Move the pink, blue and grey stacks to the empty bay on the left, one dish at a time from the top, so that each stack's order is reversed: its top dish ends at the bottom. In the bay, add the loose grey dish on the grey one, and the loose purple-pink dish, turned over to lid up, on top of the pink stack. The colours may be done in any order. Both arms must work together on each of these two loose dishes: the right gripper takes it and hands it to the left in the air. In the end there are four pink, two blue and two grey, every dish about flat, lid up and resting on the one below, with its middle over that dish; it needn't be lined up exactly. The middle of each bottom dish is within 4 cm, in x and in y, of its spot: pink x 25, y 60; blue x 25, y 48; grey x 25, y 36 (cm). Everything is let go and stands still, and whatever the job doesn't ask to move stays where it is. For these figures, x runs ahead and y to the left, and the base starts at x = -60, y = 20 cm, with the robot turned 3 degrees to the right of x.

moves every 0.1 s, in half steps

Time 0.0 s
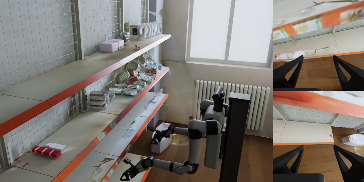C520 R533807768438567541538480590089e635753711 L474806635426566517540522589089e586753599

R500480496499500503500 L502480499 B500500499
R498460490501498506500 L504462500502498499500
R497434488500498511500 L503434501507496501500
R501424488500498511500 L505424498508496499500
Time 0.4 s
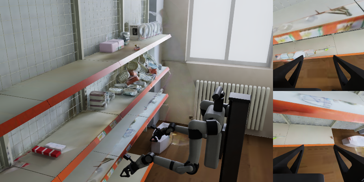C520 R532797766434564539538483591089e638754710 L474795636426565518539520590089e587753598

R502412486499498513500 L508414494506496499500
R501406482499498513500 L507406497506494499500e504504505
R501404482499498513500 L508404499508494499500e499502513
R500404480499498513500e505508487 L508402503511496500500
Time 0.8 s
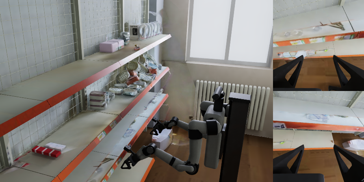C520 R531777762427558538537487592089e641755710 L476777634426565518536516592089e587753598

R501404482499498513500e501506487 L506398504509496500500
R500404480498498516500 L504394505509496500500
R497400479498498516500 L502390505510496502500
R497400477498498516500 L502390505512496501500
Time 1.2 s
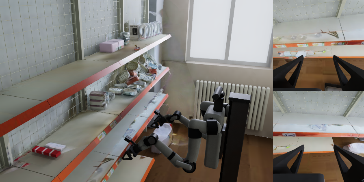C520 R532758758422550536537492592089e640755708 L478757633426564519533510594089e583751601

R495398478498498516500 L502392505509496500500
R495394483500498515500 L501388506510496502500
R493394484500498515500 L499388507508496503500
R490392483501498517500 L498390505508496503500
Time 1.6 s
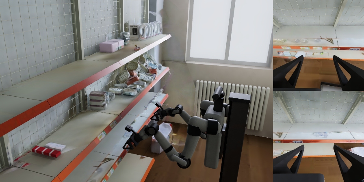C520 R530738754416542534536496593089e636754709 L479735635425562522530503595089e575746605

R489392485501498517500 L492392501505498507500
R494430492500500509500 L496432495500496500500
R492420492500500511500 L496428502503498501500
R496444495501500506500 L501448502501498497500
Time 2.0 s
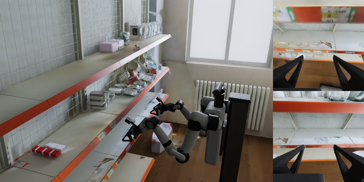C520 R529724752413536533535499594089e634746707 L478721634423560522529502596089e572735605

R490426493501500508500 L499428503
R488408488502498510500 L493406503504500505500
R490426491501500508500 L497428503501496497500
R486418493502500510500 L493422505503498503500
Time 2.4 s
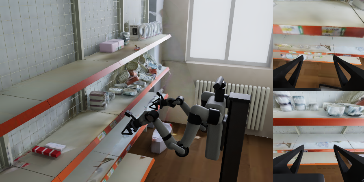C520 R527711751411531533534500594089e634736706 L477708634421558521527501596089e571725606

R490448493e511442500 L499444507500498496500
R489428494503500507500e503438503 L495430509502502499500
R492452492 L498446505500500496500
R486430493503498507500 L495424509
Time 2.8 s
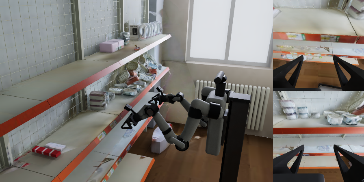C520 R525701750409526532534501594089e634728706 L476699635421558522527500596089e570716607

R481410495504500509500 L488406507500500504500
R485430496503500507500 L494426507499498498500
R482420495504500509500 L492422508501498502500
R491456500 L498452505499498494500
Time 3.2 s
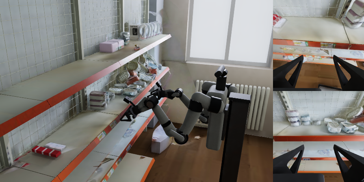C520 R522689749408521532533501594089e634718706 L475685635420556522526500597089e569704608

R486434498502500505500 L494436507498500496500
R485426496502500505500 L493426510
R482418493504498509500 L491418510
R485432496503500507500 L495434509499500498500
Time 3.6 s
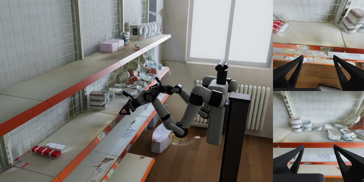C520 R520677748406516531532501595089e633708706 L474673635420556521526500597089e567693609

R489452500502500504500 L497450508
R495470498 L499472507
R499486498 L499490507
L501500506
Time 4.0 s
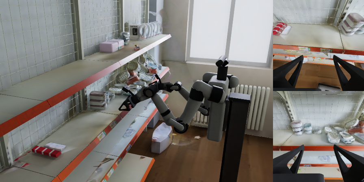C520 R518671748406515532532501595089e633701706 L473667636420556521525500597089e567686609

L501504506
L501504506
L501504506
L499502503
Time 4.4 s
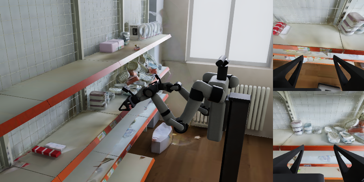C520 R518671748406514532532501595089e633701705 L473667636420556521526500597089e567686610

hold
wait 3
B504497500
B507493499
B511490499
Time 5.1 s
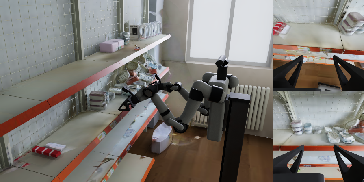C520 R518671748406515531532501595089e633701706 L473668637420557521526500597089e567685610

B513487499
B514486499
B514486498
B514486498
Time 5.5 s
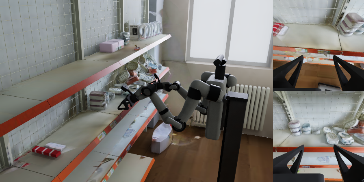C520 R516671754406515532532501595089e631701711 L471667642420557521526500597089e565685615

B513486499
B513486499
B513486499
B514486498
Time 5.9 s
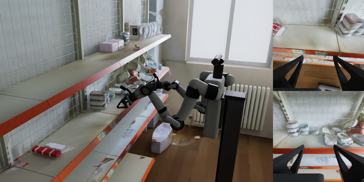C520 R515671759406515532532501595089e629701715 L469667647421557521526500597089e563685620

B514486498
B514486499
B514486499
B514486499
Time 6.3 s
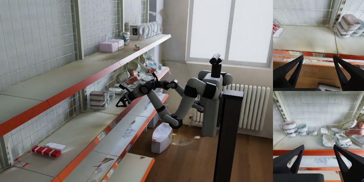C520 R513671764406515532533501595089e628701720 L467667652421557522526500596089e561685625

B514486499
B514486498
B514486498
B514486499
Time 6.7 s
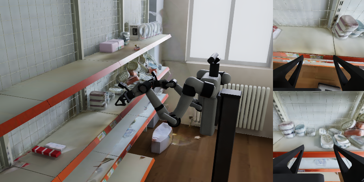C520 R511671769407515532533501594089e626701725 L465667657421557522527500596089e559685630

B514486499
B514486499
B513486499
B513486498
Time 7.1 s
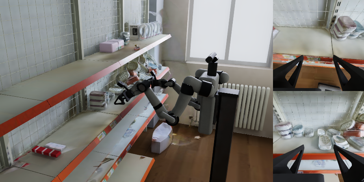C520 R510671774407515533533501594089e624701730 L463667662421557522527500596089e557685635

B513486498
B514486498
B514486499
B514486499
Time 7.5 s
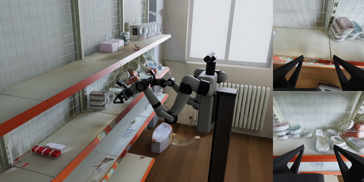C520 R508671779407515533533501594089e623701734 L462667668421557522527500596089e555685639

B514486499
B514486499
B514486498
B514486498
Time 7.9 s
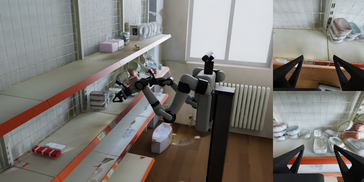C520 R507671783407515533533501594089e621701738 L460667672421557522527500596089e554685644

B514486499
B514486499
B514486499
B514486498
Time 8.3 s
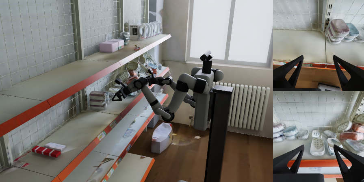C520 R505671789407515533534501594089e619701744 L458667678421557523528500596089e551685649

B513486498
B513486499
B513486499
B514486499
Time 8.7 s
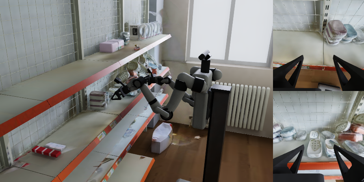C520 R504671794407515534534501594089e618701748 L456667683421557523528500596089e550685654

B514486498
B514486498
B514486499
B514486499
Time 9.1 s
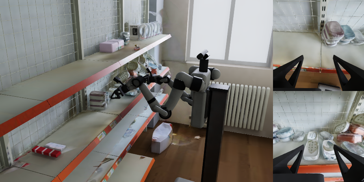C520 R503671798407515534534501594089e616701753 L455667688421557523528500596089e548685658

B514486499
B514486499
B514486498
B514486498
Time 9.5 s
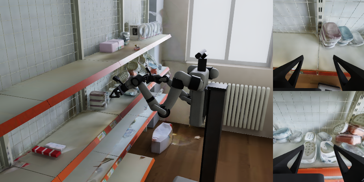C520 R501671804407515534534501594089e614701758 L453667693421557523528500596089e546685664

B514486498
B514486499
B514486499
B514486499
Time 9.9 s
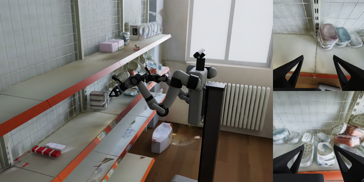C520 R499671809407515534535501594089e613701763 L451667699421557523529500596089e544685669

B513486498
B513486498
B513486499
B514486499
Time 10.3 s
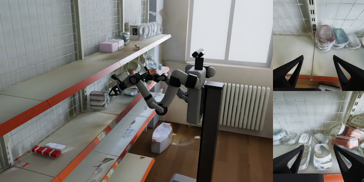C520 R498671814407515535535501594089e611701767 L449667704421557524529500596089e542685674

B514486499
B514486499
B514486498
B514486498
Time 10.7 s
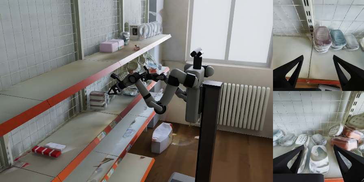C520 R497671818407515535535501594089e610701772 L448667708421557524529500596089e541685678

B514486499
B514486499
B514486499
B514486498
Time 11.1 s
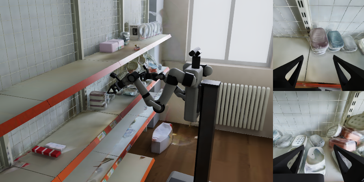C520 R495671824407515535535501594089e608701777 L446667714421557524529500596089e539685684

B514486498
B514486499
B514486499
B514486499
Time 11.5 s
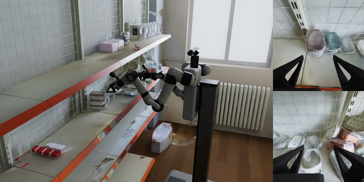C520 R494671829408515535536501593089e607701782 L444667719421557524530500596089e537685689

B513486498
B513486498
B513486499
B510490499
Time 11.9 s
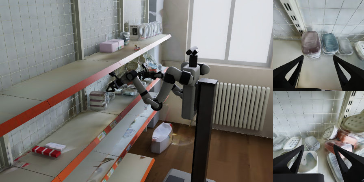C520 R492671834408515535536501593089e605701786 L442667724421557524530500595089e535685693

B507493499
B504496499
hold
hold
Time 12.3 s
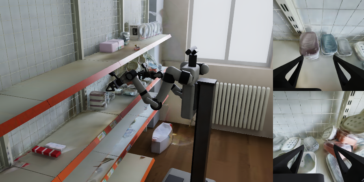C520 R492671836408515536536501593089e605701788 L442667726421557525530500595089e535686695

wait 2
L501502493502494504500
L500504487501488506500
L501508479504482512500
L502514477504478513500
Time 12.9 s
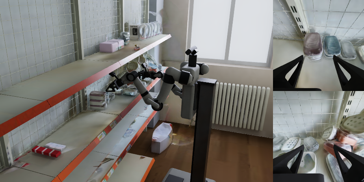C520 R492671836408515536536501593089e605701788 L441668723416552517520501598089e538688698

L496528478504478512500
L488536481504482509500
L483540488503490505500
L479542497
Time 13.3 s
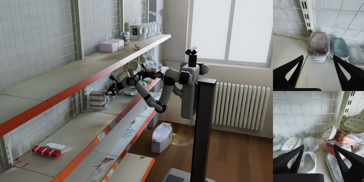C520 R492671836408515536536501593089e605701788 L438674719412546509510500600089e543693700

L475536504e509502518
L475524504e504498527
L479514508
L480510510
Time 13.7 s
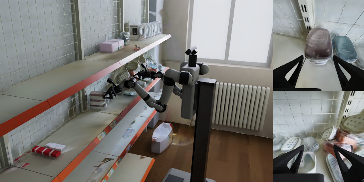C520 R492671836408515536536501593089e605701788 L434679719412547508509501600089e544693703

L479506504
L479498504e495490522
L487496502e498492523
L495496503
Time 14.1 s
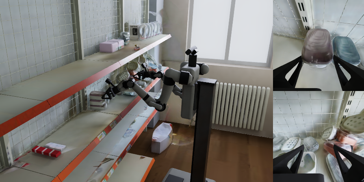C520 R492671836408515536536501593089e605701788 L431681720412547508510501600089e544692706

L498496501503500501460
L497496499501500502460
L496496497501500502460
L496496497501500502460
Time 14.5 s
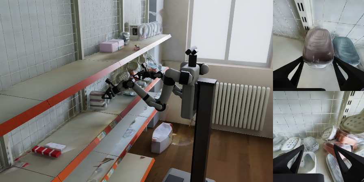C520 R492671836408515536536501593089e605701788 L431681721412547509510500600081e544692706

L498496496500500500460
L501484497
L505472497
L519466493
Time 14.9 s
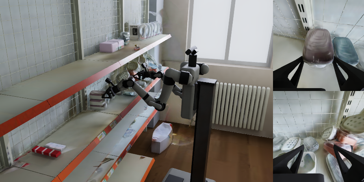C520 R492671836408515536536501593089e605701788 L432679720413548509510500600081e543692706

L533464486
L530476488e513506507
L519492493e512504510
L517502498
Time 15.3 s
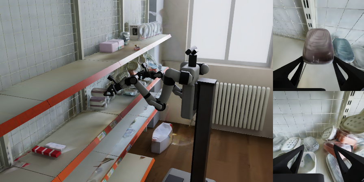C520 R492671836408515536536501593089e605701788 L436673717412547507509501600081e544692707

L518496500
L514494502
L509500504
L505502506
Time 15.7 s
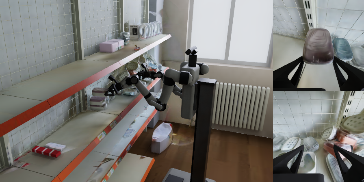C520 R492671836408515536536501593089e605701788 L437673717412547508509500600081e544692707

L505502506
L505500506
L504500503
hold
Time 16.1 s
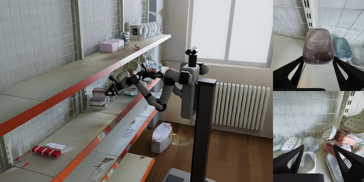C520 R492671836408515536536501593089e605701788 L438673717412547508509500600081e544693706

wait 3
L500498487
L498498474
L496500451
L495504436
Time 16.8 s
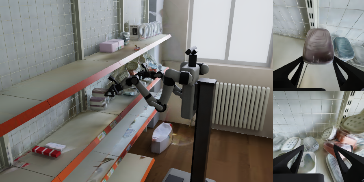C520 R492671836408515536536501593089e605701788 L438673714412547510511500599081e544693704

L491508428
L488510426
L485514425
L481514427
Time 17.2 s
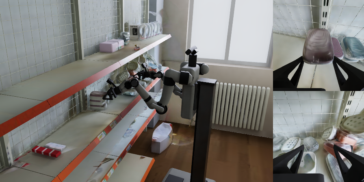C520 R492671836408515536536501593089e605701788 L436675699412546510511500599081e544694695

L481520427
L481520427
L481516427
L482518424
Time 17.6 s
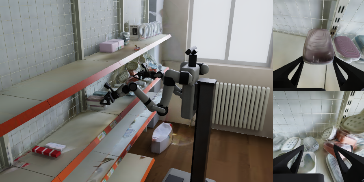C520 R492671836408515536536501593089e605701788 L432679686412547510511500599081e544694688

L482516424
L480518425
L480516425
L482516424
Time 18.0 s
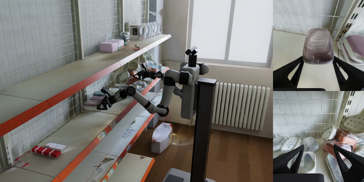C520 R492671836408515536536501593089e605701788 L429683672412547510511500599081e544693681

L482514424
L483514426
L482514424
L482512424
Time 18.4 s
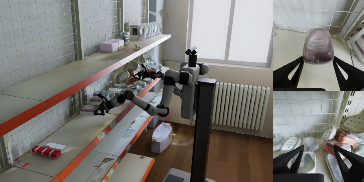C520 R492671836408515536536501593089e605701788 L426686660412547510511500599081e544691676

L484512423
L482510424
L481508422
L480502425
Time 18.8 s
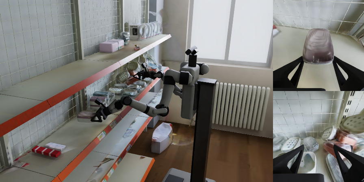C520 R492671836408515536536501593089e605701788 L423693645413548509511500599081e543687670

L480500425
L481500427
L488494450
L489494461
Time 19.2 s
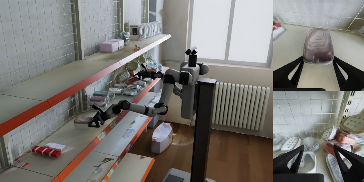C520 R492671836408515536536501593089e605701788 L420696634413549509510500599081e540683666

L487498464
L489504461
L493506472
L493504481
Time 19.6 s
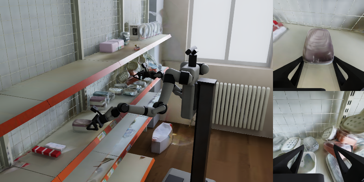C520 R492671836408515536536501593089e605701788 L419699629413548509510500599081e539681665

L493502486
L494502487
L496498493
L496500496
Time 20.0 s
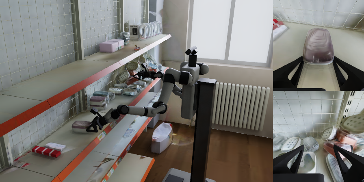C520 R492671836408515536536501593089e605701788 L418700627413548509510500600081e538680665

L496502497
L496508497
L497502499
hold
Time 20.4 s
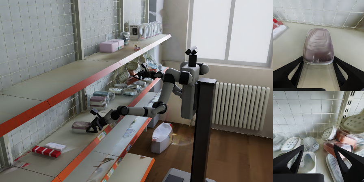C520 R492671836408515536536501593089e605701788 L418702627412547509510500599081e538680665

L498496496501500502514
L498498496501500502509
L498498496500500500508
hold
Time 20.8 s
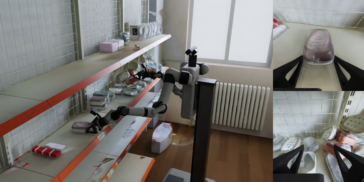C520 R492671836408515536536501593089e605701788 L418702627412547509510500599089e538680665

hold
hold
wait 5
L512494501
L522490500
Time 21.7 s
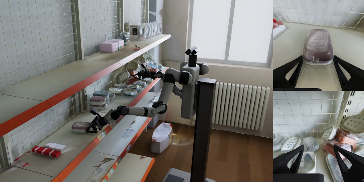C520 R492671836408515536536501593089e605701788 L418700627412547510511500599089e539680664

L538480497
L553486489
L555488504
L553486516
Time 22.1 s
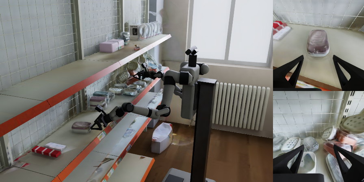C520 R492671836408515536536501593089e605701788 L426696627412547509511501599089e545685663

L540488540
L529492555
L522494563
L519496564502500499500
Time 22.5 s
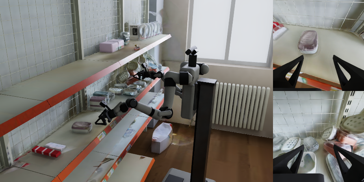C520 R492671836408515536536501593089e605701788 L432692637412546510511500599089e550691667

L518496563
L519494560
L516492564
L513492563500500500500
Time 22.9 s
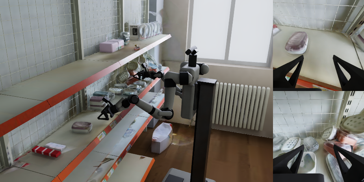C520 R492671836408515536536501593089e605701788 L434689653412546512513499599089e552695673

L512492561
L514494560
L513492563499500498500
L514490560
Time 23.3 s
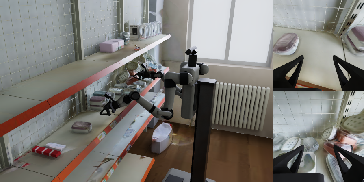C520 R492671836408515536536501593089e605701788 L436688667413547513514499599089e552697678

L513488558
L511486562
L511488562500500500500
L510482560
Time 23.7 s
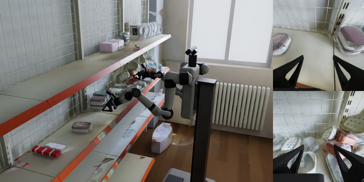C520 R492671836408515536536501593089e605701788 L438687680413548514515499599089e553698683

L510480560
L511480562
L511482562
L510480560501500502500
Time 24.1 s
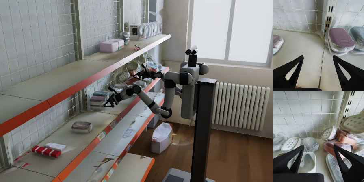C520 R492671836408515536536501593089e605701788 L440684694413548514516499599089e552699689

L510478560e495496522
L509480558
L509482558
L508484547
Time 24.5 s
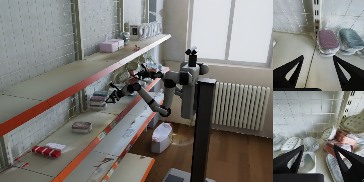C520 R492671836408515536536501593089e605701788 L442682707413547515517499599089e551698694

L505484533
L503490528498498501500
L501494520
L500498513
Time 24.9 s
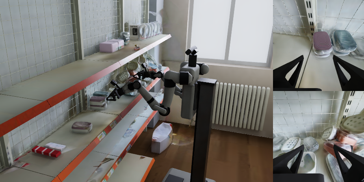C520 R492671836408515536536501593089e605701788 L442680713413547515517500599089e550698698

L499498512
L497498508
L497500508
L495500507
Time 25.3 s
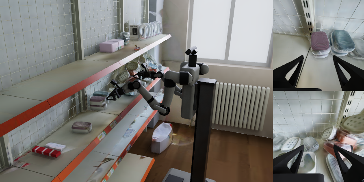C520 R492671836408515536536501593089e605701788 L442681716413547515517500599089e550698699

L494502510
L496500504
L498496501
L498496496
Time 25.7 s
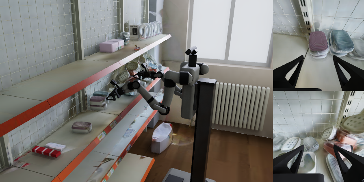C520 R492671836408515536536501593089e605701788 L441682717413547515517500599089e550698700

L499496494
L500496496
L500496496
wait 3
L492508497500502500500
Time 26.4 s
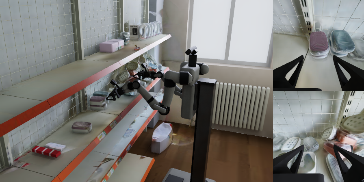C520 R492671836408515536536501593089e605701788 L441681717413547514516500599089e550698700

L487520497
L481536498501506497500
L476542496501508497500
L475538499
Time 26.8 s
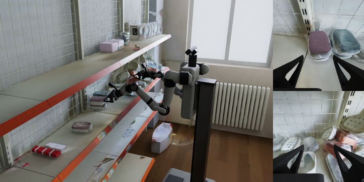C520 R492671836408515536536501593089e605701788 L436686717413546517519500598089e550698699

L476530505
L481518516
L485508523
L484498517
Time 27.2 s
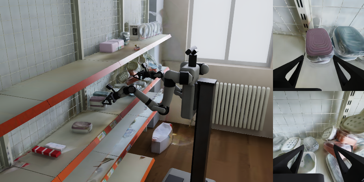C520 R492671836408515536536501593089e605701788 L433691719414547517520500598089e549697700

L483500511
L487500500
L493500499
L497498499
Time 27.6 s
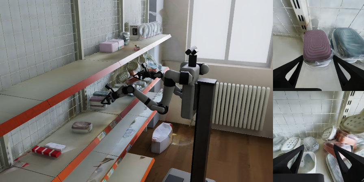C520 R492671836408515536536501593089e605701788 L431691720414547518520500598089e547696700

hold
L498500496500500500460
L498500496500500500460
L498500496500500500460
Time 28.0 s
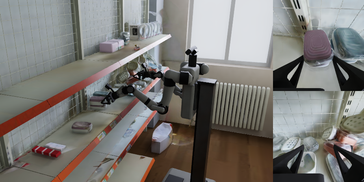C520 R492671836408515536536501593089e605701788 L431691720413547518520500598083e547696700

L499500498500500500460
L500500500500500500460
L501488497
L504476494
L518466487
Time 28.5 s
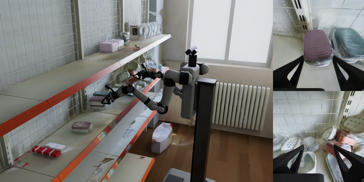C520 R492671836408515536536501593089e605701788 L431689719414548517520500598083e547696700

L531462482
L526474485
L521494492
L517500494
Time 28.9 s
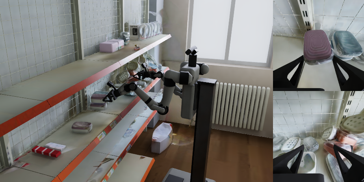C520 R492671836408515536536501593089e605701788 L435684716413547517519500598083e548696699

L518494496
L514492497
L509498500
L504500500
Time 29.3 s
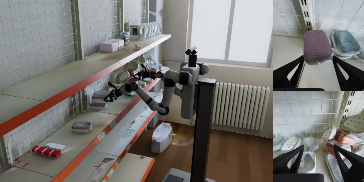C520 R492671836408515536536501593089e605701788 L437683715413546517519500598083e549697698

L504500500
L505500502
L504500503
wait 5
L500498487
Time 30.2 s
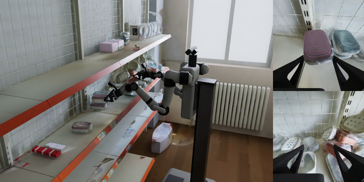C520 R492671836408515536536501593089e605701788 L437684715413547518520500598083e549697697

L500496473
L496496451
L495498445
L490498436499502498490
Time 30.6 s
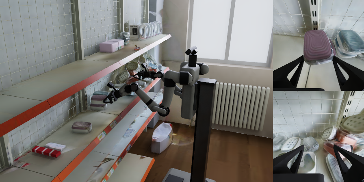C520 R492671836408515536536501593089e605701788 L436683707413547518520500598083e549697694

L488498432
L483498426
L481500431
L481498431
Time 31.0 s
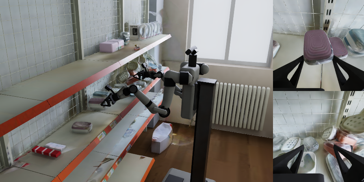C520 R492671836408515536536501593089e605701788 L434684692414548519521499598083e548695684

L480496429499502503490
L480496428e494482452
L480498428
L480496429
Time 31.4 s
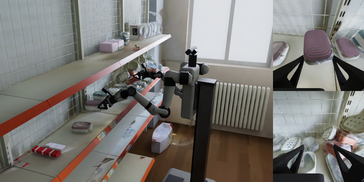C520 R492671836408515536536501593089e605701788 L430683678414547520522500597083e546693676

L480498429500502500490
L480496428
L480494425
L480492428
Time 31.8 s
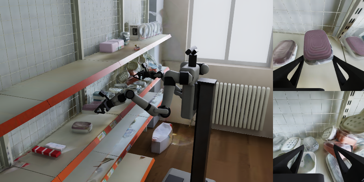C520 R492671836408515536536501593089e605701788 L427685664415548521523499597083e546689668

L478488428
L478488428499502503490
L480488428
L480488428
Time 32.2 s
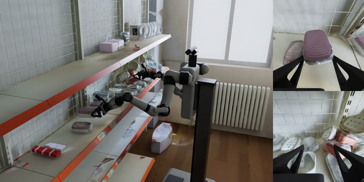C520 R492671836408515536536501593089e605701788 L424685651415548522525499597083e544685663

L480488428
L480486428499502503490
L480484429
L486484453
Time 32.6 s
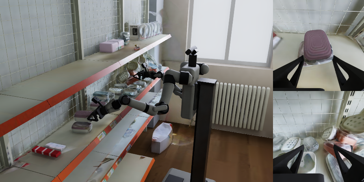C520 R492671836408515536536501593089e605701788 L421685636415548523525499597083e541678658

L488488463
L487494464
L488500459
L491494478
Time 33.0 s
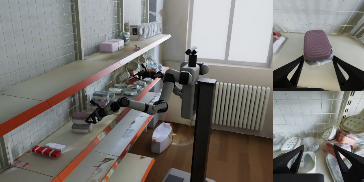C520 R492671836408515536536501593089e605701788 L419685629415548522525499597083e539674656

L493500490
L492510493
L495516489
L496512491
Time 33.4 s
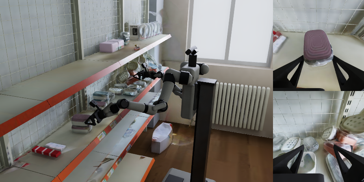C520 R492671836408515536536501593089e605701788 L419687627415547523525499597083e538673656

L496502496
L495502498
L496508500
L496512502
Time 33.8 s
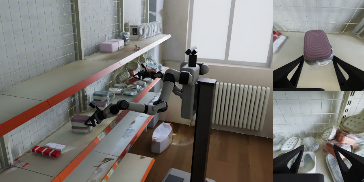C520 R492671836408515536536501593089e605701788 L418688627415547523526500597083e538673656

L496508502
L498506501
L498504501
L498502501499500498514
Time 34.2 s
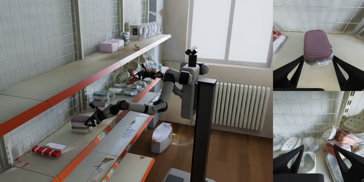C520 R492671836408515536536501593089e605701788 L418689627415547523526500597083e538673656

L498502501499500498507
L498502501500500500506
hold
hold
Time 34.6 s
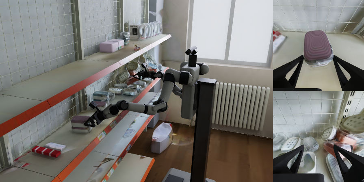C520 R492671836408515536536501593089e605701788 L418689627415547523526500597089e538673656

hold
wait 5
L512494501
L523490502
L539482498
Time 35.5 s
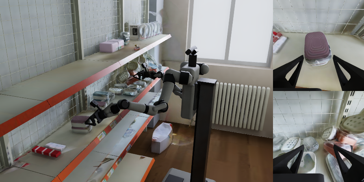C520 R492671836408515536536501593089e605701788 L419687627414546522526501597089e539674656

L552484497
L554488514
L550492533
L537502557
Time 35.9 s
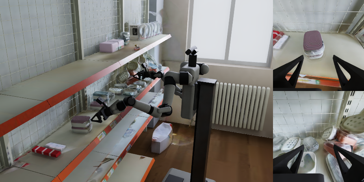C520 R492671836408515536536501593089e605701788 L429683629414546522525501597089e547681655

L528510564
L521512570
L520512571
L517514574
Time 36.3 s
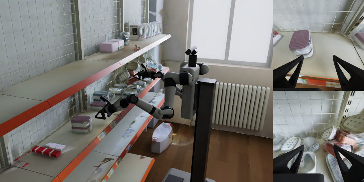C520 R492671836408515536536501593089e605701788 L433683644414546522525501597089e551688660

L514512573
L514510573
L514510573
L513512572
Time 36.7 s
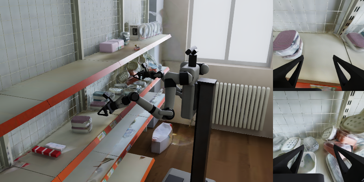C520 R492671836408515536536501593089e605701788 L435685658414546523526500597089e553692666

L515512571
L515512571
L514510569
L514510569
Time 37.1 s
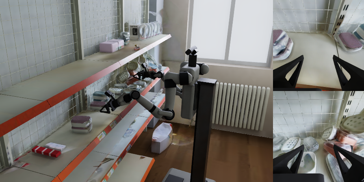C520 R492671836408515536536501593089e605701788 L437686673414546523526500597089e554696672

L514510569
L512510570
L514510569
L514506569
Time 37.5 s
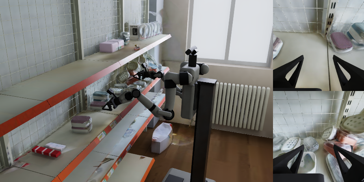C520 R492671836408515536536501593089e605701788 L439688687414546523526500597089e554698679

L514506569
L512506570
L512504570499498498500
L511504564
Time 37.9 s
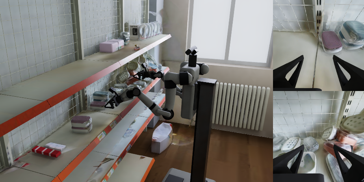C520 R492671836408515536536501593089e605701788 L441690701415548522525500597089e555700685

L511502553e503502514
L507498541e502500508
L504498536
L501500529
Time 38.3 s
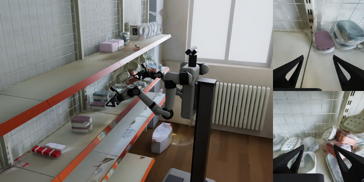C520 R492671836408515536536501593089e605701788 L442691710415548522525500597089e555701688

L500500522
L500500518
L500502513
L497502513
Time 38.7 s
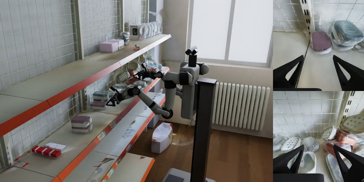C520 R492671836408515536536501593089e605701788 L442691713415548522525500597089e555701690

L496502515
L496502515
L497500513
L498500505
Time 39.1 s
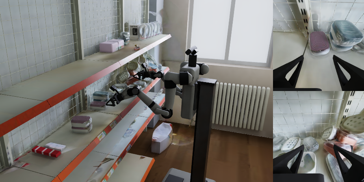C520 R492671836408515536536501593089e605701788 L441692715415548522525500597089e555700691

hold
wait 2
L494510501
L487522502498502501500
L481534503
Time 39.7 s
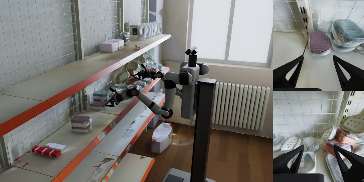C520 R492671836408515536536501593089e605701788 L439695715414547522525500597089e554700691

L479540506
L477536507500502500500
L477524512
L480508519
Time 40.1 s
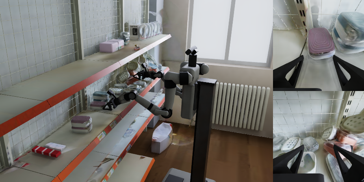C520 R492671836408515536536501593089e605701788 L434702716414547522525501597089e554700692

L487502527
L486498521
L483498506
L487498497
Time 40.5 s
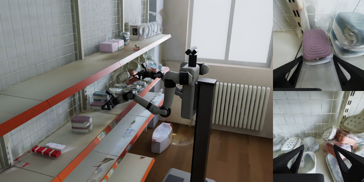C520 R492671836408515536536501593089e605701788 L432702720415547523526501596089e551699693

L492496497
L496498497
hold
L498498496500500500460
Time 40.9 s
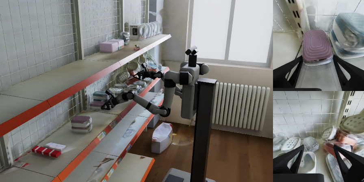C520 R492671836408515536536501593089e605701788 L431702720415547523526501596086e551698694

L499498498500500500460
L500498496500500500460
L500498496500500500460
L500498496500500500460
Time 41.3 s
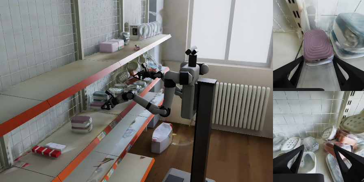C520 R492671836408515536536501593089e605701788 L431702720415547523526501597083e551698694

L502486495
L504474494
L518468487
L530462483
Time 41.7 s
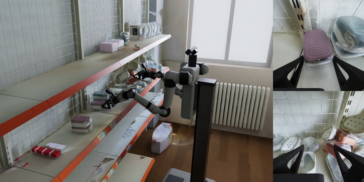C520 R492671836408515536536501593089e605701788 L433697718414546522526501597083e551698693

L527476487
L521500492
L518502496
L515494495
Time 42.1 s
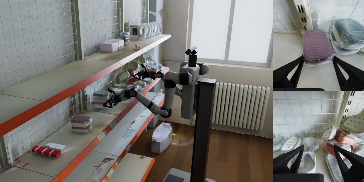C520 R492671836408515536536501593089e605701788 L436695716414546522526501597083e553700692

L513490496
L510498497
L504500500
hold
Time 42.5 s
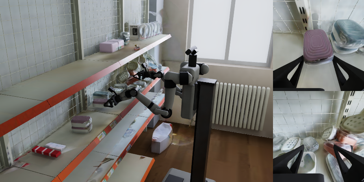C520 R492671836408515536536501593089e605701788 L437695716414546522526501597083e553700691

hold
hold
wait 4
L502492490
L501484479
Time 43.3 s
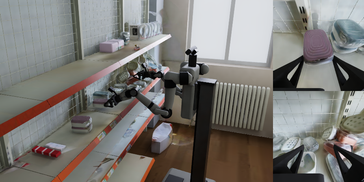C520 R492671836408515536536501593089e605701788 L437694714415547523526500597083e553700690

L497474462
L496470455
L493468445
L488462444
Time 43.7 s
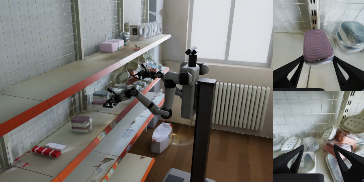C520 R492671836408515536536501593089e605701788 L437691704415548523526500597083e552699685

L484462441
L481468440
L481474440500502500490
L481480436
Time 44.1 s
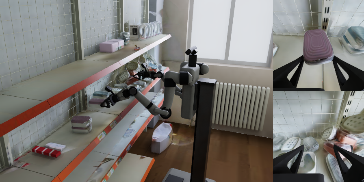C520 R492671836408515536536501593089e605701788 L434685693415547523527500596083e549696679

L481478436
L480476438
L480476436
L478472437
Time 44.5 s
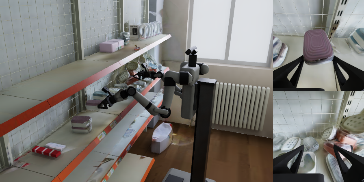C520 R492671836408515536536501593089e605701788 L431682678415548523527500596083e547691671

L480472436
L480472436499502503490e486468458
L479472435e486466458
L478474433
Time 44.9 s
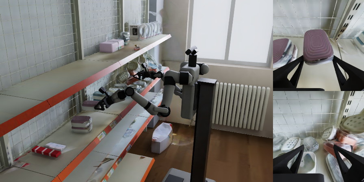C520 R492671836408515536536501593089e605701788 L428679667416548524527500596083e545687665

L479474435
L479476435
L480478432
L480480432500502500490
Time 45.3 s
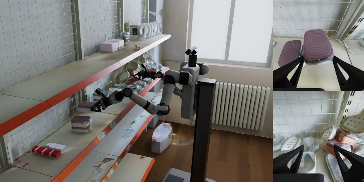C520 R492671836408515536536501593089e605701788 L424676652416548525528500596083e542680658

L480482432
L480482429
L481484431
L480488434
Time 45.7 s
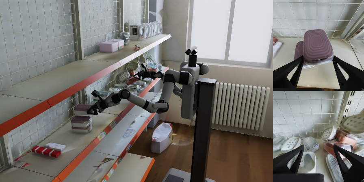C520 R492671836408515536536501593089e605701788 L421675638416548526529499596083e540673654

L486490458
L488494466
L487500469
L488504463
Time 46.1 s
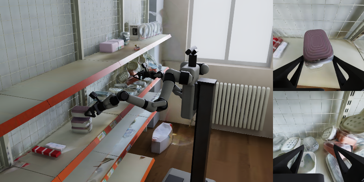C520 R492671836408515536536501593089e605701788 L419675630416547525528499596083e538669652

L493502481
L494504492
L494510492
L496516491
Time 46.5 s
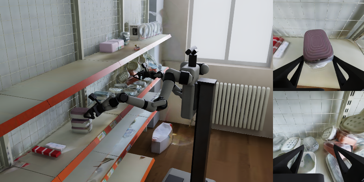C520 R492671836408515536536501593089e605701788 L418676628416547525528499596083e538668652

L495514494
L494508496
L497510499
L498510501
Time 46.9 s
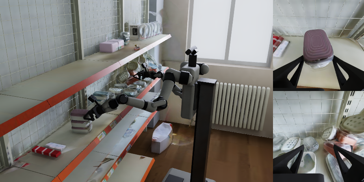C520 R492671836408515536536501593089e605701788 L418678627416547525528499596083e537667652

L498514501
L498512501
L498510501
L498508501500500500514
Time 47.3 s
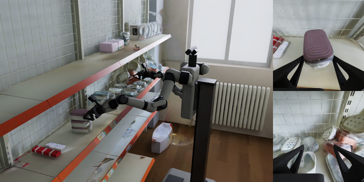C520 R492671836408515536536501593089e605701788 L417678627415547525529500596083e537668652

L498508501499500498507
L500508500499500498506
L500508500
L499506498
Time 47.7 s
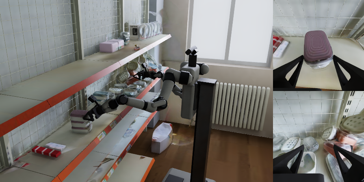C520 R492671836408515536536501593089e605701788 L417679627415547525529500596088e537668652

hold
hold
hold
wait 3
L512494501
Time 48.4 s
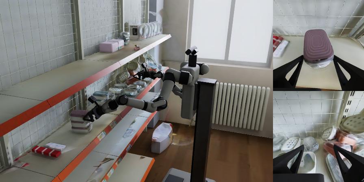C520 R492671836408515536536501593089e605701788 L417680627416547525529500596088e537668652

L523490502
L539480498
L550480493
L554482509
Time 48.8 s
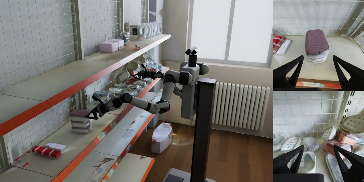C520 R492671836408515536536501593089e605701788 L424676626415547525529501596088e542671650

L553488525
L538498550
L526506561
L519506569
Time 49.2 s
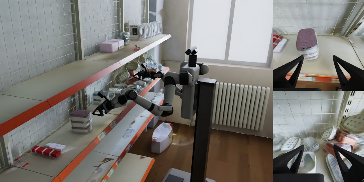C520 R492671836408515536536501593089e605701788 L432674636415547525529501596088e548679652

L518504567500498500500
L515508571
L513508572
L513506572502498499500
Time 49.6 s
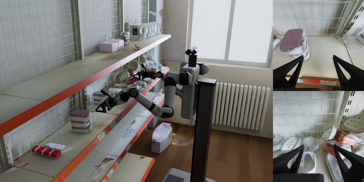C520 R492671836408515536536501593089e605701788 L434675650415547524528501596088e550685657

L512504570
L511502572
L511502571
L511498571
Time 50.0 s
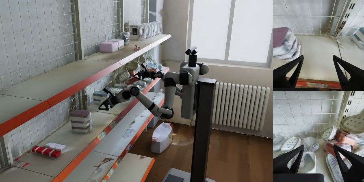C520 R492671836408515536536501593089e605701788 L437677665416548524528501596088e550689663

L510496569501496502500
L509496567
L510496569
L509494567
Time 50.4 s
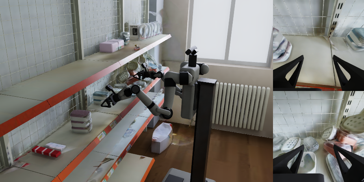C520 R492671836408515536536501593089e605701788 L438678677415548523527500596088e550693669

L509494567
L510496569
L511496566
L509494567
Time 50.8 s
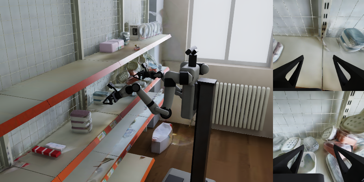C520 R492671836408515536536501593089e605701788 L440679693415548523527501596088e549695678

L509494567501496502500
L509494567
L511494568e495500530
L510492564e494498528
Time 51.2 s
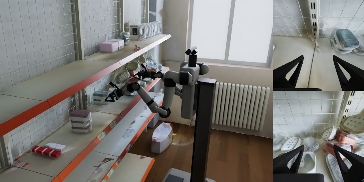C520 R492671836408515536536501593089e605701788 L441679705415547522525500597088e549697685

L510494569
L509494567
L509494567500496500500
L508494565
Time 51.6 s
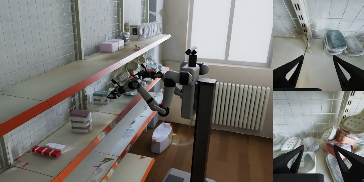C520 R492671836408515536536501593089e605701788 L443679720414547521525501597088e549697693

L509496567
L506500557
L503498550e509496554
L502496539e510496551
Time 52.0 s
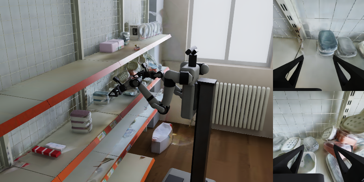C520 R492671836408515536536501593089e605701788 L445679733414547520523502597088e549697703

L503498537
L500504531
L498504519
L499498516
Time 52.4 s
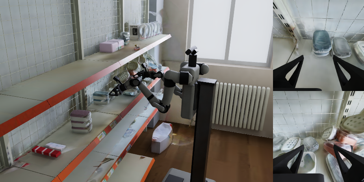C520 R492671836408515536536501593089e605701788 L445681739415547521524500597088e550696708

L496496511e508496530
L496498511e510494533
L498502519
L498506519
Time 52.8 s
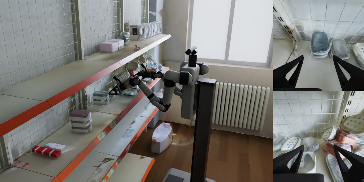C520 R492671836408515536536501593089e605701788 L444680741414546521524501597088e551696712

L498506510
hold
hold
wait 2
L491510500500496500500
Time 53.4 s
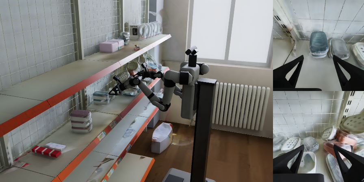C520 R492671836408515536536501593089e605701788 L444680742414547521524500597088e551695713

L484520504
L479532506501496497500
L474538506
L471534501502494499500e504490527
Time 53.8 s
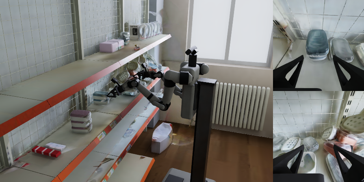C520 R492671836408515536536501593089e605701788 L439687745414547519522501598088e552695715

L470524499e501488529
L476514505
L478514504
L476502501
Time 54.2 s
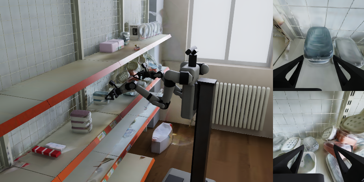C520 R492671836408515536536501593089e605701788 L435692745414547518520500598088e552694719

L477498503
L487496500
L495496498
L497494499500500500460
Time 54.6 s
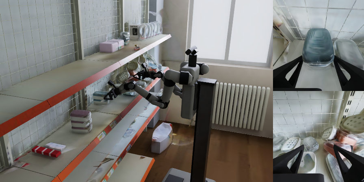C520 R492671836408515536536501593089e605701788 L433692746414547518520500598088e550692719

L497496499500500500460
L497496499500500500460
L498496496500500500460
L498496496500500500460
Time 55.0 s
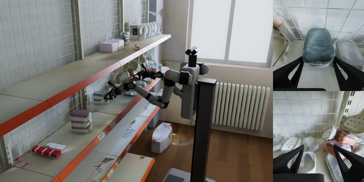C520 R492671836408515536536501593089e605701788 L433692746414547518520500598081e550692719

L501484497e501494511
L504472496e499492512
L521466492
L532462488
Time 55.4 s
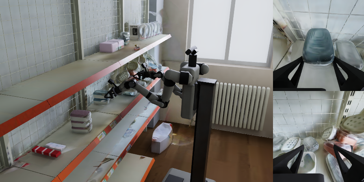C520 R492671836408515536536501593089e605701788 L434687744413547517520500598081e550692720

L529476495
L521500494
L518506491
L518496496
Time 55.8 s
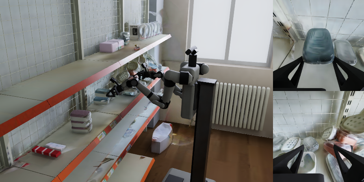C520 R492671836408515536536501593089e605701788 L438684743413547517520500598081e552693720

L513494500
L509498500
L507502501
L505502502
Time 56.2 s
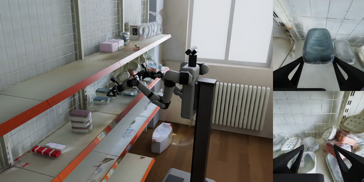C520 R492671836408515536536501593089e605701788 L439684743413547518520500598081e552693719

L504502503
hold
hold
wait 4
L502498486
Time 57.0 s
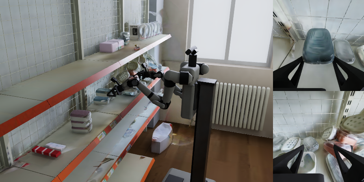C520 R492671836408515536536501593089e605701788 L440684743414547518520500598081e552694719

L502498472
L501500453
L500502437502496499490
L502502428
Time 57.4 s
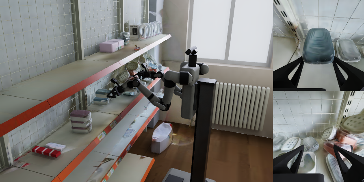C520 R492671836408515536536501593089e605701788 L440684734413547517520500598081e553696714

L505502428
L503502425500498500490
L500504424
L497504426499498498490
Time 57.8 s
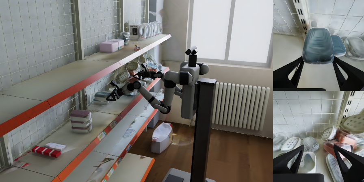C520 R492671836408515536536501593089e605701788 L441684719413547517519500598081e553698707

L494506425
L491506428500498500490
L489508428
L488508430501498502490
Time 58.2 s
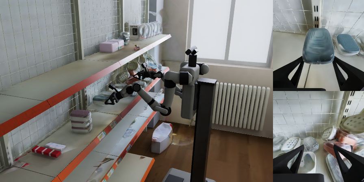C520 R492671836408515536536501593089e605701788 L439686704413547515517500599081e552699700

L485510429
L483516430500498500490
L484516428
L485512429500498500490
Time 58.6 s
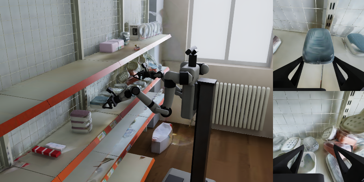C520 R492671836408515536536501593089e605701788 L436688690413547514516500599081e552699694

L482512428
L482512428500498500490
L484510428
L482506428501496502490
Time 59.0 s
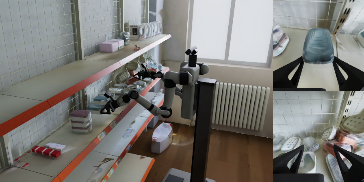C520 R492671836408515536536501593089e605701788 L434693676413548513514500599081e551698688

L482504428
L481504431
L481502431
L487498455
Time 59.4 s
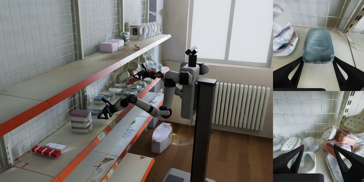C520 R492671836408515536536501593089e605701788 L431696663413548512513500599081e550696683

L489498465501498502490
L488502466
L488504459
L492508470
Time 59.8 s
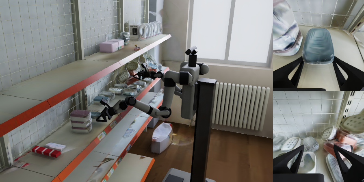C520 R492671836408515536536501593089e605701788 L430698656413548511513500599081e549695681

L494508483
L496508487
L497508486
L498506487
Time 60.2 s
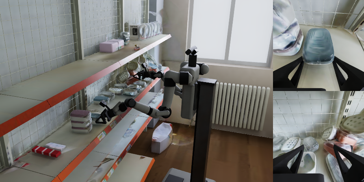C520 R492671836408515536536501593089e605701788 L429700655413548511513500599081e549695681

L498506492
L499508494
L499512494
L499508494
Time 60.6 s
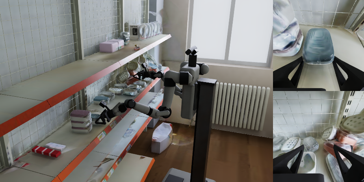C520 R492671836408515536536501593089e605701788 L428700655413547512514501599081e549695681

L501506493
L500502496
L500500496501498502514
L500500496501498502510
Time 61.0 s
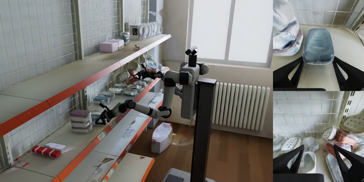C520 R492671836408515536536501593089e605701788 L428701655413547512514501599084e549695681

L500500496501498502509
L501502493
L502502495
hold
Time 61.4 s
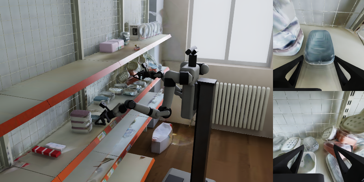C520 R492671836408515536536501593089e605701788 L429701654412547511513500599089e549696681

hold
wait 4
L512494501
L522490500
L539482498
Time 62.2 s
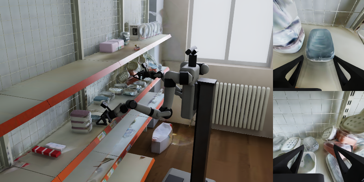C520 R492671836408515536536501593089e605701788 L432700653412547510512501599089e552697681

L546476497
L550474511
L549478527
L536484554502506499500
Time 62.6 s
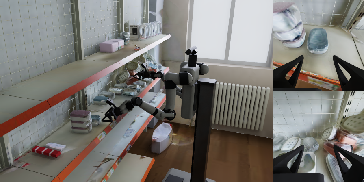C520 R492671836408515536536501593089e605701788 L441695655412546510512501599089e557700681

L523490569501506497500
L515492580501508497500
L512490574
L511492568500504500500
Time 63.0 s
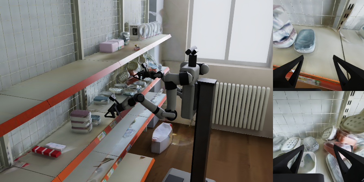C520 R492671836408515536536501593089e605701788 L444694670413547514516500599089e560702685

L508494574
L506494571499504498500
L503492572499506498500
L503492572
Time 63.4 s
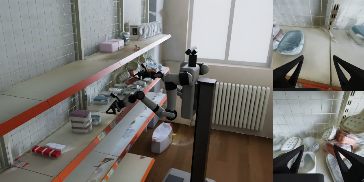C520 R492671836408515536536501593089e605701788 L445693682413547517519500598089e561703688

L500492572500504500500
L499488574503506501500
L500488572500506500500
L499486574e491496513
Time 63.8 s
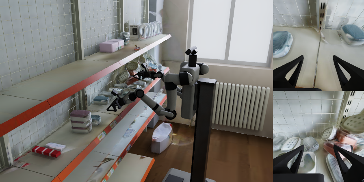C520 R492671836408515536536501593089e605701788 L445694698414548519522500598089e561703693

L499482574501504502500
L499484574501506502500
L499486574500506500500
L498486572500506500500
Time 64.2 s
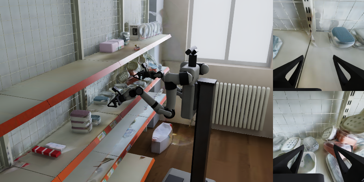C520 R492671836408515536536501593089e605701788 L445692712415547522525500597089e559703697

L496488573
L499490574500506500500
L497488575500506500500
L497486566
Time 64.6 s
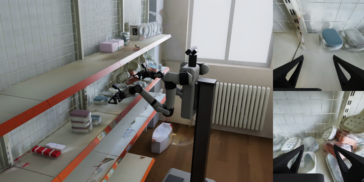C520 R492671836408515536536501593089e605701788 L445692726416548525528500596089e558701702

L498488559500504500500
L497488548
L495492538
L495492536499504503500
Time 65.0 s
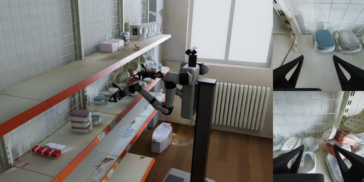C520 R492671836408515536536501593089e605701788 L444692734416548526529500596089e557700706

L496492529
L495492521
L496492520
L496492520
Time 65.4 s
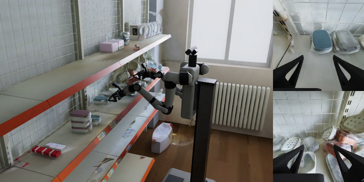C520 R492671836408515536536501593089e605701788 L444692738416548527530500595089e556700708

L495494521
L495496521
L495492518
L497490513
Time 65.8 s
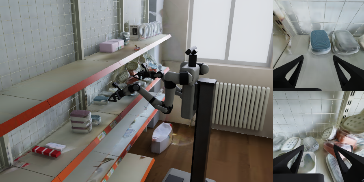C520 R492671836408515536536501593089e605701788 L443693740417548527530500595089e556699709

L497488508
L499490507
L499490507
L500492504
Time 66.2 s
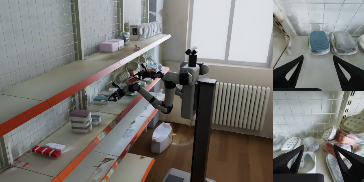C520 R492671836408515536536501593089e605701788 L443692741416548527531500595089e556699709

L499496503
hold
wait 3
L495508503
L488518504
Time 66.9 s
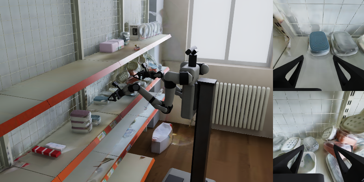C520 R492671836408515536536501593089e605701788 L442693742416547527531500595089e556699710

L482532504
L478536504
L476532501
L474522502
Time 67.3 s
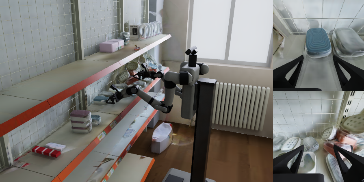C520 R492671836408515536536501593089e605701788 L439699744416548528532501595089e555698711

L479510511
L485504519
L486502512
L483500502
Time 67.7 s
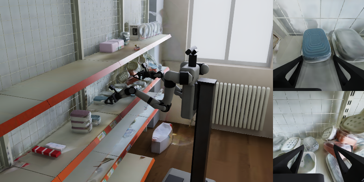C520 R492671836408515536536501593089e605701788 L435701747416547528531500595089e553697713

L487498495
L490498494
L496500496
L497502495
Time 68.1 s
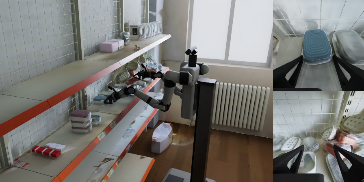C520 R492671836408515536536501593089e605701788 L434701747416547527531501595089e552696713

L496502493502500499460
L496500493502500499460
L498500496502500499460
L500500496500500500460
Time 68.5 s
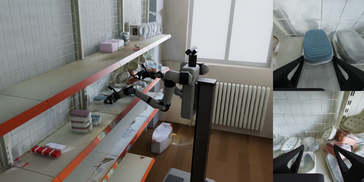C520 R492671836408515536536501593089e605701788 L433701747416547527531500595083e552696713

L500500496500500500460
L501488493
L503476492
L517470485
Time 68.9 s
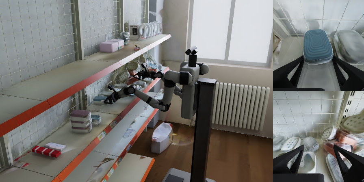C520 R492671836408515536536501593089e605701788 L433701745417548527531500595083e552696713

L530462485
L529474490
L525498501
L521502501
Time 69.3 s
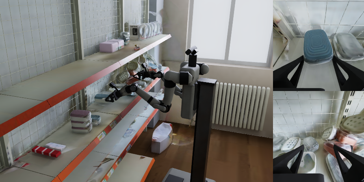C520 R492671836408515536536501593089e605701788 L437695741416547526530500595083e553697711

L519496502
L516492505
L513496507
L511500508
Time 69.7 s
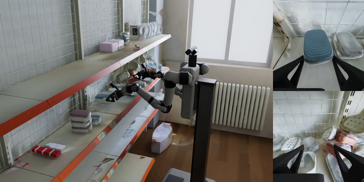C520 R492671836408515536536501593089e605701788 L439694741416547526530500595083e554698710

L507498510
L507498510
L507498510
L507498510
L504498504
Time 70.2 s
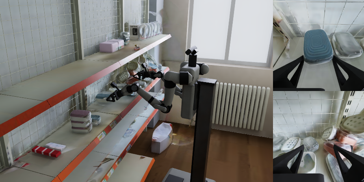C520 R492671836408515536536501593089e605701788 L439694742416547527531500595083e554698710

hold
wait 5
L501498488
L501496475
L501494453
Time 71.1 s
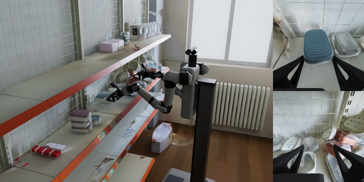C520 R492671836408515536536501593089e605701788 L440693741416547529532500595083e555698709

L499494436500496500490
L499494427
L502494428
L501492421
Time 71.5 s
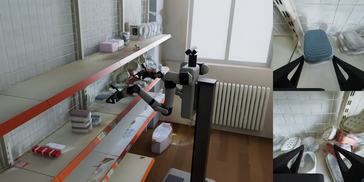C520 R492671836408515536536501593089e605701788 L441692727416547528532499595083e555700702

L499490422497496499490
L496488424
L493486428
L489484425
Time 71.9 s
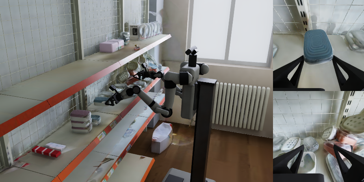C520 R492671836408515536536501593089e605701788 L440690712416548527531499595083e554700695

L488482426
L486482427
L484480428
L483478426501496502490
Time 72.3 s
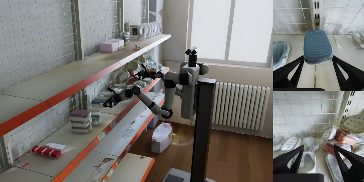C520 R492671836408515536536501593089e605701788 L438688698416547527530500595083e553699688

L483482426
L482484428
L481480427e485482456
L480480425e487480455
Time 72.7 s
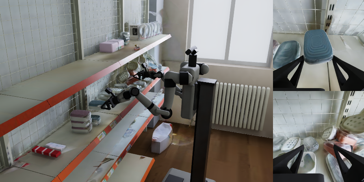C520 R492671836408515536536501593089e605701788 L436686684416548527530499596083e551697681

L481482422
L481486422
L482486424499496503490
L482488424
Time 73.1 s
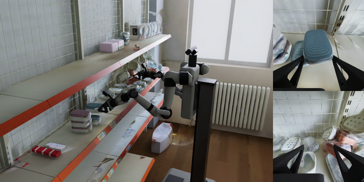C520 R492671836408515536536501593089e605701788 L433685670416548526529499596083e549694674

L482488428
L488490450
L490492458
L489496461
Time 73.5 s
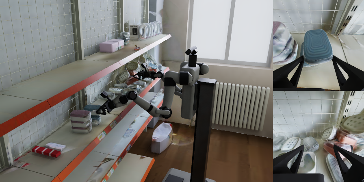C520 R492671836408515536536501593089e605701788 L431685661416548526529499596083e548692671

L489498452
L492494470498496501490
L494498483
L494504483
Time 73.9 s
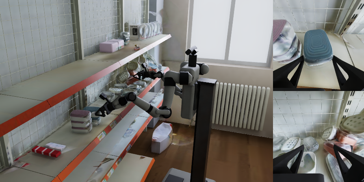C520 R492671836408515536536501593089e605701788 L430687657416548525528500596083e548691669

L495508480
L496510479
L498504483
L499506485
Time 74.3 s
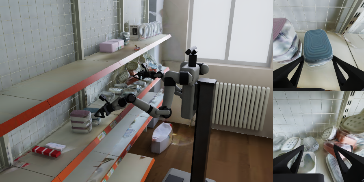C520 R492671836408515536536501593089e605701788 L430688656416548525528500596083e548691669

L498508487
L500514487
L501510488
L502506490
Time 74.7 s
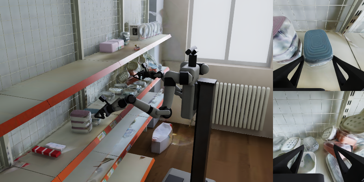C520 R492671836408515536536501593089e605701788 L430689656416547525529500596083e548691669

L499500489501496502514
L499498489501496502508
L499498489501496502507
L498498487
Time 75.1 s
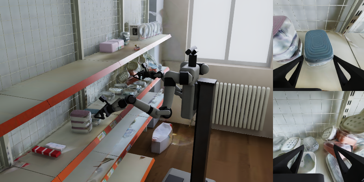C520 R492671836408515536536501593089e605701788 L430690655415547525528500596089e548691670

L498498492
L500500496
hold
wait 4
L511494499
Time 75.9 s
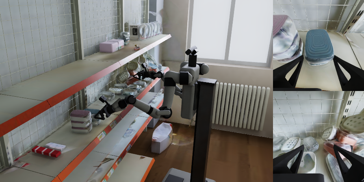C520 R492671836408515536536501593089e605701788 L430690654415547524527500596089e549692670

L524490499
L539482498
L547480501
L548482516
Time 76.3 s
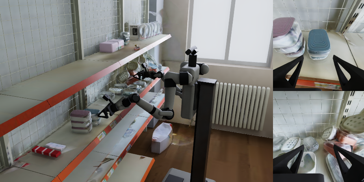C520 R492671836408515536536501593089e605701788 L437686653414546522525501597089e553694669

L548486534
L536496558501506497500
L524504566
L516508577
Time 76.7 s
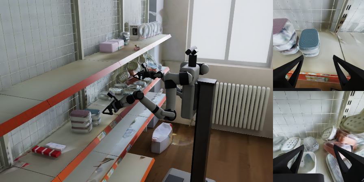C520 R492671836408515536536501593089e605701788 L443684663415547524527500596089e557697671

L516508577
L513508572
L509506572
L506504575500504500500
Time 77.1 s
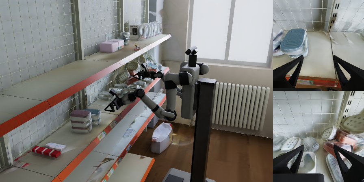C520 R492671836408515536536501593089e605701788 L445685677415547524528500596089e558700677

L504502572
L503502572
L502502575
L502500575
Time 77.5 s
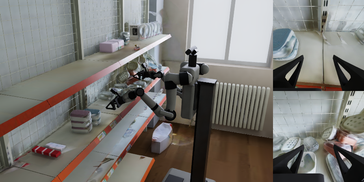C520 R492671836408515536536501593089e605701788 L445688691416548525528501596089e558701683

L501494573e492498520
L501494573500502500500e491496518
L501494578
L500494576
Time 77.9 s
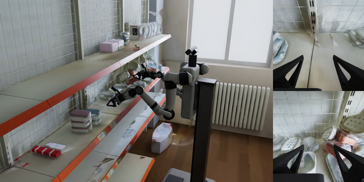C520 R492671836408515536536501593089e605701788 L445688705416548525529501596089e557701688

L500496572500504500500
L501496573
L500500572
L501498573
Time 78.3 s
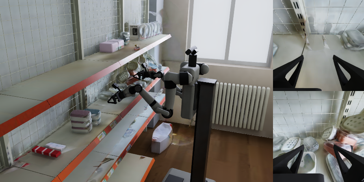C520 R492671836408515536536501593089e605701788 L445688718416547526530501595089e556701694

L500498572
L501498573
L502496577
L508496574501504502500
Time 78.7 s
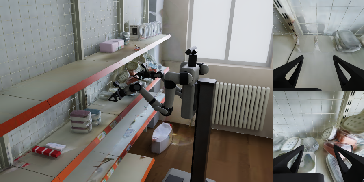C520 R492671836408515536536501593089e605701788 L445689732416548526530501595089e555700701

L510494573e501494529
L514498569
L519498573
L520496572
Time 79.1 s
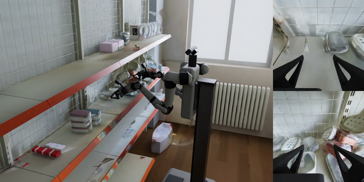C520 R492671836408515536536501593089e605701788 L448689747416547527531501595089e556699709

L523500569
L520502564
L520502557e523492547
L517506543e525492546
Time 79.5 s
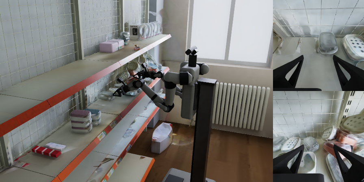C520 R492671836408515536536501593089e605701788 L451689757415547526530502595089e558698715

L514506542
L506506535
L504504527
L504502522e512492525
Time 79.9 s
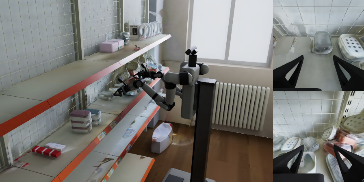C520 R492671836408515536536501593089e605701788 L452690763416547526530501595089e561697720

L505500520e515492526
L504504522
L503506523
L500506522
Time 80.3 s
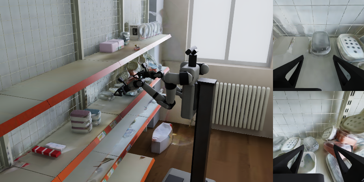C520 R492671836408515536536501593089e605701788 L452692766416547527531501595089e562696724

L500500518
L501496511e507494514
L502494504e508496512
L505496511
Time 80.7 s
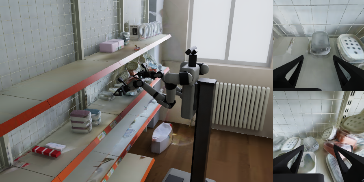C520 R492671836408515536536501593089e605701788 L452692767416547526530502595089e563695726

L504498509
L504496509
L504496507
L502498504
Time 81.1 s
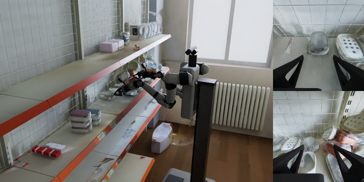C520 R492671836408515536536501593089e605701788 L452692768416547527531501595089e563695726

hold
hold
hold
L493508504
L486516507
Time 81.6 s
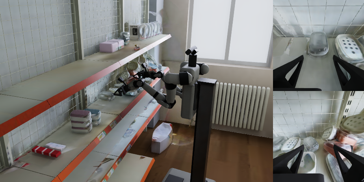C520 R492671836408515536536501593089e605701788 L452692769416546528532501595089e563695726

L479530508
L471534505502500499500
L470528508
L471516510
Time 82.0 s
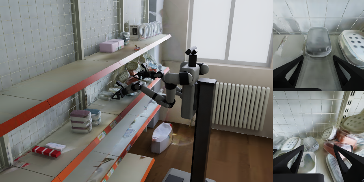C520 R492671836408515536536501593089e605701788 L447700770417548528532501595089e562694727

L473502509
L475500508
L477500507
L479500506
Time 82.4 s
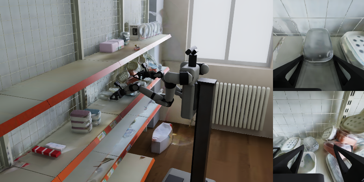C520 R492671836408515536536501593089e605701788 L443702772416547528532501595089e559693728

L487498504
L491494500
L496494500502498499460
L495494498502498499460
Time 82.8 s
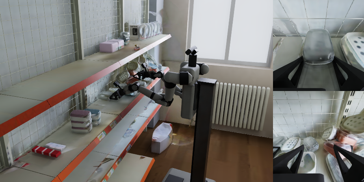C520 R492671836408515536536501593089e605701788 L442702772416547528532500595081e558692729

L496496497500500500460
L496496497500500500460
L496496497500500500460
L499482498
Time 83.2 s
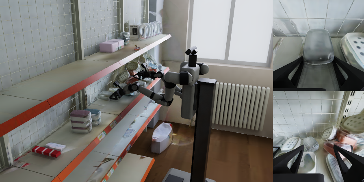C520 R492671836408515536536501593089e605701788 L442702772417548528532500595081e558692729

L503472496
L517466489
L530462483
L529474486
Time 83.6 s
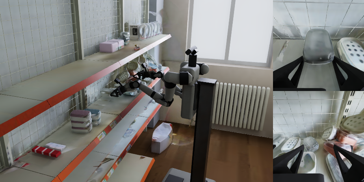C520 R492671836408515536536501593089e605701788 L444695771416546529532499595081e559692728

L519500484
L516506488
L516496492
L515492495
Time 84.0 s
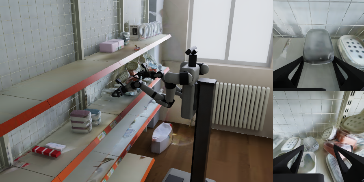C520 R492671836408515536536501593089e605701788 L447694768416547529532499595081e560694727

L509498496
L506502499
L504502500
L504500500
L504500500
L504500500
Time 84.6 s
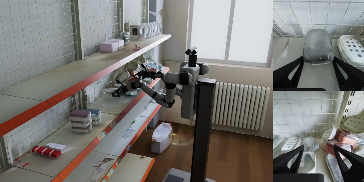C520 R492671836408515536536501593089e605701788 L448694768416547529532499595081e561694726

hold
hold
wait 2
R496502500500498496500 L498498487
R493504499499496494500 L496498475500498500490
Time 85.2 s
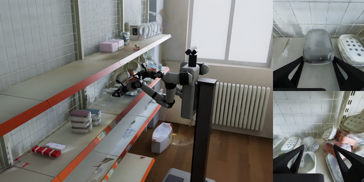C520 R492672836408516535536500593089e604700789 L448694767416547529533500594081e561695726

R487508497497492490500 L494500456500494500490
R487512495496490487500 L491504442499494498490
R484514499494488483500 L490506431499494498490
R482512500494486483500 L489502429
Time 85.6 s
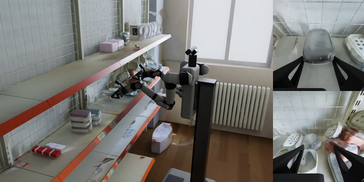C520 R489675835408526528529501596089e602698793 L447694756416547526530500595081e561697722

R480512501495486480500 L489502429500494500490
R481514498494486479500 L489502428500494500490
R479512499494484479500 L490502431500496500490
R480512501495484480500 L489500429499494498490
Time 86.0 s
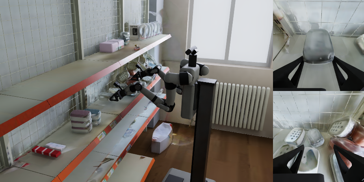C520 R485679834410541516519502598089e597692800 L445694742415547523526500596081e561699717

R480514501495486480500 L489500429
R481514498494486479500 L489498429500496500490
R479514495494484479500 L489496429501494502490
R479512493492482479500 L490496431
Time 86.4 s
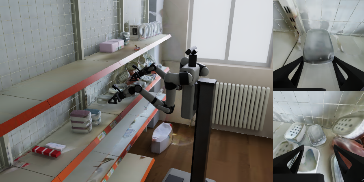C520 R481683834416554505509504599089e592684807 L443694728414547521523500597081e560700712

R479514495492484479500 L490498431500496500490
R481514498494484479500 L491498428498494501490
R482512495495484480500e479436535 L491496433500494500490
R484508499496488482500 L492494430
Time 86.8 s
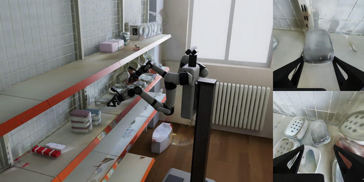C520 R477687833425566494500509600089e588673813 L442695714414548517520500598081e559701707

R487504500496490487500 L494496429500496500490
R487502497496490488500 L495494431501494502490
R493504499497492490500 L495494431
R494502501498494492500 L497494430501496502490e495500467
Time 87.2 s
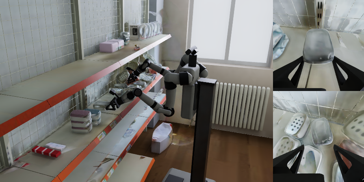C520 R475689833431571487495512599089e585666816 L441696702414548515517500598081e559702703

R495498503 L496494428499494503490
R498498501 L496494433
L495494458
L496500464500498500490
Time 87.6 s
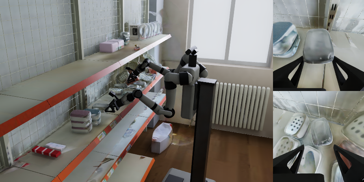C520 R475688833432573487494513599089e584664816 L441694689413547512514500599081e558702697

L495506467
L496506460500496500490
Re504488507 L496500478
Re504488509 L496506488
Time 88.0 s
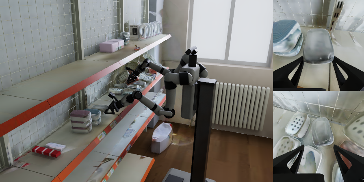C520 R475689832433573486493513599089e584663817 L441696685413548511513501599081e558702696

R500498504 L496514488
R500496504 L497516486
L498516487
L499512489
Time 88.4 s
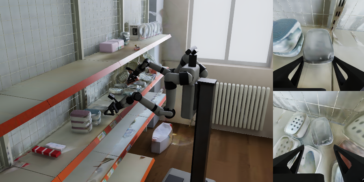C520 R475689833433573487494512599089e584663817 L440698683413547511513501599081e559702695

L500512491
L500514496
L499516494
L499512494
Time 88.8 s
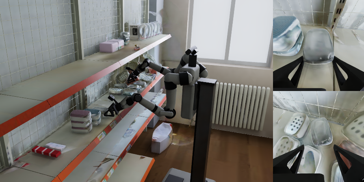C520 R475689833432573487494512599089e584663817 L440699683413547512514501599081e560703695

L499506494
L499500494501498502514
L499502494501498502510
L500502496500498500509
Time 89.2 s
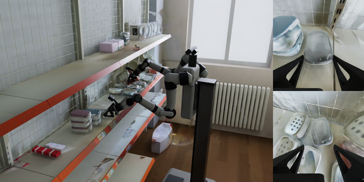C520 R475689833433573487494513599089e584663817 L440700683412546512514501599087e560703696

L501502497
hold
hold
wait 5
R497502504502500495500 L509496500
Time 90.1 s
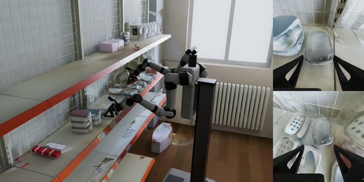C520 R475689833433573486494513599089e584663817 L440700682412546511513501599089e560703696

R496508504505498488500 L518492500
R492510506508498485500 L529486499
R488506504507496483500 L531478500
R489500501504496489500 L521484503
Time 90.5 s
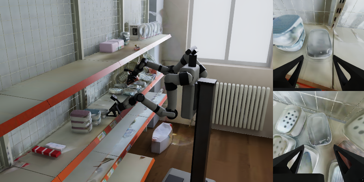C520 R474692835442581490494508599089e580655817 L445699681412547510512501599089e563704695

R492498502503498492500 L517488503
R494502501504498491500 L519486502
R494506501504498491500 L519484502
R494502501504498494500 L516486501
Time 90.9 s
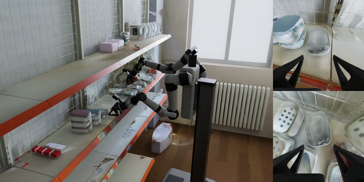C520 R473693835447584491493506600089e576650815 L448697681412547510512501599089e565705695

R496500500 L512490501
R495500498503498496500 L511488499
R496504497502498495500 L512488501
R495504498501498493500 L513486500
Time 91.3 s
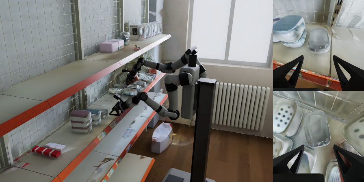C520 R472694836449586493493504600089e574648814 L450697681413547510512501599089e566705694

R496502497 L513488503
R498500496 L507490501
R497500495 L501492502
R497500495 L501494502
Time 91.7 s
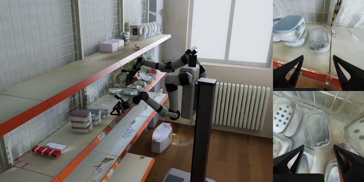C520 R472694836451587493493504600089e573646814 L452696681413547510512501599089e567705694

R497500495 L499494503
R500500496 L499492503
L501494502
L501494502
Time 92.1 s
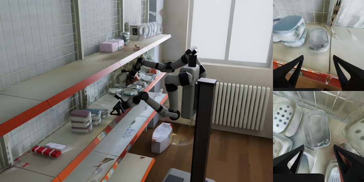C520 R472694836451587493493504600089e573646813 L452696681413547511513501599089e567705694

L501496502
hold
hold
R495506498
R489514496502500499500
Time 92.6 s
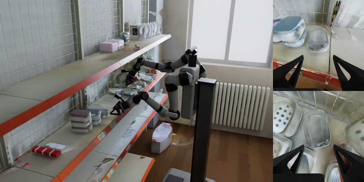C520 R471695836451587493492504600089e572646813 L452695681412547511513501599089e567705694

R486516494
R488516495
R489512496500498500500
R487512497
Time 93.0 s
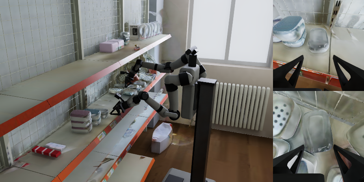C520 R469698835451587493491503600089e570646810 L452695681412547511513501599089e567705694

R489512496
R491512496500500500500
R496510496
R502508499
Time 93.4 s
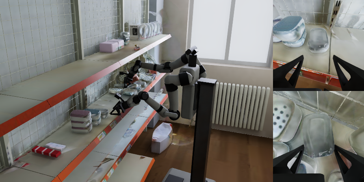C520 R466699834450586493490502599089e568645809 L452695681412547511513501599089e567705694

R503506501499500498460
R504506503499500498460
R504506503499502498460
R504506503499502498460
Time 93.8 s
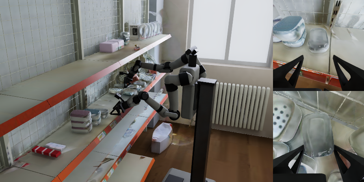C520 R466699834450586493490502599086e568645809 L452695681412547511513501599089e567705694

R503506501499502498460
R504496500
R506486499
R504472496500500504490
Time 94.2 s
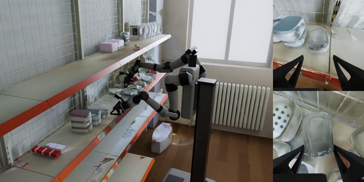C520 R467699834451587492491504599085e568645809 L452695681412547511513501599089e567705694

R503460496500500509490
R502454499501500515460
R504456500500502518460
R504462504500502518460
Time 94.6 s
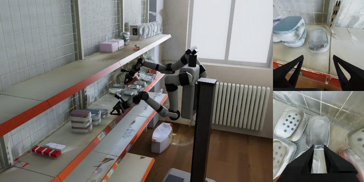C520 R468691832443581492490503599020e574650813 L452695681412547511513501599089e567705694

R502462504499502516472
R500500500500500500488
R500500500500500500500
R496490497
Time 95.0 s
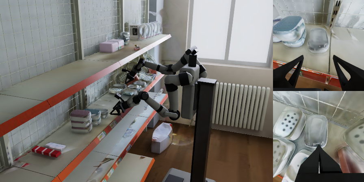C520 R469692833442581492492504600000e576652815 L452695681412547511513501599089e567705694

R492478493501498506500
R494480501
R494480501
R494482501
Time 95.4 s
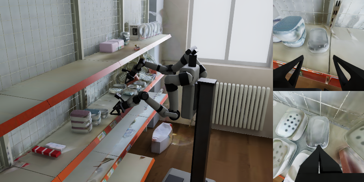C520 R469692832441580491490504599000e576653815 L452695681412547511513501599089e567705694

R494482501
R496486500
R498488501
R498492501
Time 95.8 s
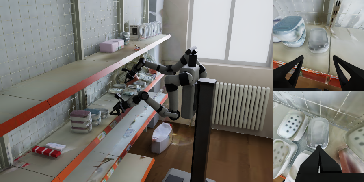C520 R468690832440579491490503599000e576653815 L452695681412547511513501599089e567705694

R498494501
R501498502
hold
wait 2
R502500499500504500540
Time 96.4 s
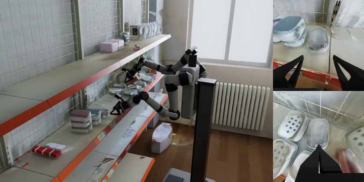C520 R468689832439579492491503600004e576653815 L452695681412547511513501599089e567705694

R501502497497506499540
R500506491497508499540
R500508487497508499540
R502510486497508499540
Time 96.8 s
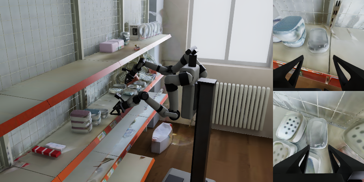C520 R468690832439579495496503600055e576655814 L452695681412547511513501599089e567705694

R500506487497508499534
R498508487496508500518
R497512486496508500506
R496520488496506500500
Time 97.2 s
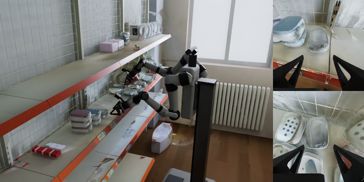C520 R468692831439579498503505600089e575658811 L452695681412547511513501599089e567705694

R495526489496502500500
R493524495e496496497
R490524498497500499500e495490498
R490518498
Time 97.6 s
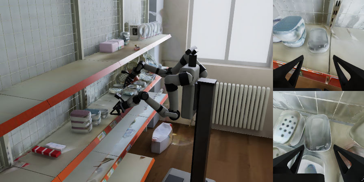C520 R467697831439579496504508600089e574659810 L452695681412547511513501599089e567705694

R487510497
R488504490
R488504488502498499500
R487508493
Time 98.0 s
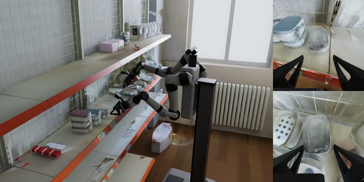C520 R465698831439579497504507600089e573658810 L452695681412547511513501599089e567705694

R489506492
R489506492503498501500
R487510493
R492510493
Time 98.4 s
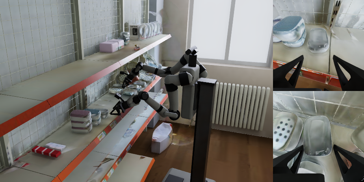C520 R463699831438578498504506600089e571657809 L452695681412547511513501599089e567705694

R498508492
R499504494
R500504496
R500504496
R499504494
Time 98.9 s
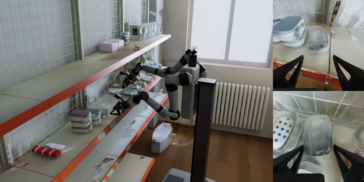C520 R463699831438579498504506600089e571657808 L452695681412547511513501599089e567705694

R499502494
R500500496
hold
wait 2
R498492501
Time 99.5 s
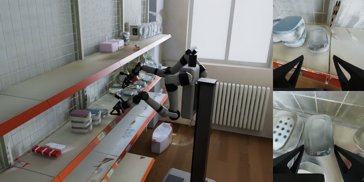C520 R463699830438579497504506600089e571657808 L452695681412547511513501599089e567705694

R496486502
R496478502
R496476502
R504484500502500499500
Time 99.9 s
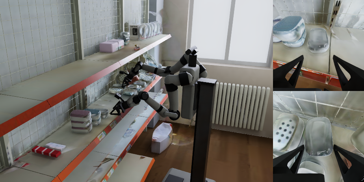C520 R463697830439579497503506600089e570656808 L452695681412547511513501599089e567705694

R511490499501500497500
R513498500
R516506505500502496500
R512512505
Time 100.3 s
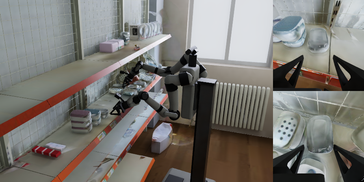C520 R464697830440580497503506600089e571656809 L452695681412547511513501599089e567705694

R504512504
R497512504501502497500
R496512504
R490506503
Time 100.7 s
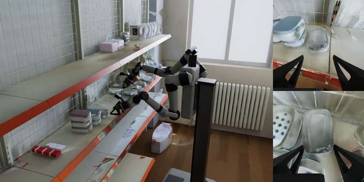C520 R465701831442582498504506600089e571656808 L452695681412547511513501599089e567705694

R486498498
R490496498
R495496498
R496494500
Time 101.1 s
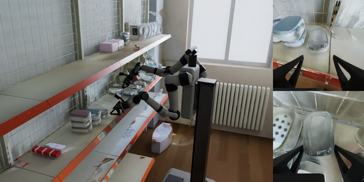C520 R464701831442581498504505600089e569655807 L452695681412547511513501599089e567705694

R497494499
R497494499
R498494501
R498496501
R498494501
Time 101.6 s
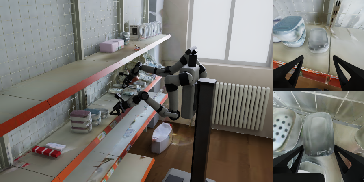C520 R463700830442581498504505600089e569655807 L452695681412547511513501599089e567705694

hold
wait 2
R502500499500500496500
R502504499498500492500
R500502500499500489500
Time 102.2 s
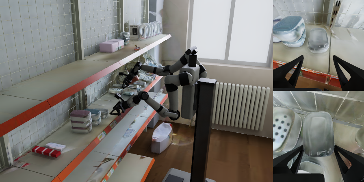C520 R463701831444583498504506600089e568652807 L452695681412547511513501599089e567705694

R501502497499500489500
hold
R498498496
R502502499502500499460
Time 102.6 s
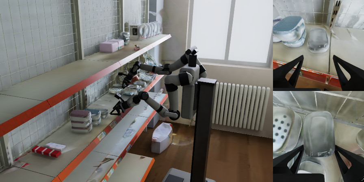C520 R463701830447585497504506600087e566649805 L452695681412547511513501599089e567705694

R503504501502500499460
R503504501501500497460
R504504503499500498460
R504502504500500500460
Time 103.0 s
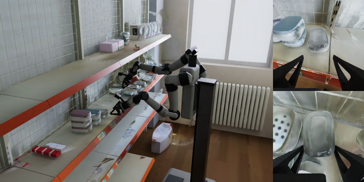C520 R463701830447585497504506600086e565649805 L452695681412547511513501599089e567705694

R504490500
R506480499
R506464499
R504452500501500506490
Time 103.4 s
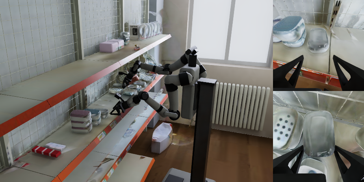C520 R464697829447585496503506600086e567650807 L452695681412547511513501599089e567705694

R504444500503502514490
R506444499503502519490
R510462502499502516490
R510472506499504512490
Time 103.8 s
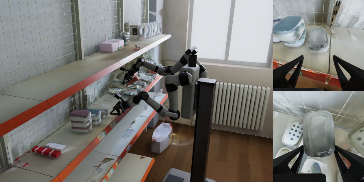C520 R465688828438579497502505600086e572655810 L452695681412547511513501599089e567705694

R505482506499502507490
R502490504
R500494504
R498492501
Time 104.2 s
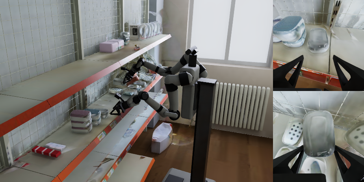C520 R466687828437577498503505600086e573657810 L452695681412547511513501599089e567705694

R498492501
R498492501
R498492501
R498492501
R498494501
R498496501
R500496500
hold
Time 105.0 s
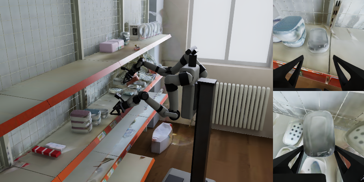C520 R466687828436577498503506600086e573657810 L452695681412547511513501599089e567705694

hold
hold
hold
R501498488500494500490 L501494506499506498500
R499494476500488500490 L503490514499514498500
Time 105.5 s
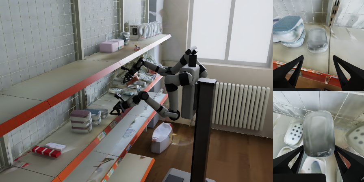C520 R466686828436577496501506600086e574657811 L452695683413548514516500599089e567705692

R497488459499478503490 L504484525496522497500
R496484446497470504490 L506482526495526498500
R497480441498466505490 L508480530494532496500
R499482440500466504490 L509480531494536496500
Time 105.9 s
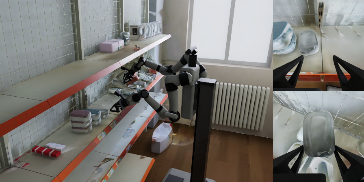C520 R465684817436575481480508598086e576654814 L453692689419550530536502593089e566704683

R499486436500464504490 L510480533492536497500
R500488433497462504490 L508478534492536497500
R501490435497462504490 L508478534491536496500
R502492436500464504490 L505476533492536497500
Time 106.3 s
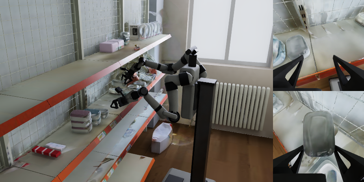C520 R465682804441572464457510590086e577650816 L456689696429554546557504582089e564701672

R505498437500464504490 L505476533494536496500
R506504437500464504490 L505474533494536496500
R506504437500464504490 L504474534493536499500
R505506435500464504490 L504474534493536499500
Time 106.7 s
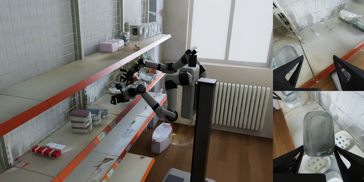C520 R467682789451569447433509573086e577648816 L458685705447558562579506562089e558694663

R506510437499464503490 L504476536494538496500e465454453
R506512432499464503490 L505474538494538496500e463450456
R506508428497464504490 L507476537492538497500
R506506426498464505490 L507476537492536497500
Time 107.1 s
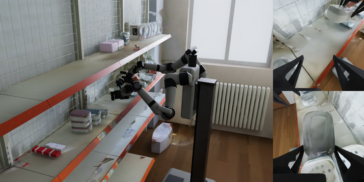C520 R468684776464567435416508554086e575648813 L460681713467562571592505538089e551686656

R507510429500464504490 L504476536494536496500
R509512428499464503490 L504474536495538498500
R506508437499468503490 L506472535495538498500
R505506444499472503490 L506474535494536496500e458430474
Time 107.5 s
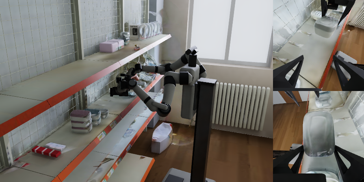C520 R470685764479565427406507533086e571649809 L463678721490565575599503511089e544677653

R503504465499484503490 L501480520496520500500e471440474
R501504475501490502490 L496480513495516503500
R502504481500490500490 L498482519496522500500
R503506479500490500490 L504482521496524497500
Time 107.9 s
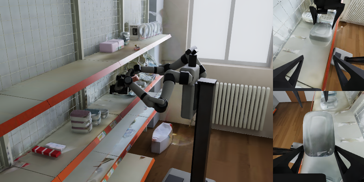C520 R470686759484564425404506526086e569649807 L464676725502568574600501496089e539668650

R502502486 L499478516498518501500e477446489
R501502493 L500482513497514499500e480444487
R502504495 L497486508496510500500
R502504495 L495484507496510502500
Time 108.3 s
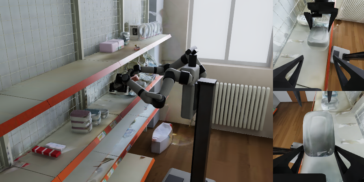C520 R470686759484564425403506525086e568649807 L464674728510569572599500487089e535661649

R502504495 L498488510498512501500
R502504495 L498490510498512501500e485454496
R500502496 L496488506498508501500e489452492
L492488497
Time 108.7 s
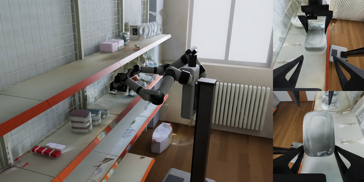C520 R470686758485564425403506524086e568649806 L466674731518569570597498477089e533655649

L488488495
L493494499
L495496498
L495496498
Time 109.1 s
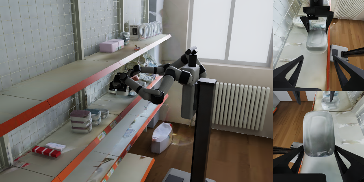C520 R470686758485564425403506524086e568649806 L465673730516570570597499478089e532654649

L495496498
L497496499
hold
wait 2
L500506509
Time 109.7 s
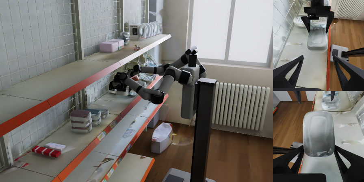C520 R470686758485564425403506524086e568649806 L464672730516570570598500478089e532653649

L502514517
L504522525
L503524528501498502500e497500504
L503514519e498492501
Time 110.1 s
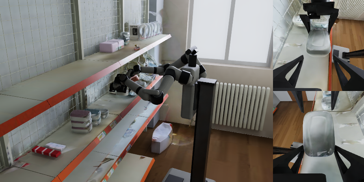C520 R470686758485564425403506524086e568649806 L465677734515569570598500479089e532654650

L503510514
L502508517
L504508516
L504508513
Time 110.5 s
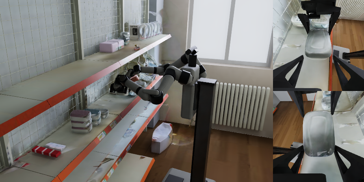C520 R470686758485564425403506524086e568649806 L465679736515570570598500479089e531654651

L502506513
L504508516
L504508516
L503506514
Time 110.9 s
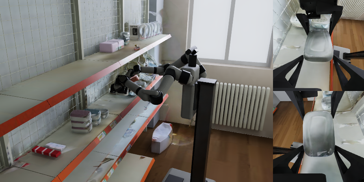C520 R470686758485564425403506524086e568649806 L465681739515569570598500479089e531655652

L504506512
L501502506
hold
L502500504500500500460
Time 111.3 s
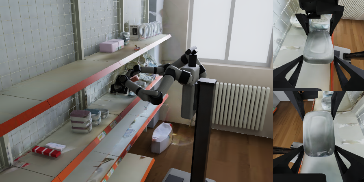C520 R470686758485564425403506524086e568649806 L465681740515569570598501479089e531656652

L502500504500500500460
L501500502500500500460
L501500502500500500460
L501500502500500500460
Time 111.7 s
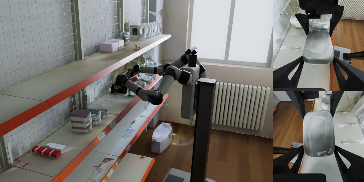C520 R470687758485564425403506524086e568649806 L466681740515569570598501479081e531656652

hold
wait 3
R500498500500500500514
R500498500500500500505
hold
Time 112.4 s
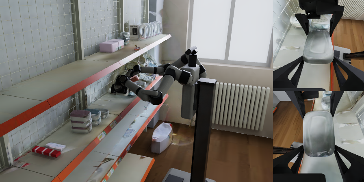C520 R470687758485565425403506524087e568649806 L466681740515570570598501479081e531656652

hold
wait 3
R503492510
R505484520
R507474537
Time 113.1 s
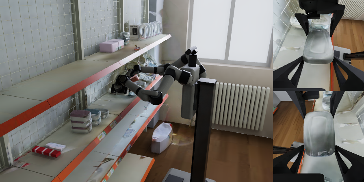C520 R471686759486565425403506524089e569648807 L466681740515569571598501479081e531656652

R508468547
R505470555501514502500 L496498493500492500490
R501476555504526503500 L494498487503486501490
R498488550505536502500 L493498481505478502490
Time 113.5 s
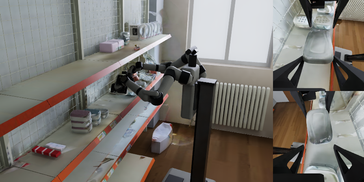C520 R472681768478565428406505534089e573647812 L464680739509568573599503486081e532657651

R497498548505540502500 L490504476505472502490
R498502546504540503500 L491506473507468501490
R496502547504540503500 L492506470507464501490
R496500547505540502500 L492506470507464501490
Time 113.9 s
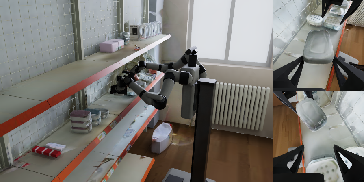C520 R472681775459567438418503558089e579649817 L461680733488565575599506511081e538663648

R497498544505540502500 L493508472510464502490
R497498544505540502500 L491506473512464501490
R498500546505540502500 L494506474512464501490
R499502543505540502500 L491502473510464502490
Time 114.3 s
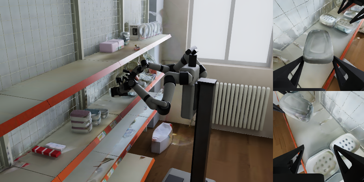C520 R471681783443569455437500578089e582654818 L458680727466559573593507537081e544674649

R500500540504538503500 L489500474510464502490
R497500539504538503500 L489500474510464502490
R497500535504538503500 L489498474511464504490
R496502529504538503500 L489496474511464504490e525542528
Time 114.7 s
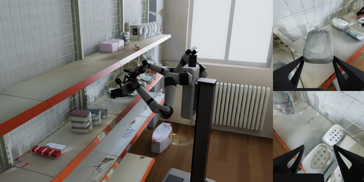C520 R471681790434569472458496591089e582661816 L455680722448555566581507558081e549683653

R495504527504538503500 L488498470511462504490e522538531
R491508522504538503500 L489496470511464504490
R490508521502538504500 L489498470511464504490
R488510521504538503500 L487498464511462504490
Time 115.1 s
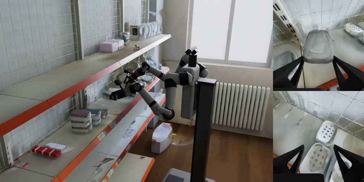C520 R470683794428569492483493598089e579672806 L452680715431549553563505578081e553691661

R488514521504540503500 L484498459509462504490
R487514520504540503500 L480502452508462503490
R487520520503540501500 L479504444507462501490e508516534
R490518521502534499500 L476506438505464502490e504510522
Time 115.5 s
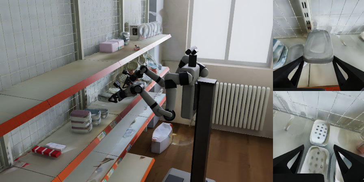C520 R467686798428567516512490599089e573680791 L448681704416545532536502593081e555697671

R491514518503530501500e478520424 L473508433503468501490
R495510516503524501500e482514437 L473506433503470501490
R497512504497516499500 L474506435503474501490
R499508507497510499500 L480496461502484504490
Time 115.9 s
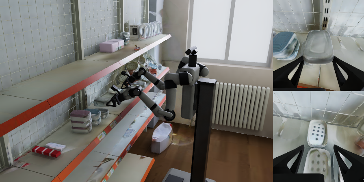C520 R465688799430567526525489596089e570682780 L444684692412545516518501598081e556698674

R502502513500506500500 L483500466501486502490
R504502513 L484504468501486502490
R504502513e499504480 L485506465501486502490e497504526
R504502512e496504475 L489508474501490502490e501506524
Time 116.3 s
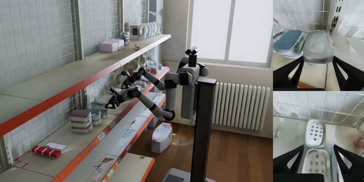C520 R465689801431567528527488596089e570683779 L441686685411544507508502600081e556699676

L492512488
R501498502 L495510494
R502498504 L496512493501498502490
R502498504 L496508493e503504514
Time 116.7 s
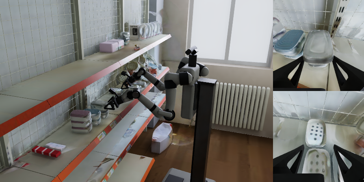C520 R465689801431567528527488595089e570683777 L440687683410543505507502600081e556699678

Re496502478 L498514496e504504516
Re496502473 L500516504
R499500494 L501516502
L500514504
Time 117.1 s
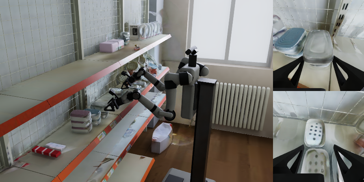C520 R466689801431567528528489595089e569684775 L440689682410543504506502600081e557700679

L500508504
L498502505502502499514
L498502505502502499509
L500502504502502499508
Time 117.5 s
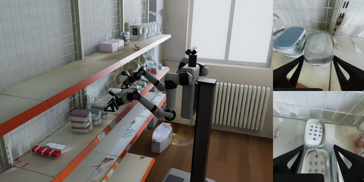C520 R466689801431567528528489595089e569684774 L440690682410543505506501600087e557700679

L500502504
hold
hold
hold
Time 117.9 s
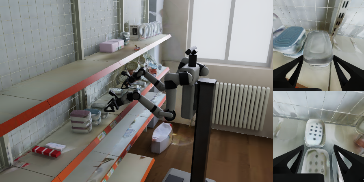C520 R466689801431567528528489595089e569683774 L440690683410543505506501600088e557700679

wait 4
R496510500499502494500
R492522497498502487500
R489530496498502483500
R489526505499506485500
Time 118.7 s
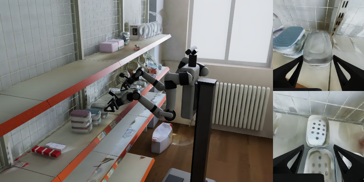C520 R464694799437573527527488596089e566681773 L440690683410543505506501600088e557700679

R487522506498504487500
R484518504496504491500
R483512506493504495500e479476486
R480506505491502500500
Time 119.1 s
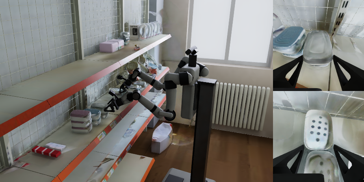C520 R461698800443578525528490595089e562676771 L440690683410543505506501600088e557700679

R479500504490500503500
R483500506490500503500
R490500503495500503500 Le501500511
R494496501 Le501500511
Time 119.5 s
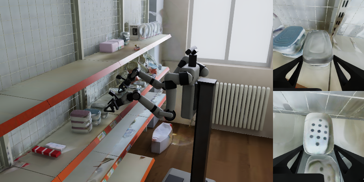C520 R459699801442578522528494596089e561674771 L440690683410544506507501600088e557700680

R497498499498500501460
R498498501498500501460
R498500501500500500460
R498500501500500500460
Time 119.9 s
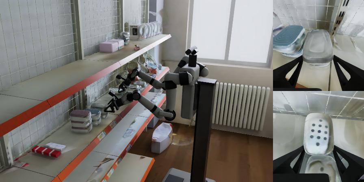C520 R459699800442578522528494596080e561674771 L440691683410544506506500600088e558700681

R498500501500500500460
R500490500 L508496498
R503480501 L516492496
R502466499500500504490 L527484496
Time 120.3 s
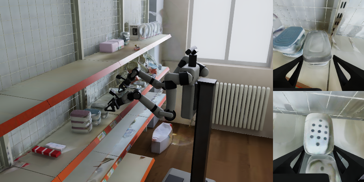C520 R459697800442578521528495596080e560674771 L442689683410543506507501600088e558701681

R501458497502500508490 L534486492
R501470497503500505490 L524494495
R502480495503498505490 L521494496
R503480496504500507490 L521492494
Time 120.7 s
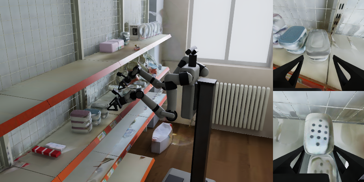C520 R459691800437575522528496596080e561674770 L446687683410544506507501600088e560702681

R503476496504500507490 L521490496
R504482498503500505490 L517494498
R503488501 L512496496
R503490501504500503490 L513496494
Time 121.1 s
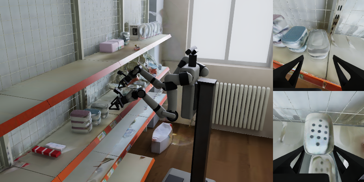C520 R459688799435572522528496596080e561676770 L449686682410544506507501600088e562702681

R504486498504500504490 L514494497
R504482498504500504490 L516492496
R503486501502500504490 L512494496
R504492503 L507498496
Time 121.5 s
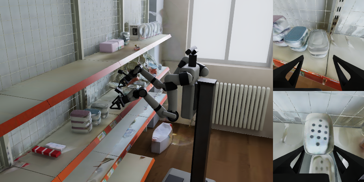C520 R459685799432570523528496596080e562676770 L451684682410544506507501600088e563703681

R503496501 L504500498
L504500498
L504500498
L504500498
hold
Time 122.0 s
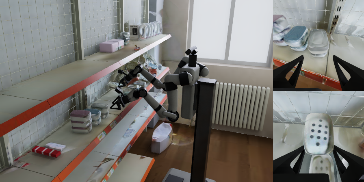C520 R459685799432570523528496596080e562677770 L451685682410544506507501600088e563703681

hold
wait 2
R502494499508496503490 L502498504502502499500
R503490496513494504490 L504496507506506499500
R506488495518488509490 L504492512508512498500
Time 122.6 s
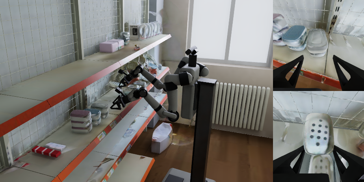C520 R460684798430567525525490596080e564679772 L452685683411544510510497599088e563703680

R506484495521486512490 L504490513510514497500
R508484494527482513490 L505488520512516496500
R509484491529480513490 L506486521514518497500e494490474
R511482495531480513490 L504482522514520497500e491488469
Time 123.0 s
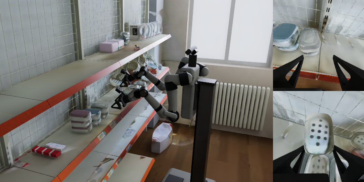C520 R462680795421555527514474595080e572684780 L454683688414545526523487596088e563702678

R509480496531482513490 L503486514512520496500
R511478495531482513490 L504490518515520495500
R510476493531482513490 L504486522516520496500
R509472496532480515490 L504484522516522496500
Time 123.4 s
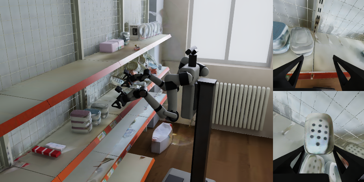C520 R464676793412540526506455589080e579686789 L456682693421543544536475590088e561700674

R508472494532480515490 L504484521516522496500e491484464
R509474496532482515490 L504484521516520496500e492482462
R509476491531480513490 L504486516514518497500
R508476489531480513490 L503488514514518497500
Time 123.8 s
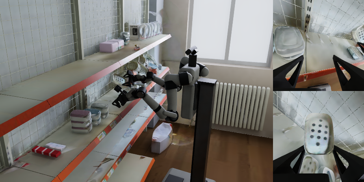C520 R465671791405526520500437578080e587685798 L458679698431539561549463579088e560697668

R506474490534482514490 L504486518514520497500
R507476487534482514490 L504484518516520496500
R507474487532480515490 L503482519516520496500e491478464
R507474487532480515490 L503482519516520496500e491476460
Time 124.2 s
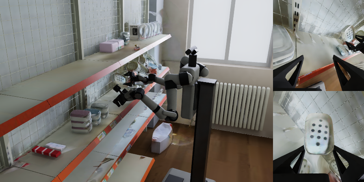C520 R467667787401512511497422562080e592682806 L460676703443532575559453566088e559695664

R507474487532482515490 L502488517513520498500
R507476483532482515490 L506494521515522495500
R505476484533482517490 L508494525515522495500
R505478484533482517490 L504490522516522496500
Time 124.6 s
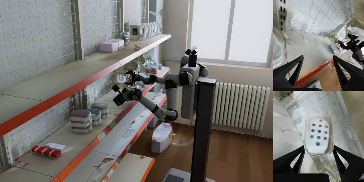C520 R468662783400500498499410543080e596677812 L462675707456525586566444550089e557691659

R504480485534482514490 L504488522516522496500
R505480482534482514490 L504488522516520496500
R505478484532482515490 L505484524516520496500e488474475
R505480484532482515490 L505484524516522496500e484472472
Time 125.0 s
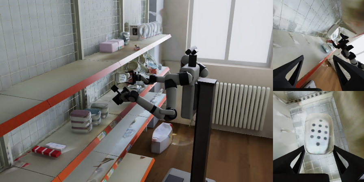C520 R470659778402492483504403523080e597672817 L465672712471515595571437532089e555688655

R505482482532482515490 L505488520514522497500
R505480482532482515490 L504492521516520496500
R505480482533482517490 L502486521514520497500
R505480482533482517490e495484507 L504484521514520497500
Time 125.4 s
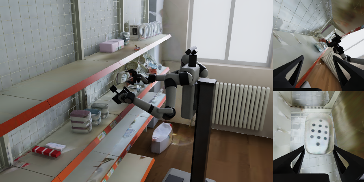C520 R471656773406486467514401502080e596666820 L467671716487504599572432512089e552684653

R504480480532482515490e494488505 L504484521514520497500
R504480485531482513490 L504486521516522496500
R503476487532482515490 L502486521516522496500
R504470485533482517490 L501486520514520497500
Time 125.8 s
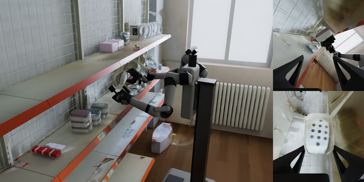C520 R473654768414487451524404484080e594663821 L469668721503491600570429491089e548680652

R502474486533482517490e484486499 L504486521513520498500
R502476486533482517490e483492497 L504486521514520497500
R501478484529482517490 L501486520515520499500
R505480478530482516490 L501486520515518499500
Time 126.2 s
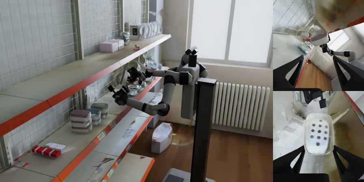C520 R474651764422490438537413467080e591660821 L471666725518478596565429472089e543677653

R503474479530482516490 L504486521513518498500
R503474479529482514490e476490492 L503488519513518498500
R503480483525484514490e479502488 L500490513511514499500
R499484489517490512490 L498492510507510501500
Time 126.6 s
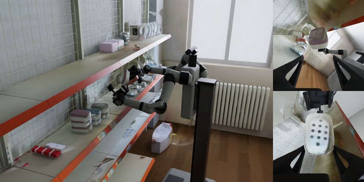C520 R475647761430495428549424457080e588657820 L472664728527470591559431459089e539674655

R501490488515490508490 L498492510504508500500
R500486491518490509490 L499494512504508500500e485476501
R499484489515490508490e483506488 L498496510504506500500e486476498
R500486491513492507490e484516486 L498494505504506500500
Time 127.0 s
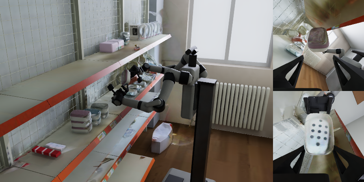C520 R476646758436501423556431453080e585655819 L473664730533466588556432453089e536671656

R499490494510494506490 L497492504504506500500
R501494493506496504490 L498496505
R497490499 L496500502
R496492502
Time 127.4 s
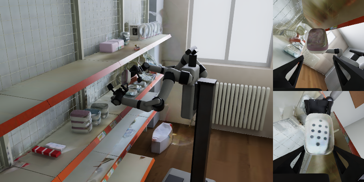C520 R476646757438502421559434452080e584656818 L473662730535463586554433449089e535670657

R495496503 L496502502
R495494503
R496494502
R496494502
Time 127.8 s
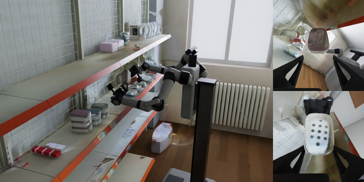C520 R476645757439502421559435452080e584656818 L473662730535464586555433450089e534670657

R497496504
R498496501
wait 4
L504494509
L506490517
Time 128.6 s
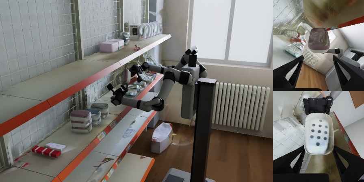C520 R476645757438502421559435452080e583656818 L473662731535465587555433450089e534670657

L511484526
L513480531
L510484520
L507486514e500494496
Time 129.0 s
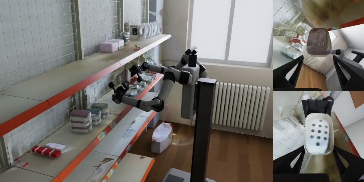C520 R476645757438502421559435452080e583656818 L474660736535464586555433450089e534671658

L506486517e500492496
L508490516
L506488513
L506486513
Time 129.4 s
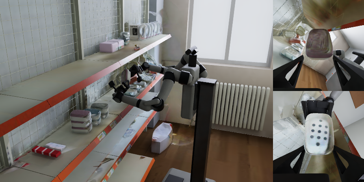C520 R476645757438502421559435452080e583656818 L475659739535464587555433451089e534671658

L506488513
L504488513
L507486514
L509488513
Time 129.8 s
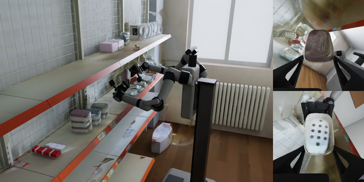C520 R476645757438502421559435452080e583656818 L476658741534464587555433451089e534671659

L506492508
L504494503
L504494503499500498460
L504496503499500498460
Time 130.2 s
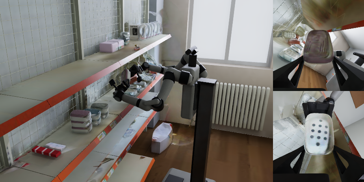C520 R476645757438502422559435452080e583656818 L476657741534464587555433450081e534671659

L504496503500500500460
L504498503500500500460
L504496503498500501460
L504496503
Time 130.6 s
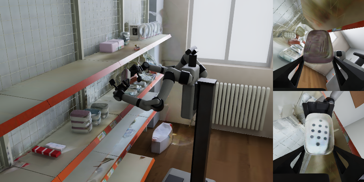C520 R476644758438502421559435452080e583656818 L476656741534465587555433451081e534671659

hold
hold
hold
R500502500502500499514
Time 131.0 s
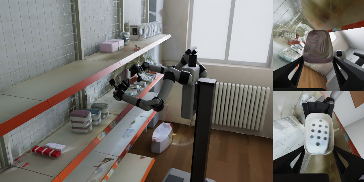C520 R476644758438501421559435452080e583656818 L476656741534465587556433451081e534671659

R500502500502500499511
R500502500502500499510
L496502497
L496502496
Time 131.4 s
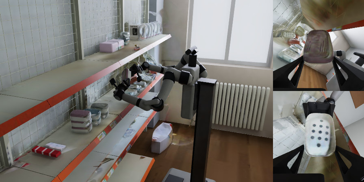C520 R476644758438502421559435452089e583656818 L477656742535465587556433451081e534671659

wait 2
R509500509
R517498521
R526496534
R531494540e530522512
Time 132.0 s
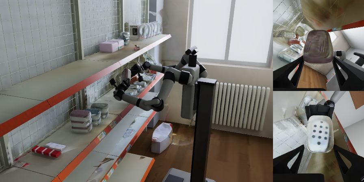C520 R479645761438504421559436451089e586656820 L476656742535465587556433451081e534671658

R528492538e526528507 L495498489496496502490
R522498527 L488500479493490504490
R513504512 L479498466486482507490
R506496508 L477496458480478510490
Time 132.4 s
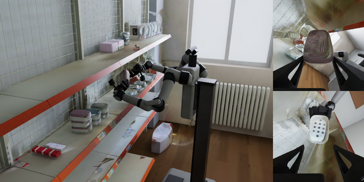C520 R482645766438504422558435451089e590659821 L473657737528472592562432461081e536671656

R504490503e496524488 L473498451477476512490
R504490503e496530487 L472504449474474511490
R500494500 L471504447474472511490
R501498497 L473502446475472513490
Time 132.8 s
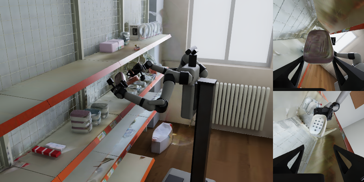C520 R483645766438503422558435451089e590663819 L466657726510490599573433486081e540669649

R501494502 L471504447476474510490
R500494500e495524485 L472504449476474510490
R501496502e494528483 L472502449474472511490
L471500447475472513490
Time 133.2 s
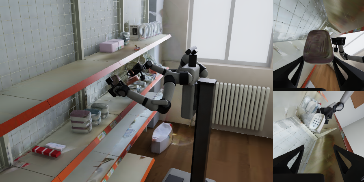C520 R483644766438502421559435452089e589665818 L460658715490506599578439512081e544669646

L471504447474474511490
L470506445474472511490
L471502447472472512490
Re492522484 L469500446475472513490
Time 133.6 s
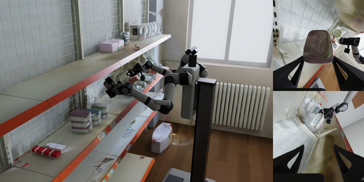C520 R483644766438503421559435452089e589665818 L454658705472520594578447535081e546669644

Re491524482 L469502446475472513490
L468502445473472513490
L470500445472472512490
L470498445474472511490
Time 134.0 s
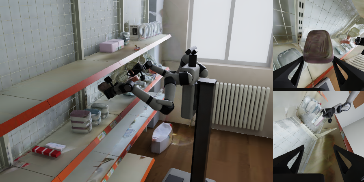C520 R483644766438502422559435452089e588668816 L447660693452533581572462558081e548669643

L470496444475472513490
Re493516486 L469498442475472513490
Re492518484 L468496440475472513490
L465492439475472513490
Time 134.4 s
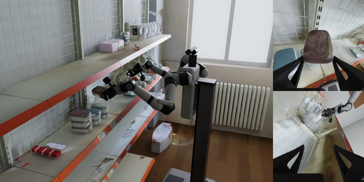C520 R483644766438503421559435452089e587670814 L440661680433542561559480579081e549669642

L467490438478472513490
L466490437481472512490
L467492434485474510490
L467492434486476507490
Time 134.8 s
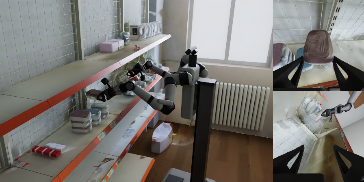C520 R483644766438503421559435452089e587670814 L434661669422544544546493589081e549669642

Re494512487 L469494433489478505490
Re493514486 L469490437492480506490e487494506
L469488433494480505490
L470490435497480504490
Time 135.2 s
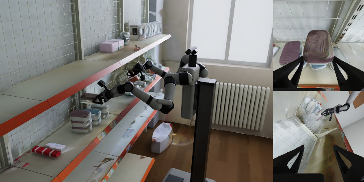C520 R483644766438503421559435452089e586672812 L428662653415545528531499595081e547667642

L470492435497480504490
L470490437497482504490
L470486435497482504490
L470484437499482503490
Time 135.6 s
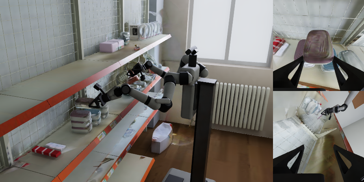C520 R483644766438503421559435452089e586672812 L422664640412545517518499598081e544665643

L480484461499490503490
Re495510489 L484486468497492504490
Re495510489 L484492468497490504490
L485496465499490503490
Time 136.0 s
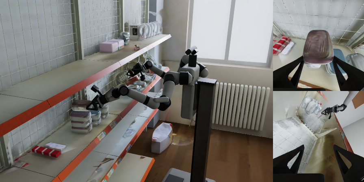C520 R483644766438503422559435452089e585673811 L420665633411545511512499599081e542662643

L490492480499494503490
L492496488
L492500493497498504490
L493504490
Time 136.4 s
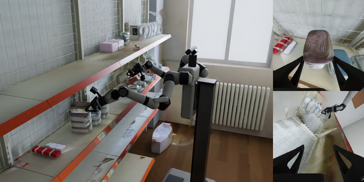C520 R483644766438503422559435452089e585673811 L418666630411545509510500600081e542662644

L494504492499498503490
L496502493
L496502497
L496504502
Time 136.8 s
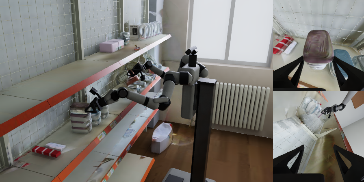C520 R483644766438503421559435452089e585674811 L418667629410544508509500600081e542662644

Re496506491 L498512501
Re496506491 L498506501
hold
L499498498500498500514
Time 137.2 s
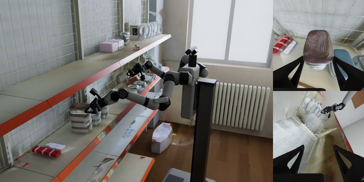C520 R483644766438503422559435452089e585674810 L418668629410544508509500600081e542663644

L499496498500498500510
L499498498498498501509
hold
hold
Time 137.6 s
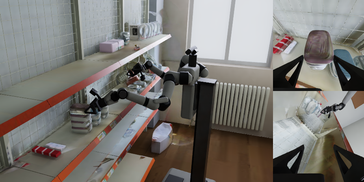C520 R483644766438503421559435452089e585674810 L418668629410544507508500600089e542663644

L499496503
hold
hold
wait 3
L510494502
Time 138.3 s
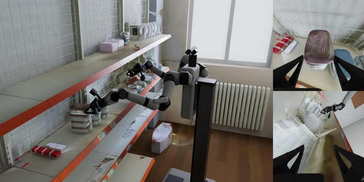C520 R483644766438503421559435452089e585675810 L418668629410544507508501600089e542663644

L521490503
L537482497
L544482494
L550482497502504499500
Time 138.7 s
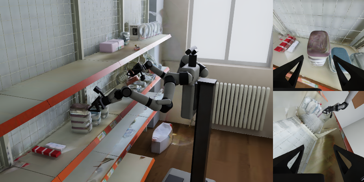C520 R483644766438503421559435452089e585675810 L423665628410543506507501600089e545666643

L555484504503510501500
L557488512504518503500
L550498515503522501500
L540506513503520501500
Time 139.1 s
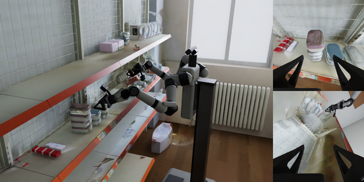C520 R483644766438503421559435452089e585675810 L434661630410541517518500598089e554670640

L533502513503516501500
L527492513502516504500
L521490512502514504500
L518494509501510502500
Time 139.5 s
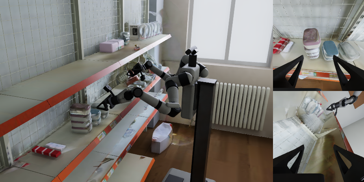C520 R483644766438503421559435452089e585675810 L439662631412539525527500596089e559672639

L515494508501508502500
L514490506501508502500
L514492506501508502500
L515492508502510504500
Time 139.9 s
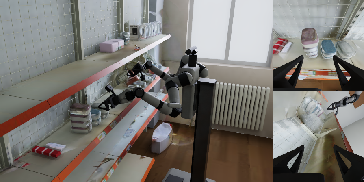C520 R483644766438503421559435452089e585675810 L442661632412539528531500595089e561672638

L511492508499508503500
L508496503
L504494504
L502492504
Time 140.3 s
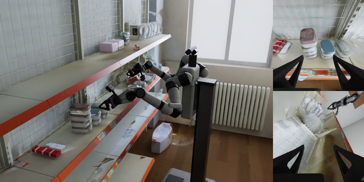C520 R483644766438503421559435452089e585675810 L443661633413538531533500594089e562672638

L502492504
L501492502
L501492502
hold
hold
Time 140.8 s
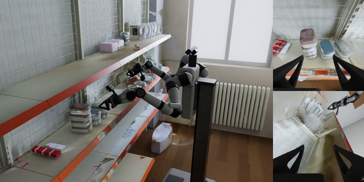C520 R483644766438503421559435452089e585675810 L443661633413538531534500594089e562672638

hold
hold
hold
hold
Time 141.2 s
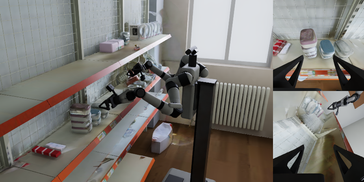C520 R483644766438503421559435452089e585675810 L443660633413538531534500594089e562672638

hold
hold
hold
hold
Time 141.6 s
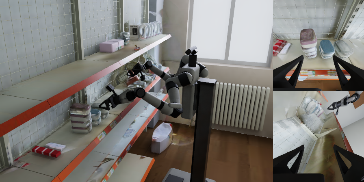C520 R483644766438503421559435452089e585675810 L443660633413538531534500594089e562672638

hold
hold
hold
hold
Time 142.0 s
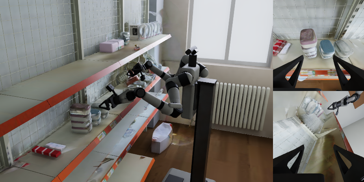C520 R483644766438503421559435452089e585675810 L443660633413538531534500594089e562672638

done
